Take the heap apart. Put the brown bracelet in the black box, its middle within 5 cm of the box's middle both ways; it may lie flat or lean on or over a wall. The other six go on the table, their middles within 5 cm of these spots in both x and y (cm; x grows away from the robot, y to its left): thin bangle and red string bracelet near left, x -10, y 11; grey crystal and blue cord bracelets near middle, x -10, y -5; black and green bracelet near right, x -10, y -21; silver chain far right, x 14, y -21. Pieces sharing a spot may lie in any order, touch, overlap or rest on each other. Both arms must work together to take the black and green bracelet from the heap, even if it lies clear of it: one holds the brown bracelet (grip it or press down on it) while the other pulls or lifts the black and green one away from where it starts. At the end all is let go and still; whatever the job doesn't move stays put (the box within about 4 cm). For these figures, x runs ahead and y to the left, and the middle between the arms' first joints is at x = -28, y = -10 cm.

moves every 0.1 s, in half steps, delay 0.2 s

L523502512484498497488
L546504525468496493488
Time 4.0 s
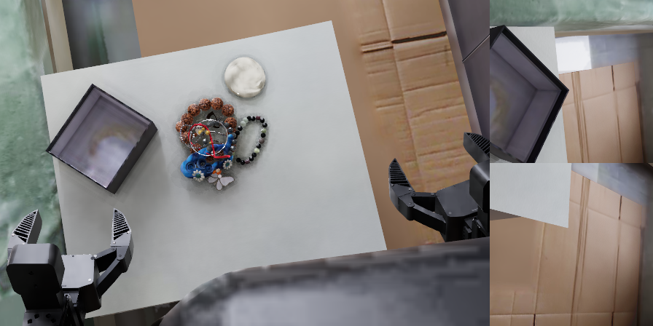C582 R557719289474559576595501532094e592634174 L445720272499558581600501500095e447636152

L567490546463494491475e497550558
L573492551459492490481e505568589
L576488556459496490473
L575488558459494490481
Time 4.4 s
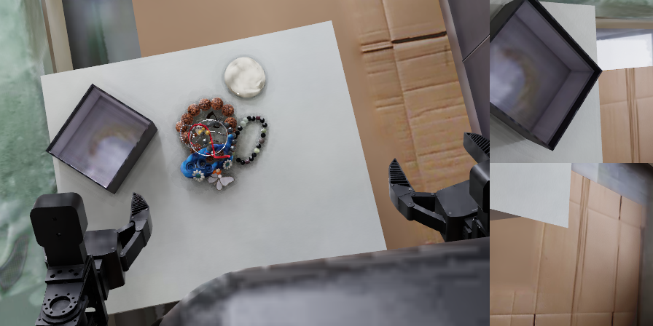C582 R557719289474559576595501532094e592634174 L455724274499577564600497505077e449642159

L571488559459494490473
L571492557458492488481e517544673
L560496557457492490473
L566504549448492489481e466508678
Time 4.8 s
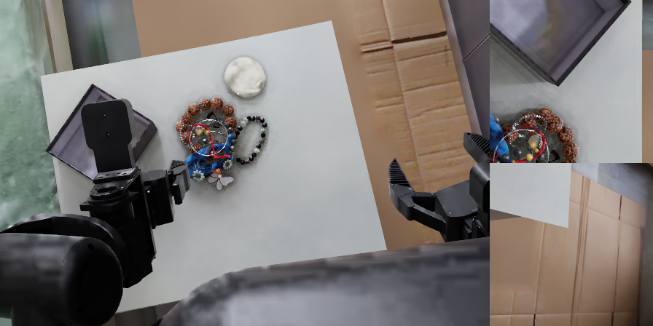C582 R557719289474559576595501532094e592634174 L471723282504593537599492511048e459655186

L569502547446494490478e470496677
L564500545446494490486e455484671
L536498528463496495491e464484618
L502502514482500502500e478488557
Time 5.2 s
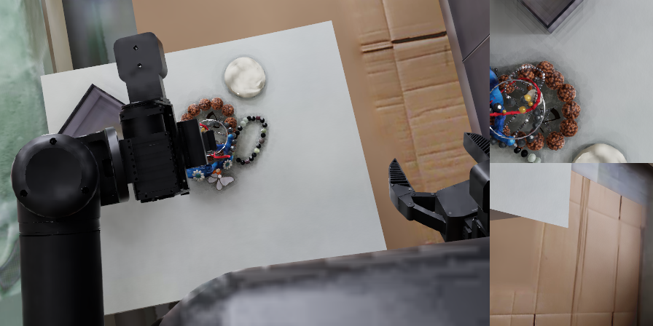C582 R557719289474559576595501532094e592634174 L483723289510599514598488517022e456657209

L495504504
hold
hold
hold
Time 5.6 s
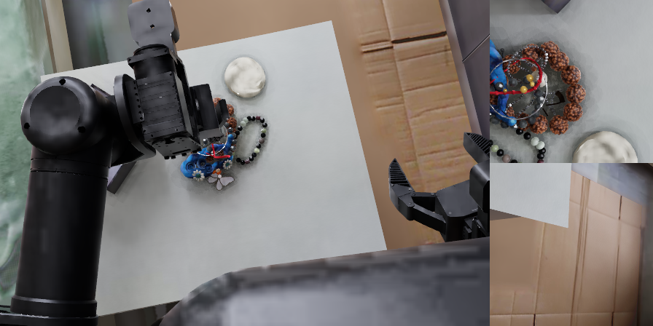C582 R557719289474559576595501532094e592634174 L485723292511599502597489520017e452656222

L503524501
L505550503
L504566501499498503500
L504570501e467492521
L506556500e463490522
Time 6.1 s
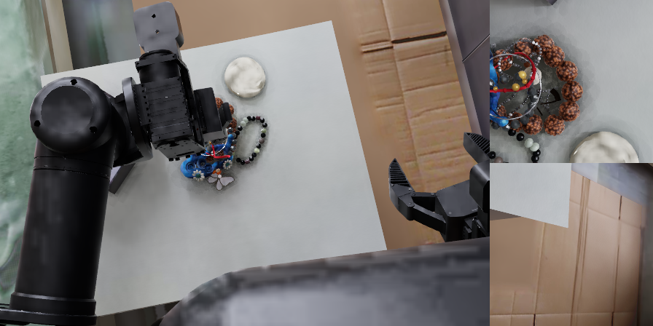C582 R557719289474559576595501532094e592634174 L486730293511599502597489520017e450655223

L496542499
L503528501
L500526500
L500516500500498500484e481494512
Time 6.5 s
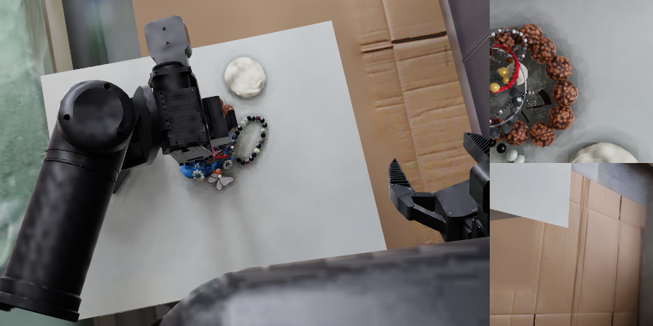C582 R557719289474559576595501532094e592634174 L487740293510599502597489520017e446654226

L500508500500500500484e476492512
L494504502501502502490
hold
L500482500
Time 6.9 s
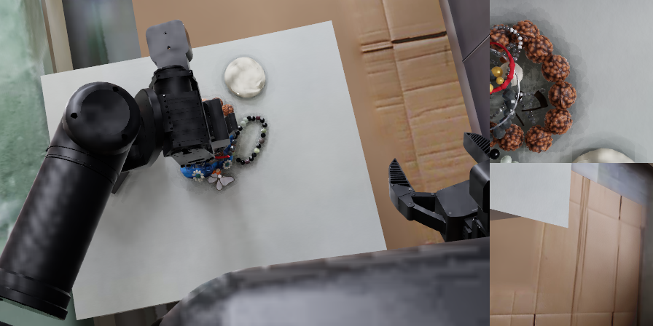C582 R557719289474559576595501532094e592634174 L487743293511599502597489520002e444653228

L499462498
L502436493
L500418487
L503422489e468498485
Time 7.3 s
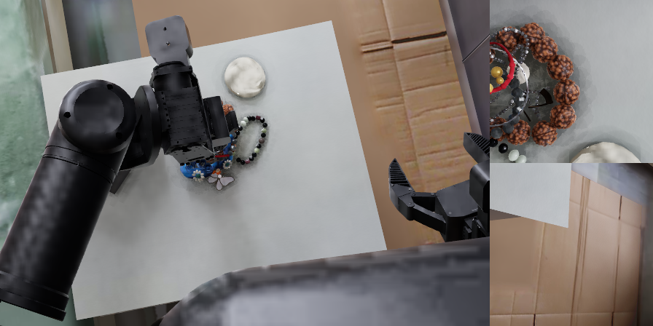C582 R557719289474559576595501532094e592634174 L487738292510599501597490520002e442653227

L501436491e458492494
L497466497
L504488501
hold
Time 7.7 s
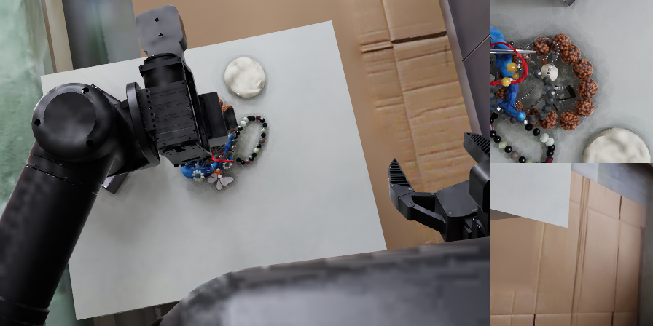C582 R557719289474559576595501532094e592634174 L488724290511599501597489521000e438653223

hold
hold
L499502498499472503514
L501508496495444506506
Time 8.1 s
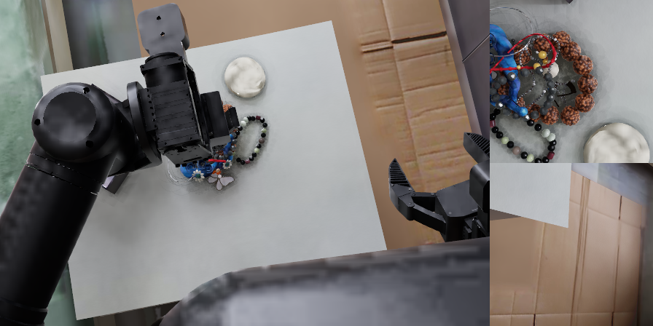C582 R557719289474559576595501532094e592634174 L488723290511599502597489520000e438653222

L510510486494434502506
L511510488496434501500e524512457
L507510489496434501500e519508467
L505510490495436504500
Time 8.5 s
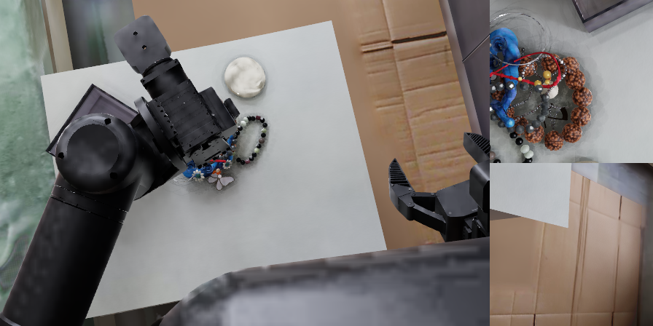C582 R557719289474559576595501532094e592634174 L487725290506600503586493550005e444656216

L510510486494436502506
L513510488494436502506
L511512488495436504508
L506510492495438506505
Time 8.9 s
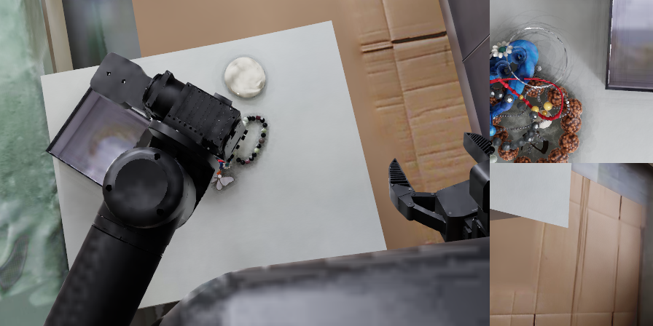C582 R557719289474559576595501532094e592634174 L488727288503600502547497588008e449657211

L505506494497464503500
L500502500501492502500
hold
hold
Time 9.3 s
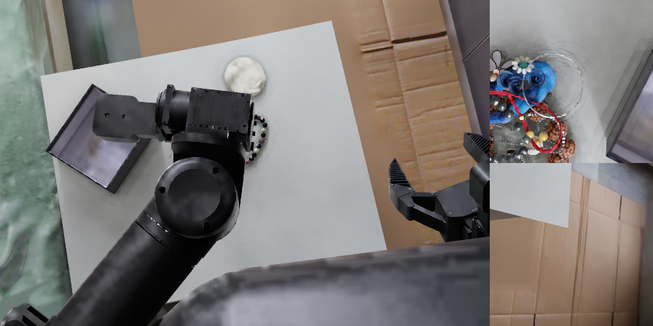C582 R557719289474559576595501532094e592634174 L489728287501600500515500599013e448657215

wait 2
L500528500
L502556499
L501560496
L501548497498498501500e496496522
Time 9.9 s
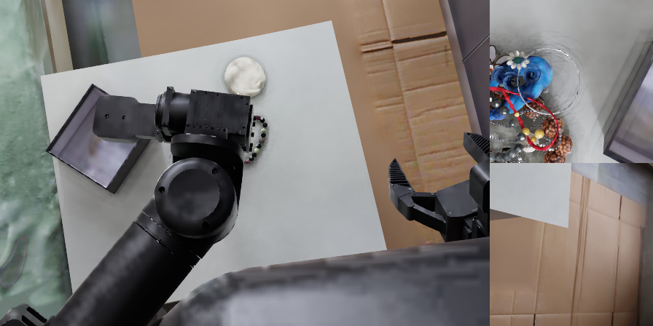C582 R557719289474559576595501532094e592634174 L489732287500600501515499599013e448656216

L500538500e490494528
L495532504
L496520501499500503487
L500508500498500501487
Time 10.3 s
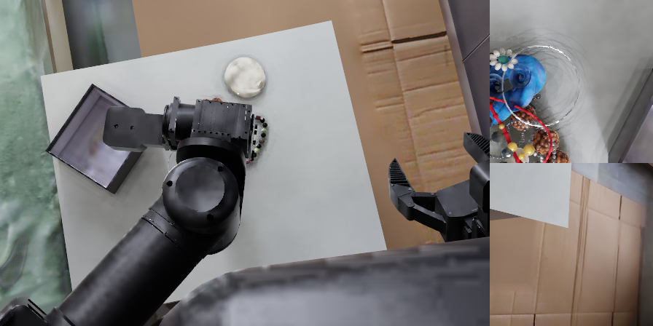C582 R557719289474559576595501532094e592634174 L489742287501600500514500599013e448656218

L503500501500500500492e490496514
Le489496512
L495484504
L494470500
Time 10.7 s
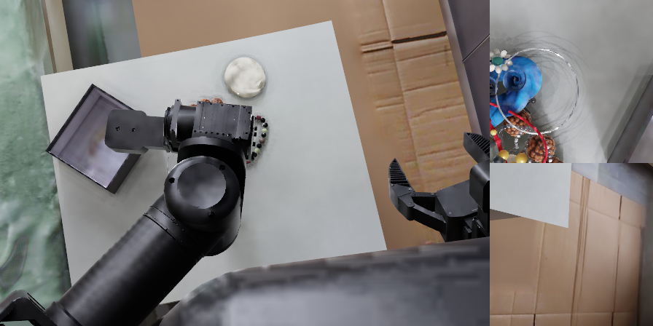C582 R557719289474559576595501532094e592634174 L489744286500600499514501599000e448656220

L480460490
L471458480e445492490
L466456473e436488489
L468450472
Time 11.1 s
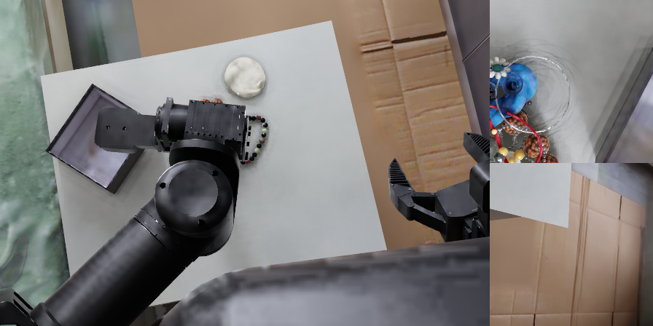C582 R557719289474559576595501532094e592634174 L486738285500600499514501599000e443655219

L477440465
L480436458
L491444465
L494456475
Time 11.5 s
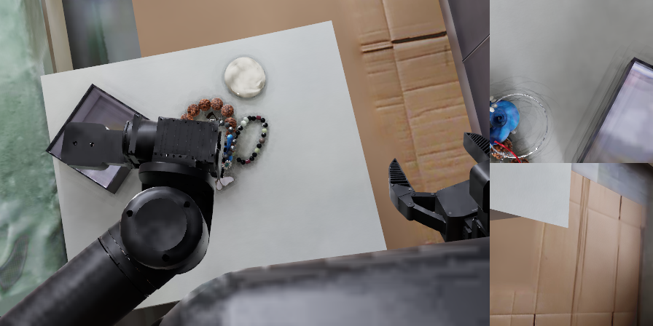C582 R557719289474559576595501532094e592634174 L480727278499600499513501599000e431653216

L496472493
L498490501
hold
hold
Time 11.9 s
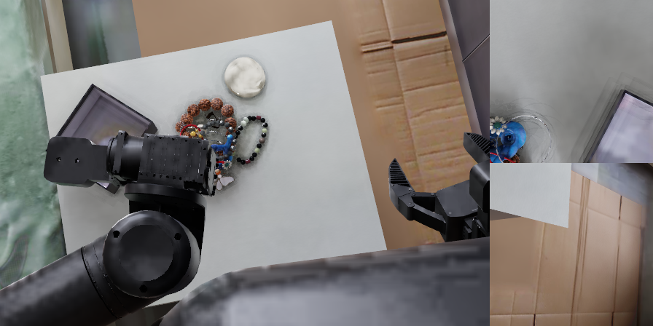C582 R557719289474559576595501532094e592634174 L479720273500600500514500599000e423648220

hold
L488520508509514489514
L474540517516526478507
L453556517519532475507
L454560521523538472500
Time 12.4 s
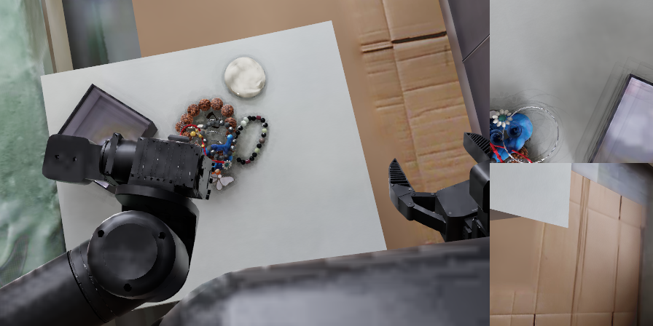C582 R557719289474559576595501532094e592634174 L478723275506600504521495598004e419646217

L454556514520532477500
L458546513515524481500
L479526507507514489500
L483510505
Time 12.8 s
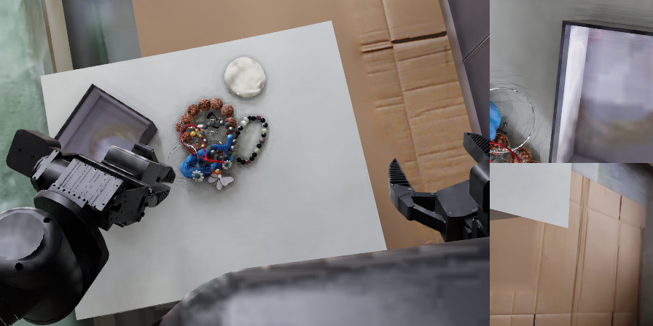C582 R557719289474559576595501532094e592634174 L471734278528595515541474587007e405638210

L501498504
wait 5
L509522508500500500505
L516544512500500500505
L517550507
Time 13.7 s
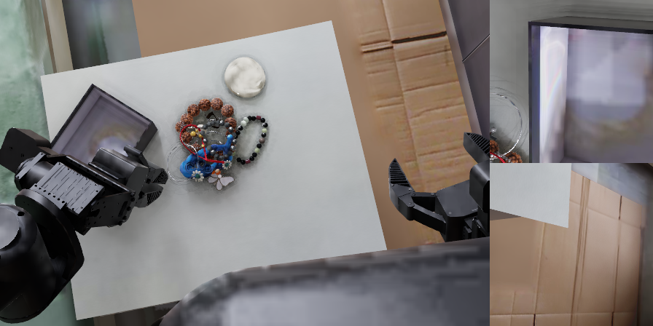C582 R557719289474559576595501532094e592634174 L469737279531594516544471585007e404637211

L512544505
L508534504
L507528502
L505524503
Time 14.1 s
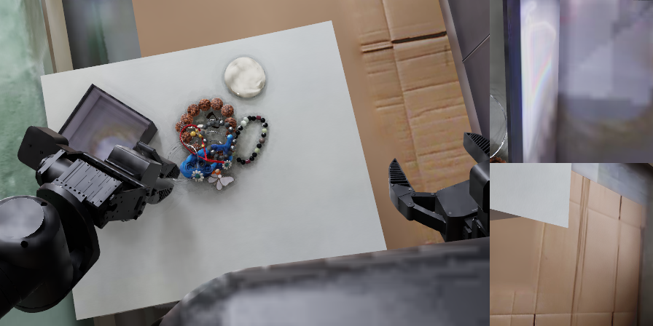C582 R557719289474559576595501532094e592634174 L472744281531594516544471585011e409641213

L507524502
L504516501500500500489
L501508497498500501489
L499504498498500501493
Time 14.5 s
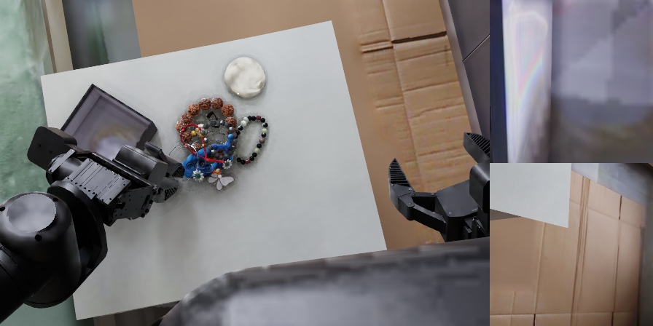C582 R557719289474559576595501532094e592634174 L473749282531594516544471585009e412643215

L499504496498500501495
L499490496500500500495
L499478496500500500495
L499466498
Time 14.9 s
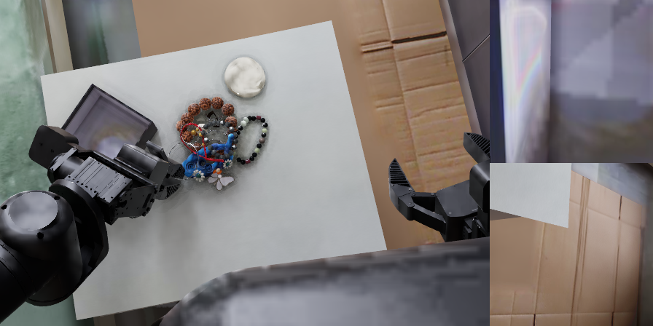C582 R557719289474559576595501532094e592634174 L474749282531594516544471585005e412643215

L501460502
L504452505
L507448508e492496488
L507444508e494496487
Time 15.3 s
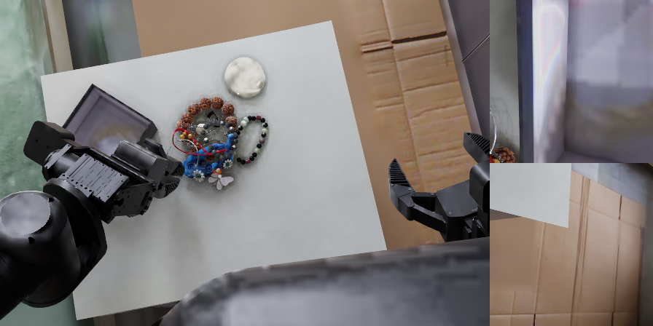C582 R557719289474559576595501532094e592634174 L474742283531594516544471585005e410641214

L507442508
L505436509
L507430510
L506436511
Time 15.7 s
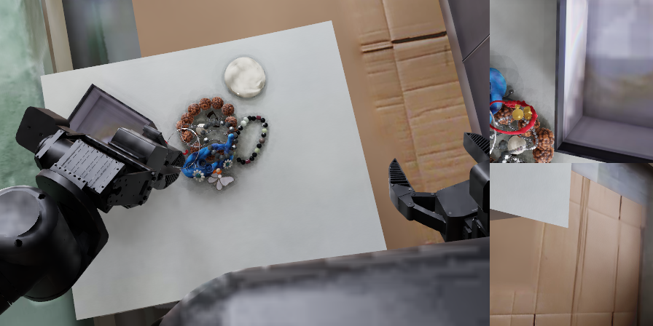C582 R557719289474559576595501532094e592634174 L475732284531594516544471585005e408640212

L503448510
L499472504
L499492503
L497500499
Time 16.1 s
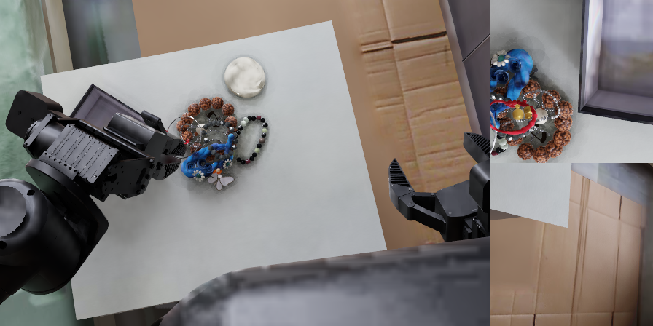C582 R557719289474559576595501532094e592634174 L477719286531594516544471585005e405638213

hold
hold
L497502499
L497502499
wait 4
L498504473500506506495
L498506448501514510495
L507510414500522513495
L508512399498526515495
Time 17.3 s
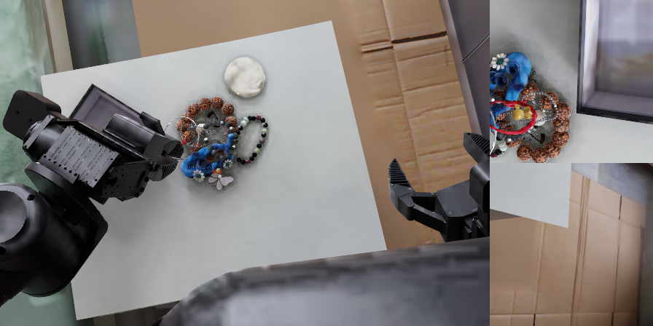C582 R557719289474559576595501532094e592634174 L476719284528595516547472584005e404637212

L503516390499530517495
L492518394501530516495
L475528401499530517495
L464534413499530517495e484480463
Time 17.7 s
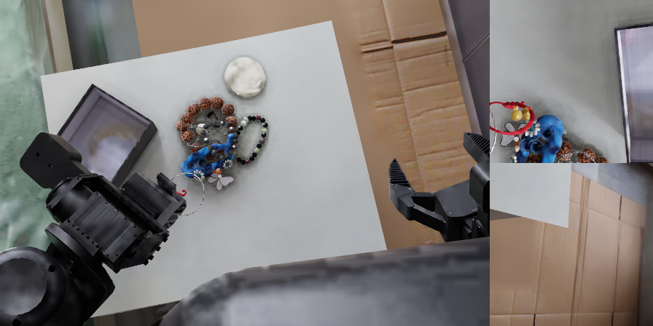C582 R557719289474559576595501532094e592634174 L475721265519597513564478573005e401634206

L452538427499528517495e483478467
L443542432498526515495
L445542452500518513495
L454542462500512508495
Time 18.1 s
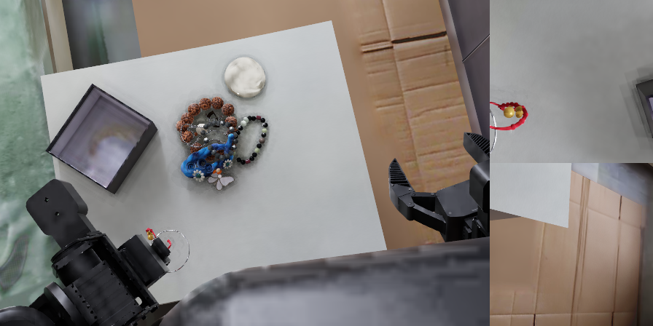C582 R557719289474559576595501532094e592634174 L467728249510599510580486558005e397630200

L463542476501506502495
L460544481
L461544489
L461544489
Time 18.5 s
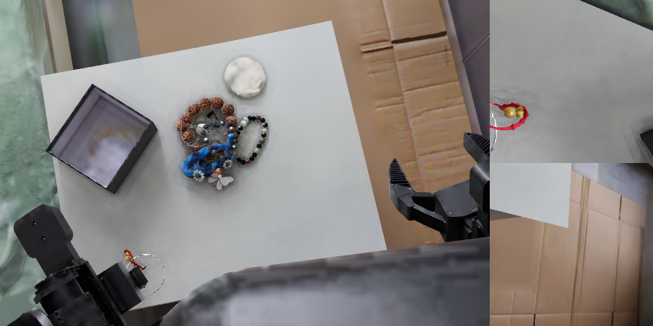C582 R557719289474559576595501532094e592634174 L458736243506599511585489552005e395627198

L465542490
L468540491
L479532492
L490526495
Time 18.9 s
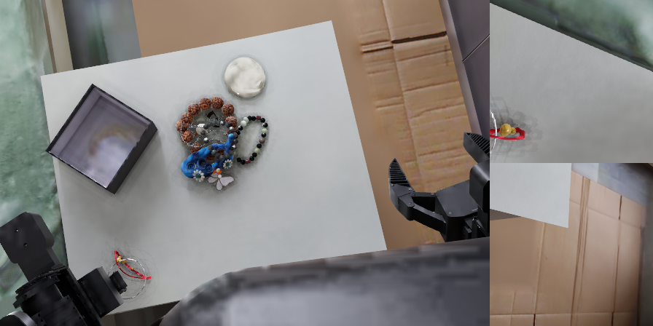C582 R557719289474559576595501532094e592634174 L450745242506599510585490552005e395627198

L499516498498500501516
L504508499500500500516
L504502501500502500513
L504502499500502500505
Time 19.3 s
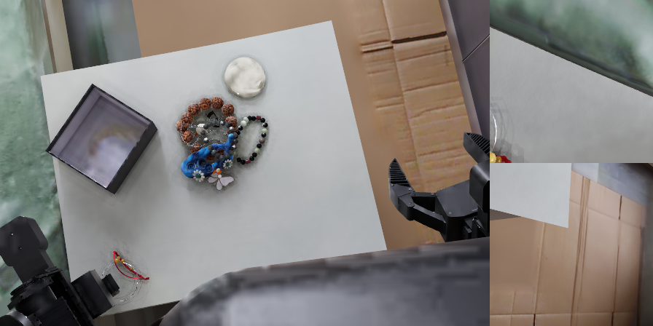C582 R557719289474559576595501532094e592634174 L447749241505599510585491552007e396628198

L504500499
L504500499
L504500499
L504500499
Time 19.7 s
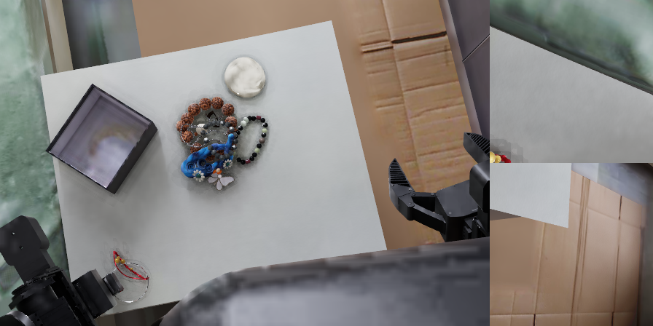C582 R557719289474559576595501532094e592634174 L448749241505599510585491552019e396628198

L504500499
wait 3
L501474497
L501448496
L517440526498502501506
L539442557497506503506
L560456590499508503511
L567474600497508503508
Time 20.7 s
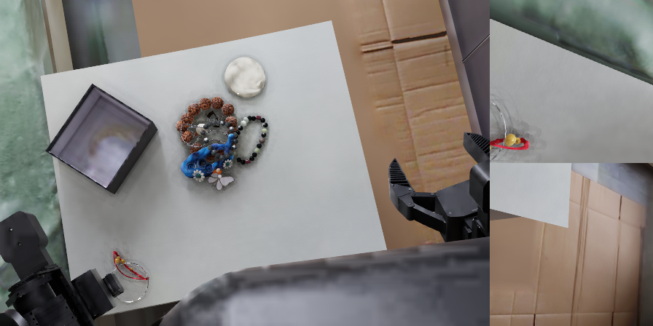C582 R557719289474559576595501532094e592634174 L450740243504600507586493550022e394626199

L568484604497508505512
L565486605497508505508
L563486602497510505512
L562484604497510505508e571540578
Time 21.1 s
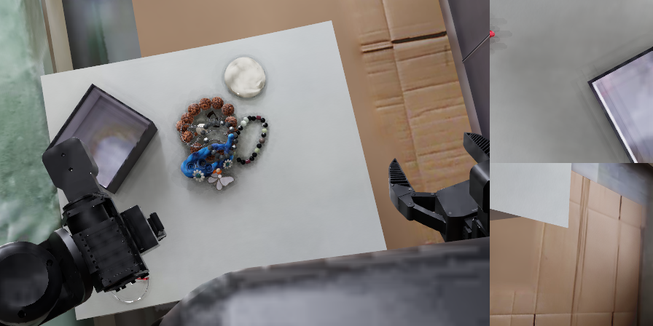C582 R557719289474559576595501532094e592634174 L464735261502600503589497545034e403635211

L563486602497508505512e576532583
L565486601495508506508
L560486597495508506512
L559486595497508505508
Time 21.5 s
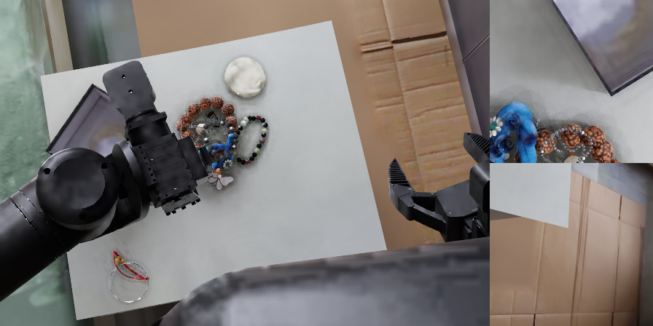C582 R557719289474559576595501532094e592634174 L478733280499600500592501538046e417643227

L540490573497506505508
L529492554497504503505
L508498527
L501500510e503490516
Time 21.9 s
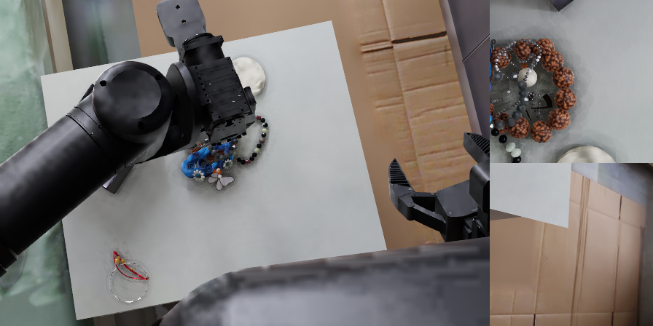C582 R557719289474559576595501532094e592634174 L490730296496600498594504533056e431643243

L496502499e494492508
L492500502
L494500502
L496500501
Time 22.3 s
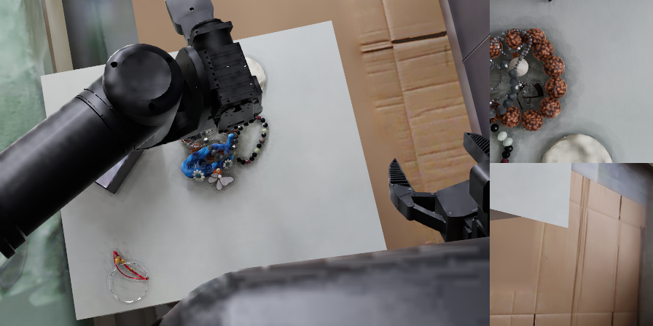C582 R557719289474559576595501532094e592634174 L491730298496600497595505532058e434641246

L496500501
L496500501
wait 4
L499522498
L499544496
L500560492
L501562491
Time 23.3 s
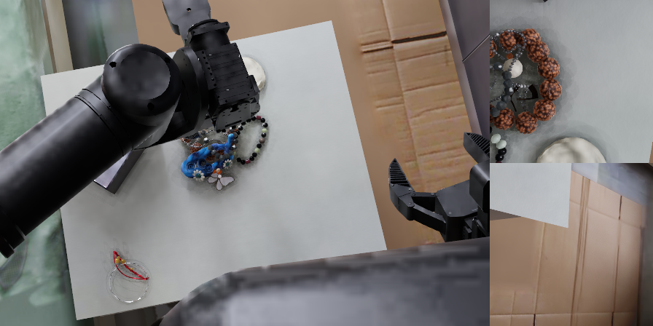C582 R557719289474559576595501532094e592634174 L490733298496600498594505533058e434641246

L500550492
L498536494
L499530496
L501526496
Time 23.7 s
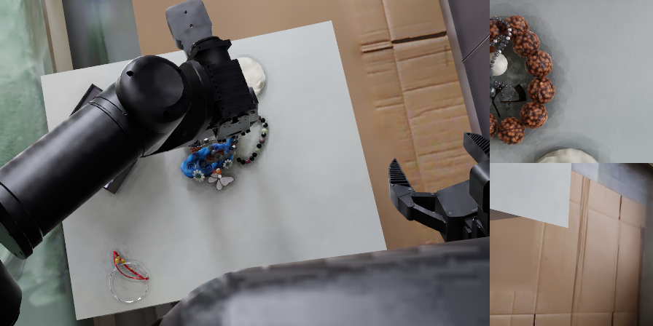C582 R557719289474559576595501532094e592634174 L490743298496600497594505533058e439642247

L501516496501502502460
L501508497500502500460
L503504497500500500460
L501502497498500501460
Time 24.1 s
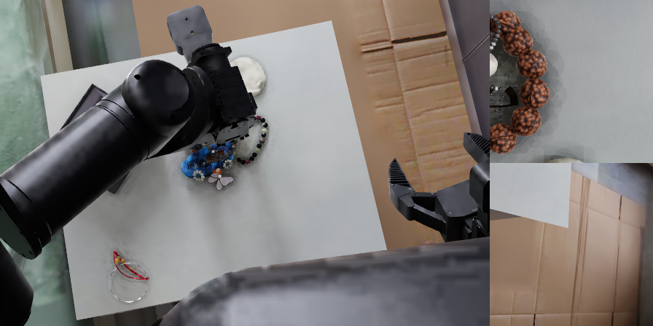C582 R557719289474559576595501532094e592634174 L489747297495600498594505532049e441642247

L503490495498500501460
L503478495500500500460
L504464492
L504456486e467494494
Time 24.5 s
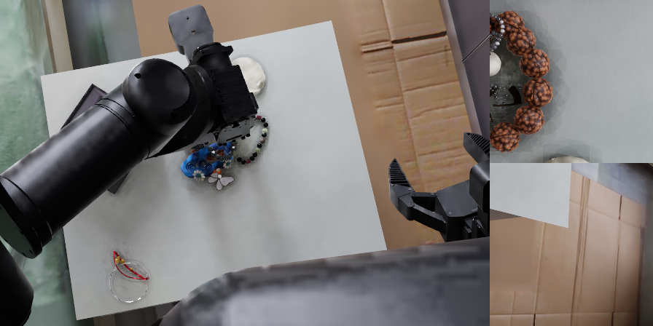C582 R557719289474559576595501532094e592634174 L490746297495600497594506532047e440642247

L506458486e470492497
L505464488
L504480492
L503494497
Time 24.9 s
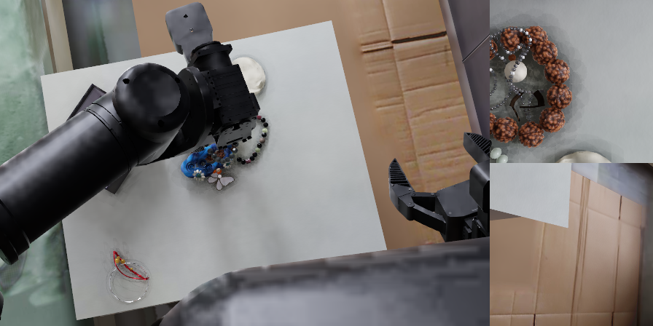C582 R557719289474559576595501532094e592634174 L490738295495600497594506533047e435642246

hold
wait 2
R483502499488516508495 L503502476498496501490
R466504500477532514495 L508504451498494501490
R451496505474538519491e455520504 L516510417497492499490
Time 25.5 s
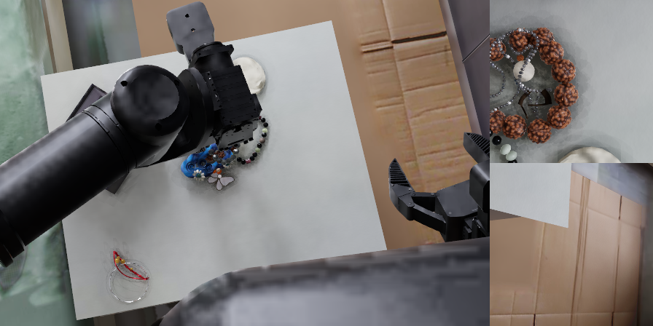C582 R557720289475561576595502530094e591634174 L490736294495600498594506533047e433642244

R453496504474540519493e460522513 L522512397497490499490
R451498505476538518490 L524514383496488499490
R449498504474538519492 L528514382497488499490
R453500504474538519490e487530538 L525518385497490499490
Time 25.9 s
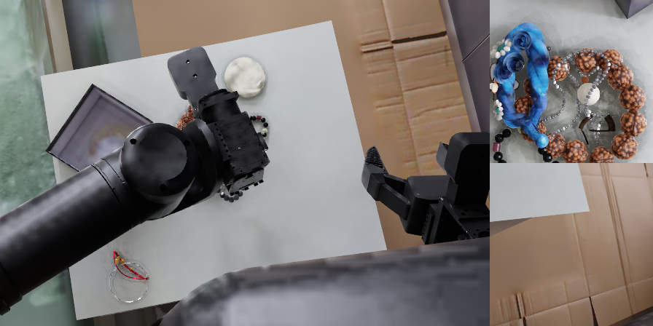C582 R551721288486571569599515504087e583637174 L492738281495600497592506539047e430646236

R454498506476536518493e501532544 L524520383496490499490
R453502504474536517490 L515538422496492499490
R453502504474538517493 L511554457
R453502504474538519490e493530550 L503546489
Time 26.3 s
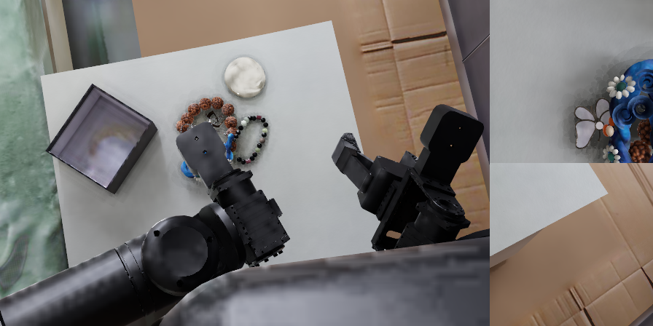C582 R541722288495584555591526468076e576644181 L497742257495600495588507547047e429651222

R453504502474538519492e496528554 L502534493
R455504504474538517490 L501518497500500500514
R450502501474536517492 L503508497500500500514
R453502502476536516490e491522557 L504502499500502500512e500496513
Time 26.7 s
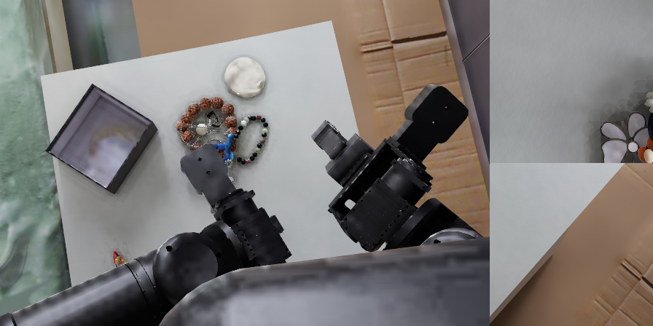C582 R532723288498593538574527438065e574649191 L497750254496600494587507549047e432652221

R454502502476534516493e495520558 L504500501500502500506e498496515
R473502502486518509500 L501500504
R489500504
hold
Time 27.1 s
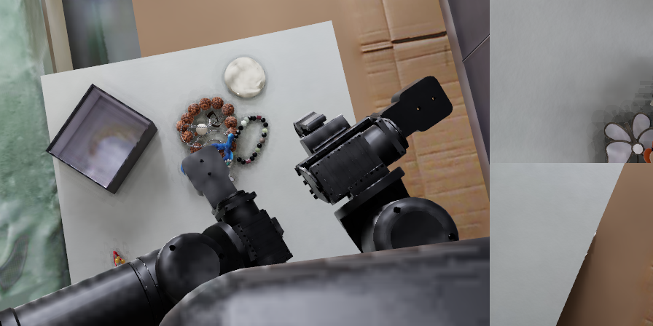C582 R524723287495597522553521418056e571653201 L497751254495600494587507548059e432652222

hold
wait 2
L501470504
L502442506
Re529504518 L484432528501484497500
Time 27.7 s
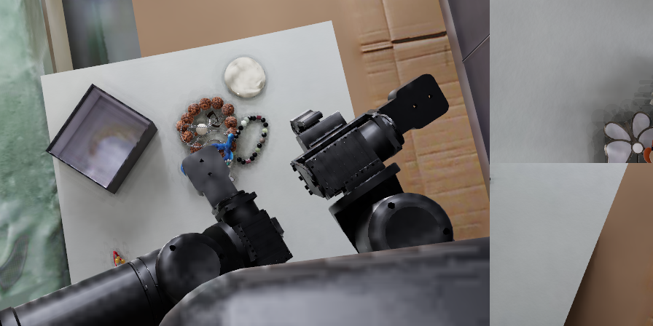C582 R523724288494598521552521417055e571654202 L497750254495600493588507548060e431651222

Re539504525 L464438545503468495500
L441454560502458493493
L435468560501454491493
Re527502521 L427474567502450493490
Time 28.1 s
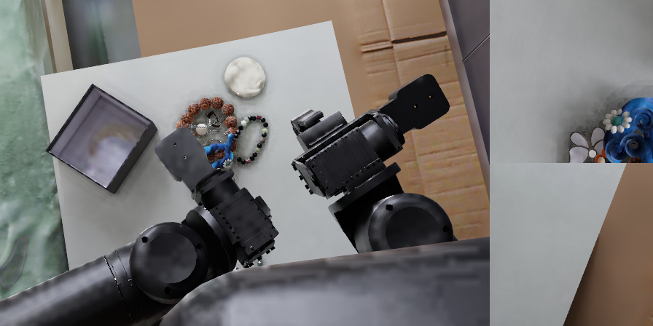C582 R523724288494598521552521417055e575654205 L493738260498600493580505560059e425649221

Re536502528 L429474566500450494493
R475504501500502500500 L431474568500452494491e470482503
R447510498497506503500 L429474568502452493493e472482505
R415516495494508506500e444510534 L426472571503452495491
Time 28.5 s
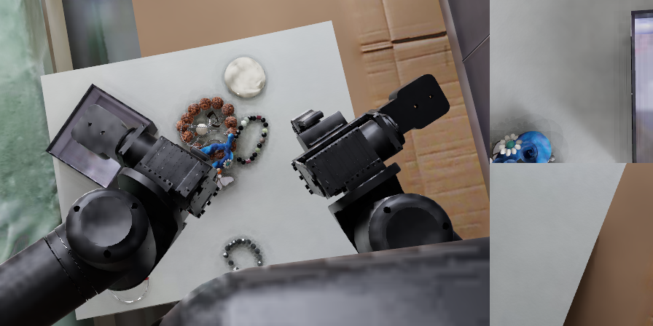C582 R523724288495598521552521417055e577655209 L479733272506600494554502584050e418646219

R399520498491512505500e431508547 L428472571503450495494
R388520497491510505500 L429474566502450493492
R390520497492510507500 L426476565502452493494
R418516501495508504500e473498594 L436480556501460496494
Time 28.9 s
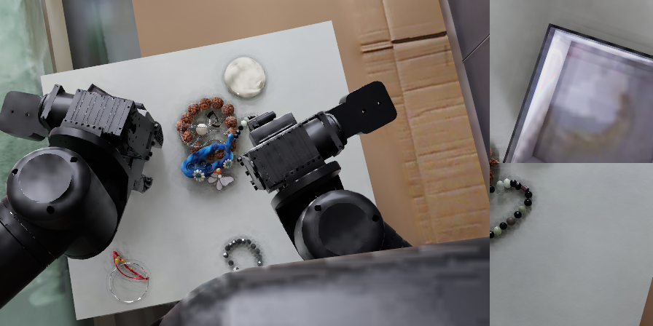C582 R506727287492598516544518412055e567656216 L465727286512599498522499598041e414644220

R441508506498504501500e481494586 L451484545501468497500
R473504506 L478490524501484497500e493492513
R494500506 L494496508e492492509
L496498501
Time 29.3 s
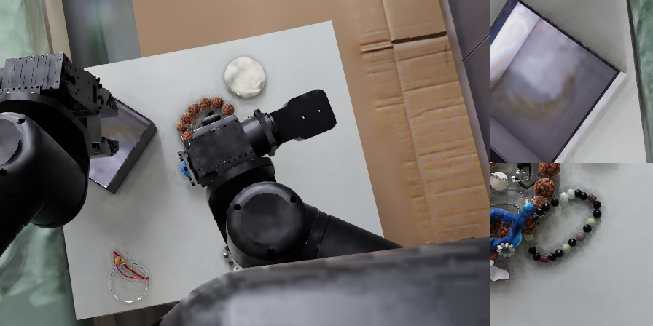C582 R490730286490599512538515409055e560656231 L454724296515599502496498600035e413643220

hold
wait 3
R500522506
R497544509500498500500
R497556511499496498500
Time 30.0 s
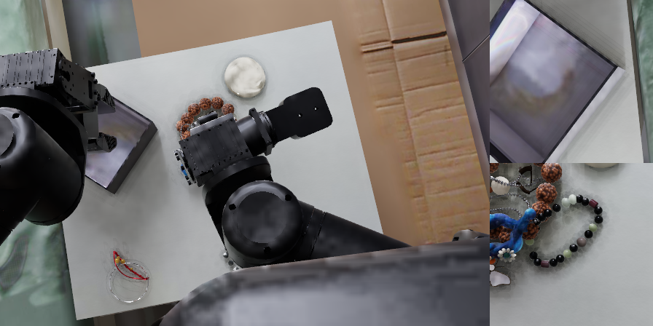C582 R490731287490599513539516409055e560655233 L454724297516599503495498600034e413642221

R498558513
R499546511
R500532508
R496524508
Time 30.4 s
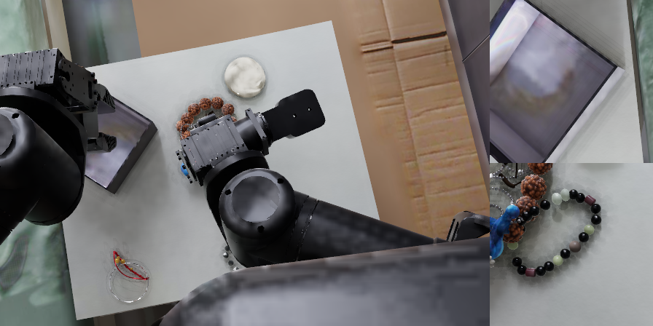C582 R489742289490599512540515410055e558654238 L454724297516599503495498600034e412642221

R497524505
R499514504502498499460
R499504503500498500460
R498500501500498500460
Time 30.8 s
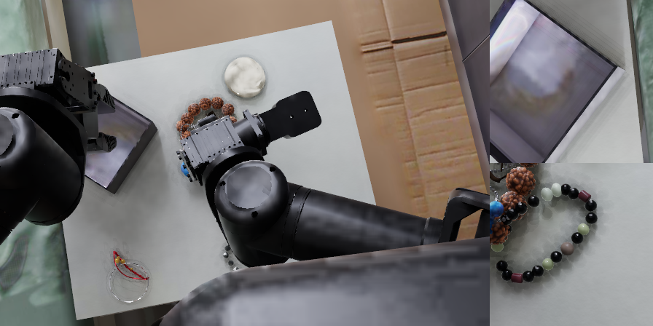C582 R489747290490599513540515410051e557653243 L454724297516599503495498600034e412642221

R500500500500498500464
R501482497500500500464
R501464496500500500464
R498452486e525500513
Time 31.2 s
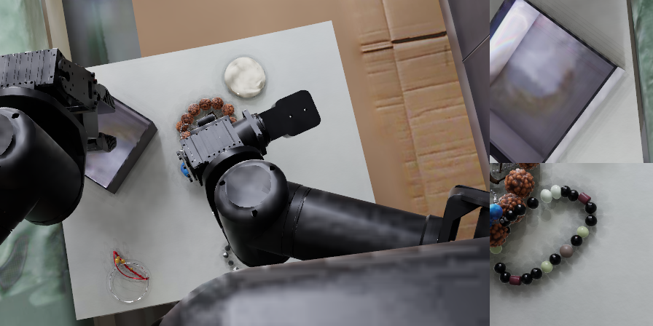C582 R489747290490599513541516410037e557653243 L454724297516599503495498600034e412642221

R499448477e529500512
R498466486
R494488495
hold
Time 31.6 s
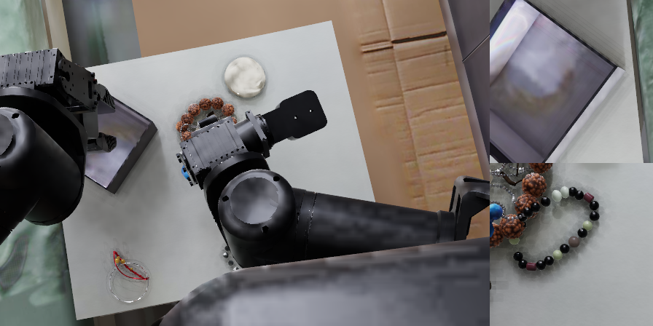C582 R490739287491599512540515410037e562653245 L454724297516599503495498600034e412642221

hold
R498502480500480500490
R495504458500462500490
R496506447500452500490
R491504446500450500490
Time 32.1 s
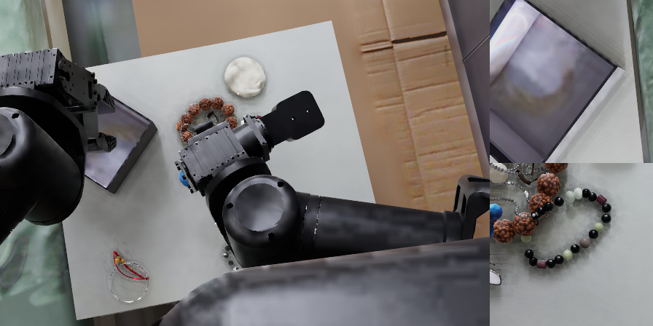C582 R489738284489599512549516414037e564653245 L454724297516599503495498600034e412642221

R493506444500452500490
R492506440501452502490
R493510444501450502490
R493512450500450500490
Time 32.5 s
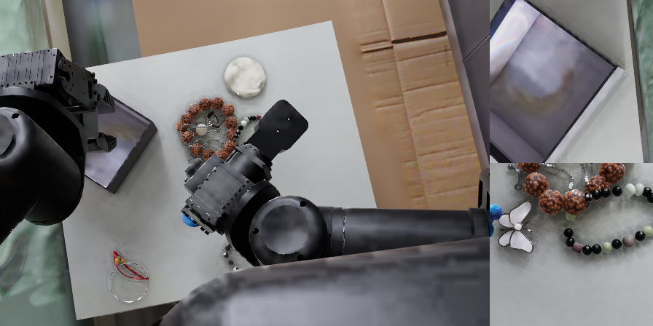C582 R488739275486599508572516432037e571653247 L454724297516599503495498600034e412642221

R496530466500466500490
R498548480500480500490
R501546489499490498490
R499536496
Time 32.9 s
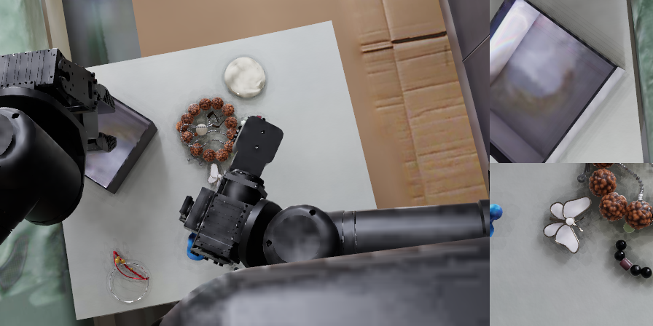C582 R486744264483599503590516460037e573651250 L454724297516599503495498600034e412642221

R498520501500500500520
R501508497500500500520
R497500497501500502518
R497500497500500500508
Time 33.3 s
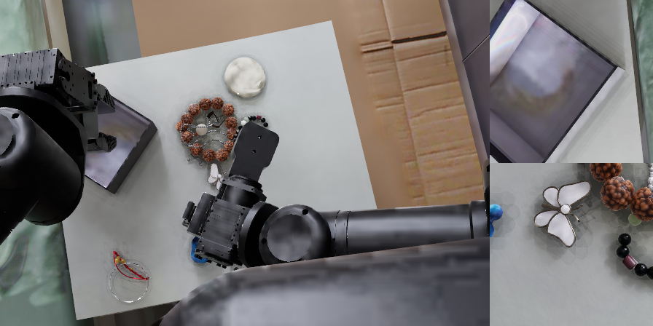C582 R487750264484599503591516462037e571652250 L454724297516599503495498600034e412642221

hold
hold
hold
hold
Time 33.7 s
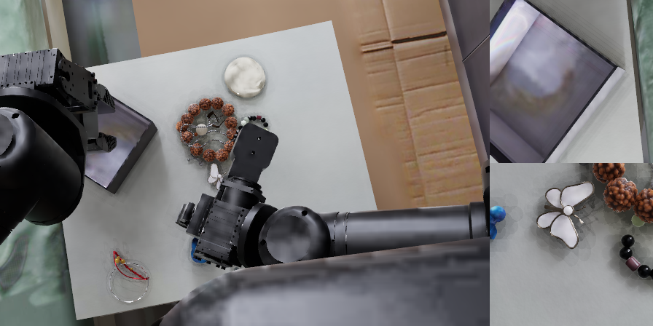C582 R486750264484599503591516462055e571652250 L454724297516599503495498600034e412642221

R506468500
R511438501
R505434530497516505494
R500444554494536506494
R503462575491548505487
R497476576490550507490
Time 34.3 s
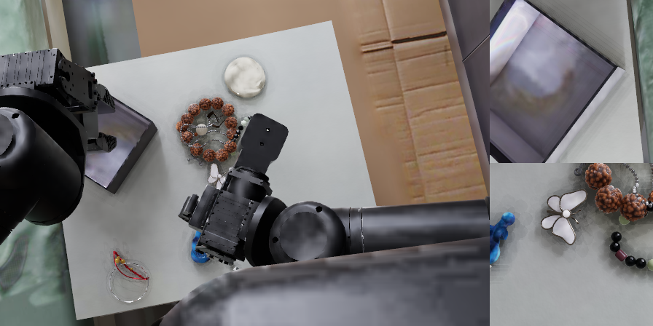C582 R488740267484599503588516455053e575651251 L454724297516599503495498600034e412642221

R497482585492552507485
R499482584491552505489
R499482584491552505484
R499482584491552505488
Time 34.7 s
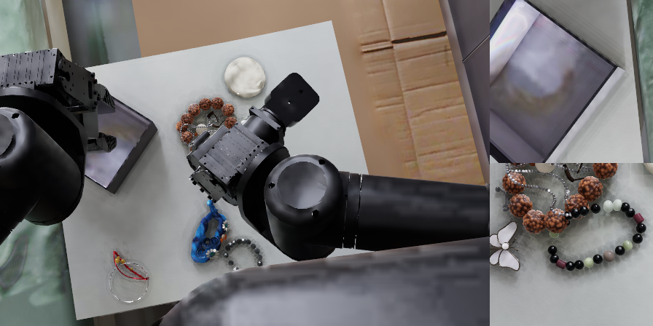C582 R488735282481598502565514426039e573651251 L454724297516599503495498600034e412642221

R501484575491546505486
R498484568493540504491
R500492540497522503494
R498496515501508502500
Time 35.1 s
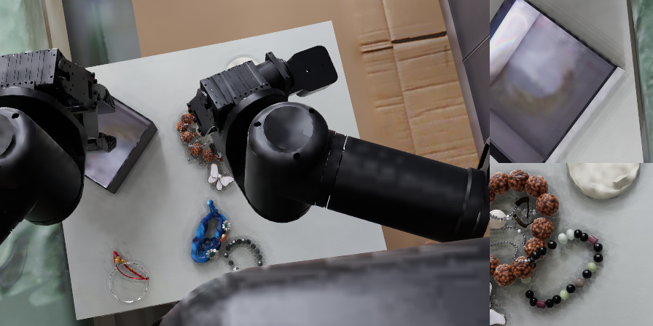C582 R488732296479598502539511409025e567651252 L454724297516599503495498600034e412642221

hold
hold
hold
hold
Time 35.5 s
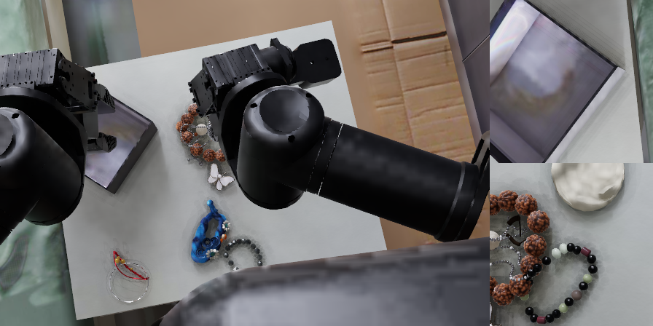C582 R488731300479598503530510405019e564650253 L454724297516599503495498600034e412642221

R495520504500498500500
R492542507
R490556507500496500500
R490560507
R493548504
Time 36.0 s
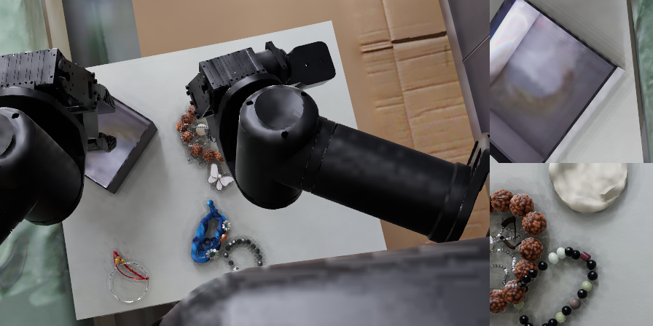C582 R487735301478598503531510405019e562650253 L454724297516599503495498600034e412642221

R497534503e483490518
R495526504e488488521
R498524507
R498514501500498500481
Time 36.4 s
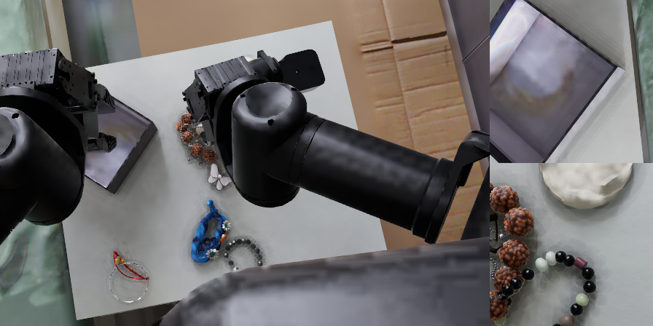C582 R485746302478597503531510406019e557649254 L454724297516599503495498600034e412642221

R500506500500498500481
R500502500500498500487
R500502500500500500491
R502490499500500500491
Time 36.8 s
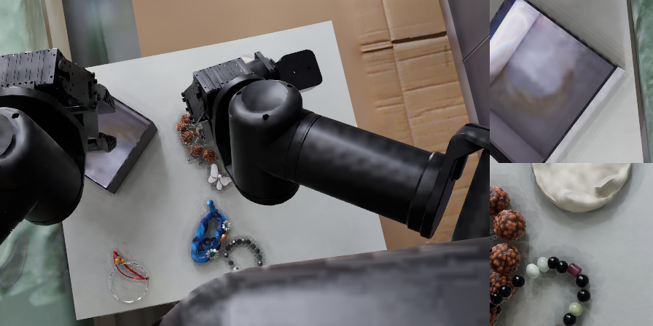C582 R485748302478597503532511406010e555648255 L454724297516599503495498600034e412642221

R502476499500500500492
R508464500e531496518
R510458499e538494520
R513458507
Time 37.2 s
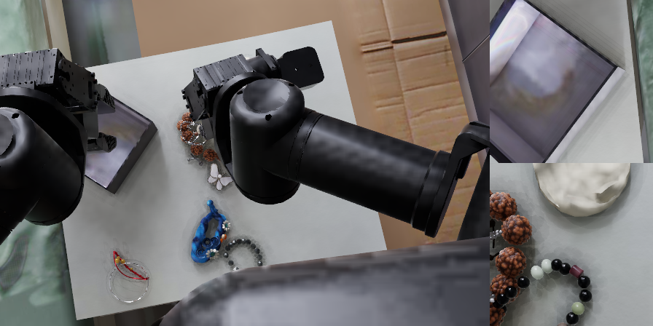C582 R485745302478597503532510406009e557648256 L454724297516599503495498600034e412642221

R509460501
R507478502
R503494501
hold
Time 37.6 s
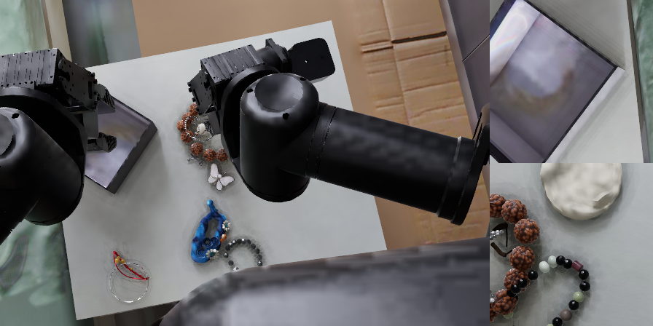C582 R487738303478597504532511406009e563648258 L454724297516599503495498600034e412642221

hold
R526500515499488498492
R553500529501476497492
R588500554504466499492
R603500560504458499492
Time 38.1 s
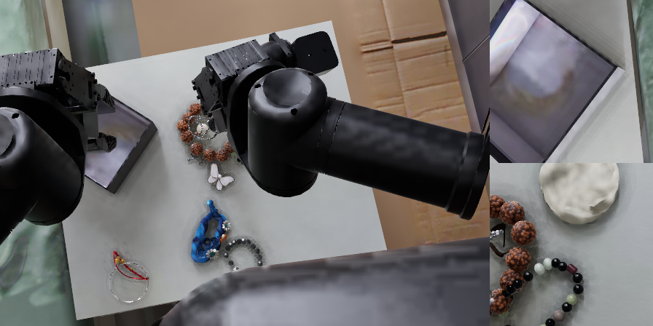C582 R490737304478598502538511408009e567646260 L454724297516599503495498600034e412642221

R616502570505456496492
R614504569503458497492
R586526553504468499492
R558548538504480499492e482492516
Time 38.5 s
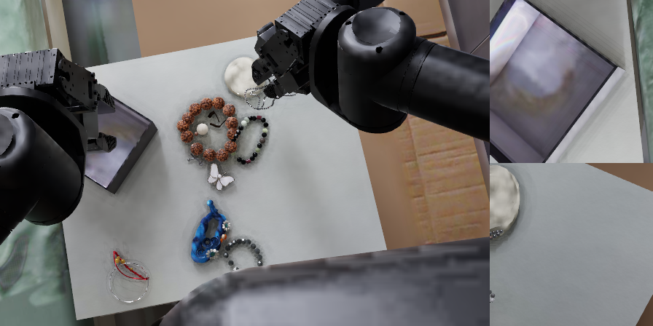C582 R510738316478598498564513424009e581641268 L454724297516599503495498600034e412642221

R526552511499488498492e466506504
R510540505
R501520502500502500514
R503506501500500500513
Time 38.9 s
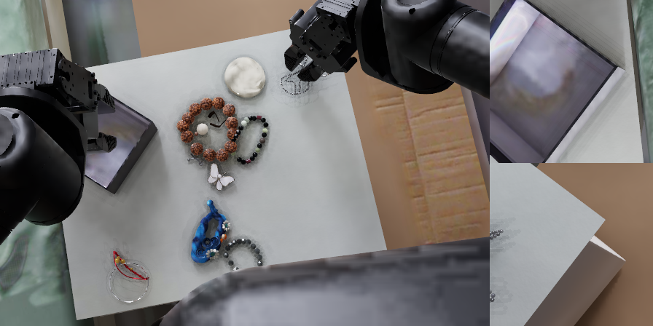C582 R520746322479598496573513433009e581638271 L454724297516599503495498600034e412642221

R502502499500500500511
R502502499500500500505
hold
hold
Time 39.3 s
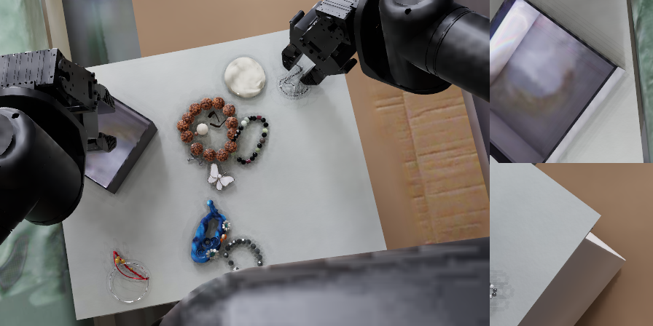C582 R520747322479598496573513433019e579638271 L454724297516599503495498600034e413642221

hold
R503470497 L524504509
R507442496 L546510519
R481438460501484497500 L581516531
R452448421504468492500 L594520538
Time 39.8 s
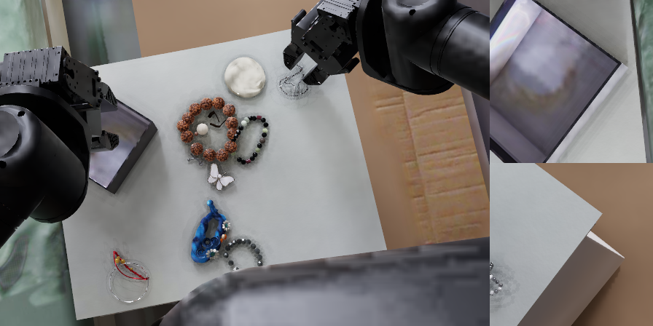C582 R522744322480598496573513433020e581638271 L456724298515599503495498600034e415643223

R433466393503458491500 L605520540
R434478391503460491500 L599522540
R450486413502470493500e485520480 L573516533
R460490433501476496500e486518481 L551510524
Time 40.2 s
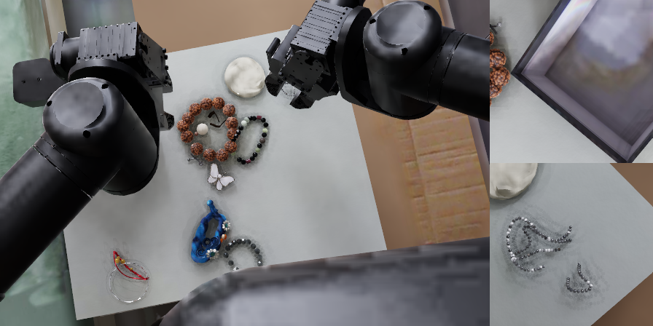C582 R513735307487599496586509451020e587638268 L475728305516599503496498600034e428647232

R482494470499490498500 L521506512
R491496490 L509502503
hold
Le496496508
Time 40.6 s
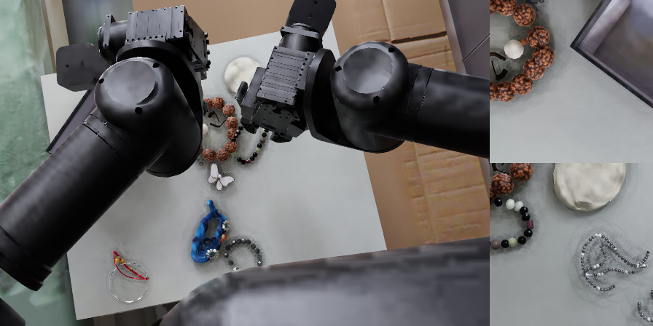C582 R507733297490599495592508462020e585641266 L484730309516599502496498600034e437647238

Le496496508
hold
hold
hold
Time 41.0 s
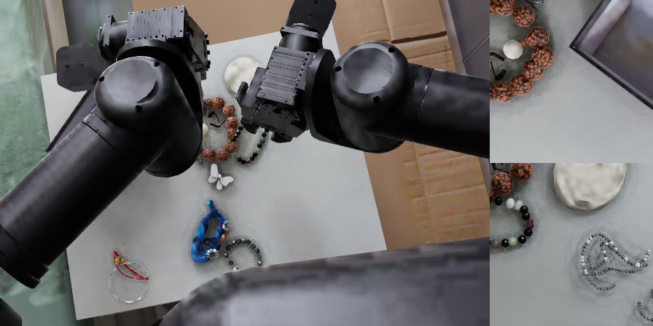C582 R507733297490599495592507463020e585641266 L484730309516599502496498600034e437647239

R500522500 L504526501
R498544501 L509550501500502500500
R497560499500498500500 L515568495
R497562499 L515574495498504501500
R501550497 L513560494
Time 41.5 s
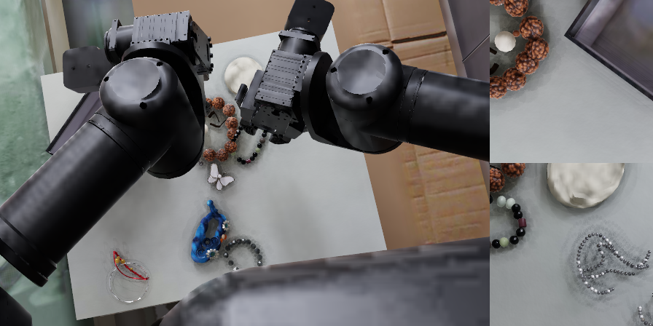C582 R506739297490599495592508462020e582642266 L485736310516599503496497600034e440647239

R501536497 L505540496
R499528498 L504528501
R497526499 L506528500
R499518498500498500480 L506518498500500500466
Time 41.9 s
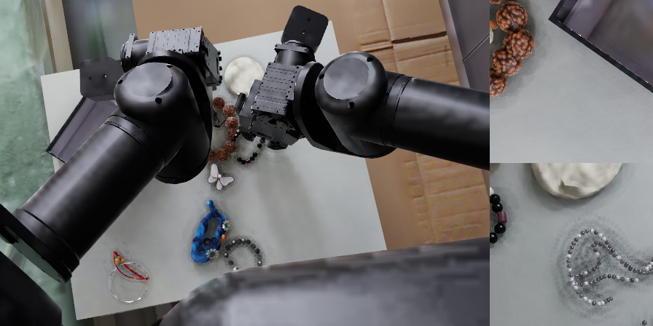C582 R506748297490599495592507462020e577643265 L487747310515599502498498600034e445648241

R500508500500498500480 L504508499500500500466
R500502500500498500486 L504502499500500500475e494494508
R502500499500498500495 L501502497500500500482e494494508
R515492493500500500495 L499502496500502500482
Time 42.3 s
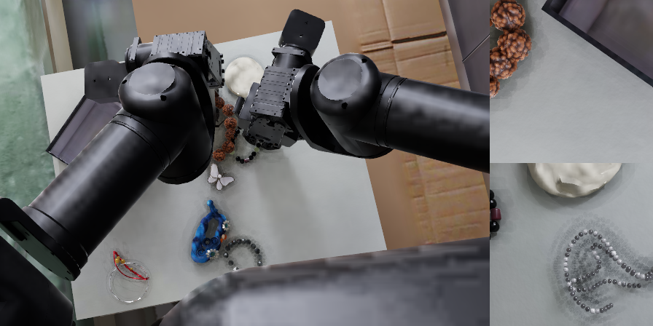C582 R506750297490599495593507463006e575643265 L487749310515599503498498600019e448647241

R530484488500500500495 L499502498500502500482
R540470473
R537456459
R529456453
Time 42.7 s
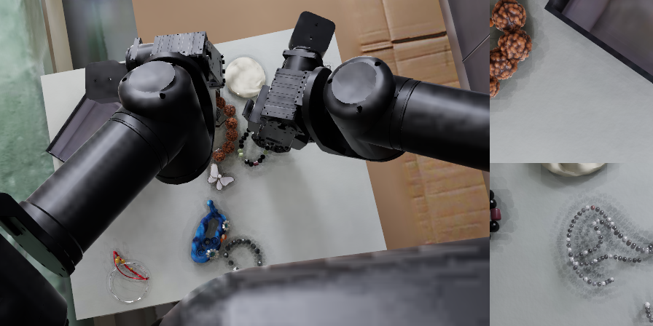C582 R510748295491599494593507463006e581643264 L488749310516599503498497600019e447647242

R522460457
R510476478e529502478
R502492493e508506485 Le496494508
Le496494508
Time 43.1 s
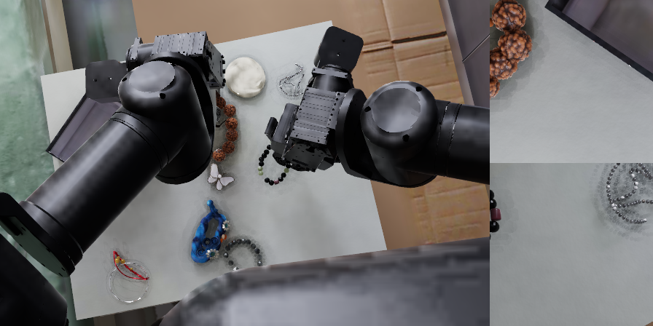C582 R516740287490599494593507463006e592642260 L488749310516599503498497600019e447647243

hold
hold
hold
hold
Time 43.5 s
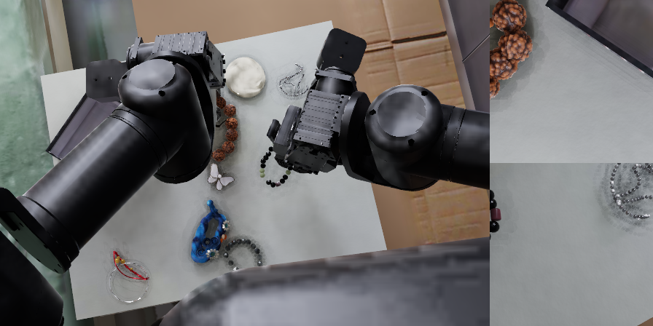C582 R516740286490599494593507463006e594643258 L488749310516599503499497600019e446646243

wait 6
R515500481
R530498461501500497495
R553502435500500494495
R562500416498500494495
R571506404496500495495
R569508405496500495495
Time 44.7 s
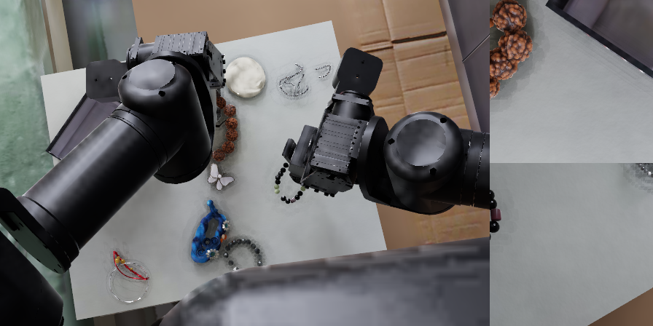C582 R523739278492600495593506463006e600642254 L488749310516599503499497600019e446646243

R544530434e526502456 L499482498
R520550464e497514470 L499464498e472492505
R507546489 L506434505e461490504
R506536498 L507412510
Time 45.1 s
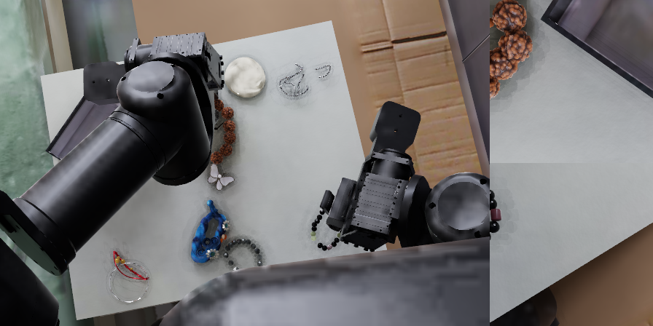C582 R534742263495600494593502464006e609640246 L487749309515599502498498600019e445646243

R502520499499500498516 L510416512
R503508497499498498516 L510426512
R502502499500498500513 L507456508
R503502501502500499506 L505482509
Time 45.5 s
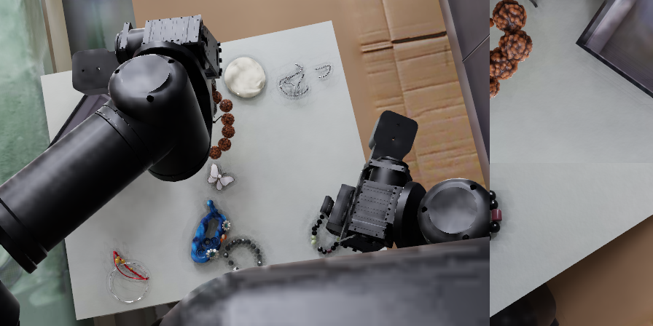C582 R535749262495600493593502463011e606643244 L487734308515599502498499600019e437644243

L504494505
L504494505
L504494505
L504494505
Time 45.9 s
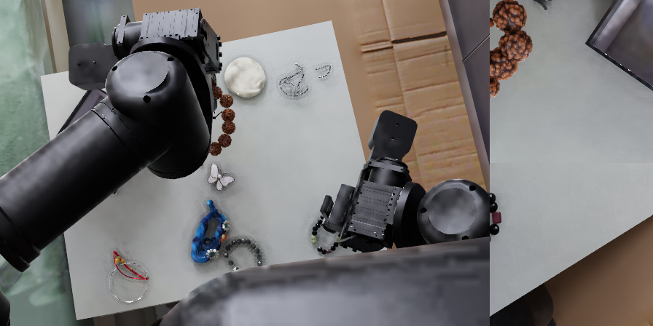C582 R535749262496600494593502464020e606643244 L487731309515599502498498600019e435643243

L504494505
L504496505
L503498503
L503498503
L503498503
L503498501
L503498501
L503498501
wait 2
R501478502 L484494495506518494490
R501454504 L465488490512538490490
R491430518500500500518 L445488484515544489490
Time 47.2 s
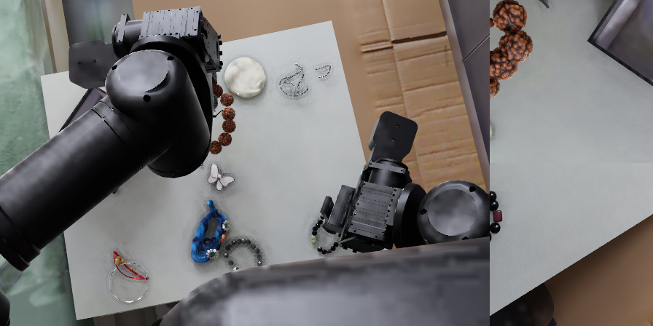C582 R535749262496600494593502463020e606643244 L487730309515599503498498600019e435643244

R482420529499500503518 L455484483517546486490
R477434534501500504527 L454486481515548489490
R483454533503500501519 L451486484515546489490
R488476516500500500512 L452484486515546489490
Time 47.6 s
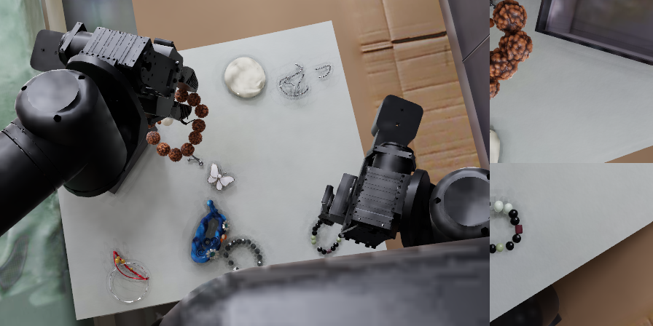C582 R534736265496600493593502464036e610640246 L479727306527596507532484593019e417638237

R495490510500500500505 L447486485515546489490e455468483
R499498503 L447488485517546488490e465472488
L445488486515544489490
L445488486515546489490
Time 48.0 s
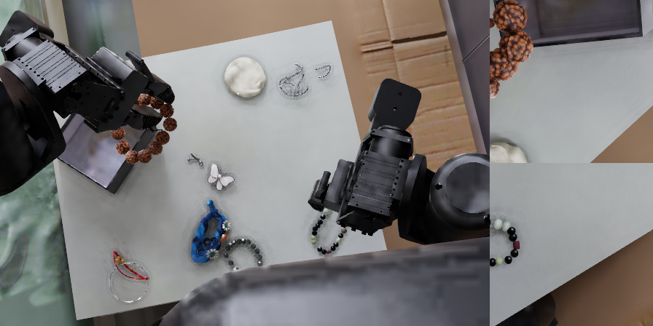C582 R532732267496600494593502464051e610639247 L471724303538592507560470574019e406631233

L446486490515546489490
L450504488512538492490
L458518492510530493490
L480542496505516496490
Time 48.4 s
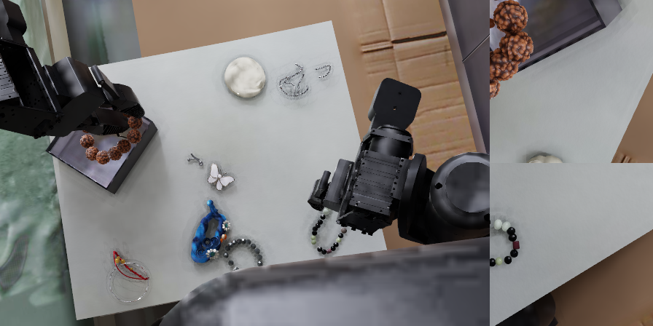C582 R532732268496600494593502464051e610639248 L461721299548588503577456546019e403626235

L492560500
L503562497
L501558496
L501548496
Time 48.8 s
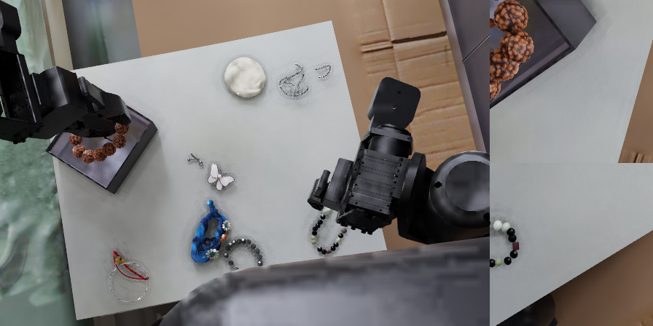C582 R532732268496600494593502464051e610639248 L457730299550586501580453536019e406627240

L501538496
Re501494510 L499522498498500501514
Re502494512 L500510500498500501511
L501502502499500498510
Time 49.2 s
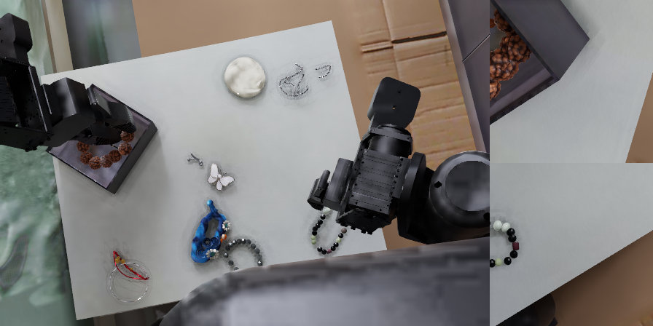C582 R532732268496600494593502464051e610639248 L457739298550587501581453536019e412630244

hold
hold
hold
hold
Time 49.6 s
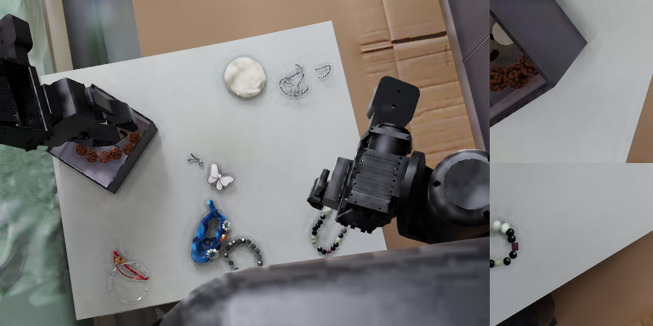C582 R532732268496600494593502464051e610638249 L457740299551586500580453537029e413630245

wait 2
L487480500
L477460501
L465446503
L468442499
L466432492503500501515
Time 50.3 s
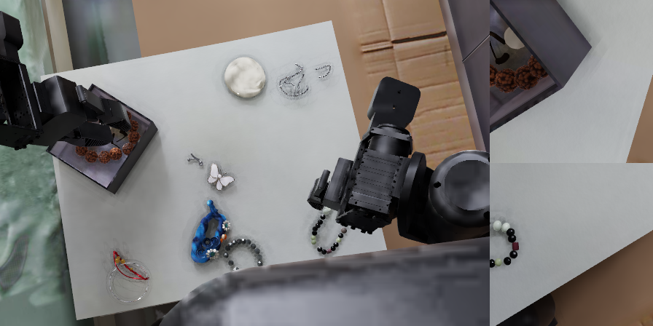C582 R532732268496600494593502464051e610638249 L455736298551586500580453537029e410628243

L464424486503500501515
L471434486500500500520
L481450485500500500513
L492472494502500499508
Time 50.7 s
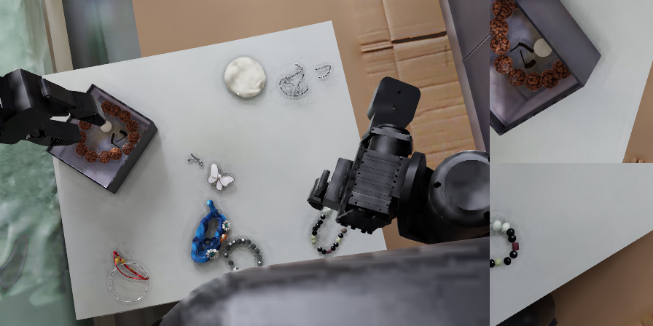C582 R532732268496600494593502464051e610638249 L448721296550587500580453537042e400622236

L494492500
L500500500
hold
hold
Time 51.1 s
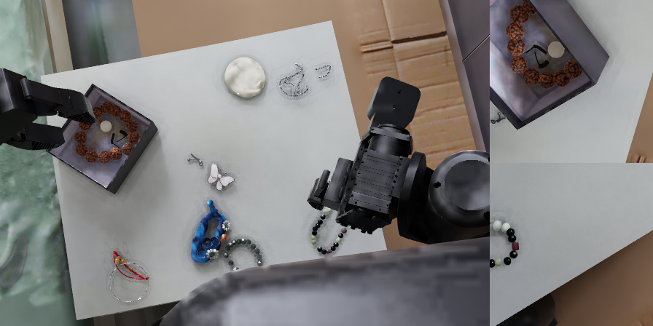C582 R532732268496600494593502464051e610638249 L446716295550586501580453536052e396619234

hold
hold
hold
hold
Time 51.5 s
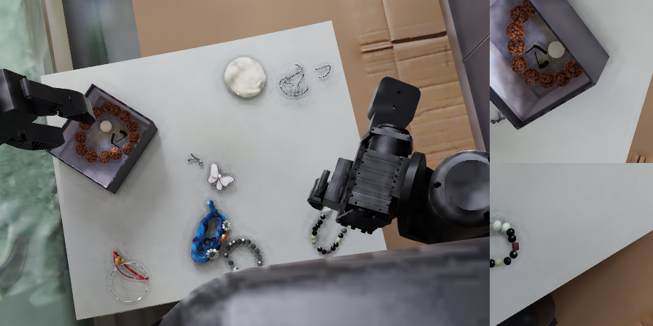C582 R532732268496600494593502464051e610638249 L446716295550586500580453536052e396619234

hold
hold
hold
hold
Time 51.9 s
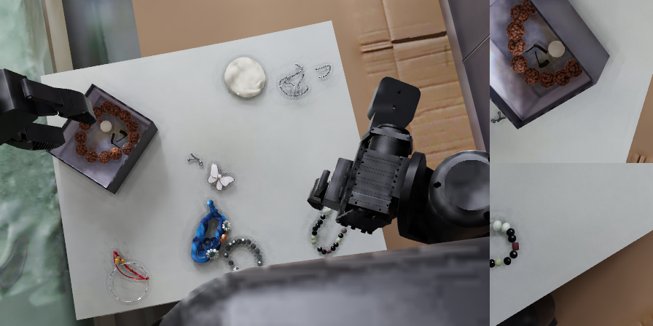C582 R532732268496600494593502464051e610638249 L446716295550586501580453536052e396619234

hold
hold
hold
hold
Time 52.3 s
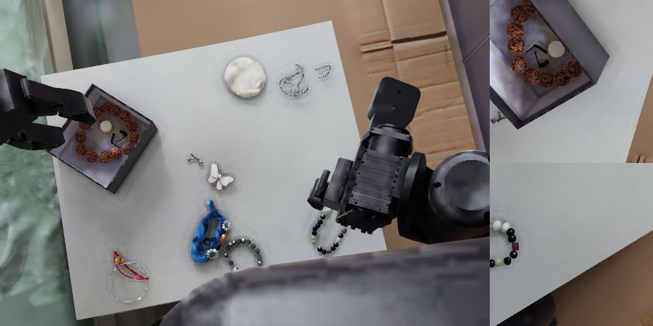C582 R532732268496600494593502464051e610638249 L446716295550586501580453536052e396619233

done
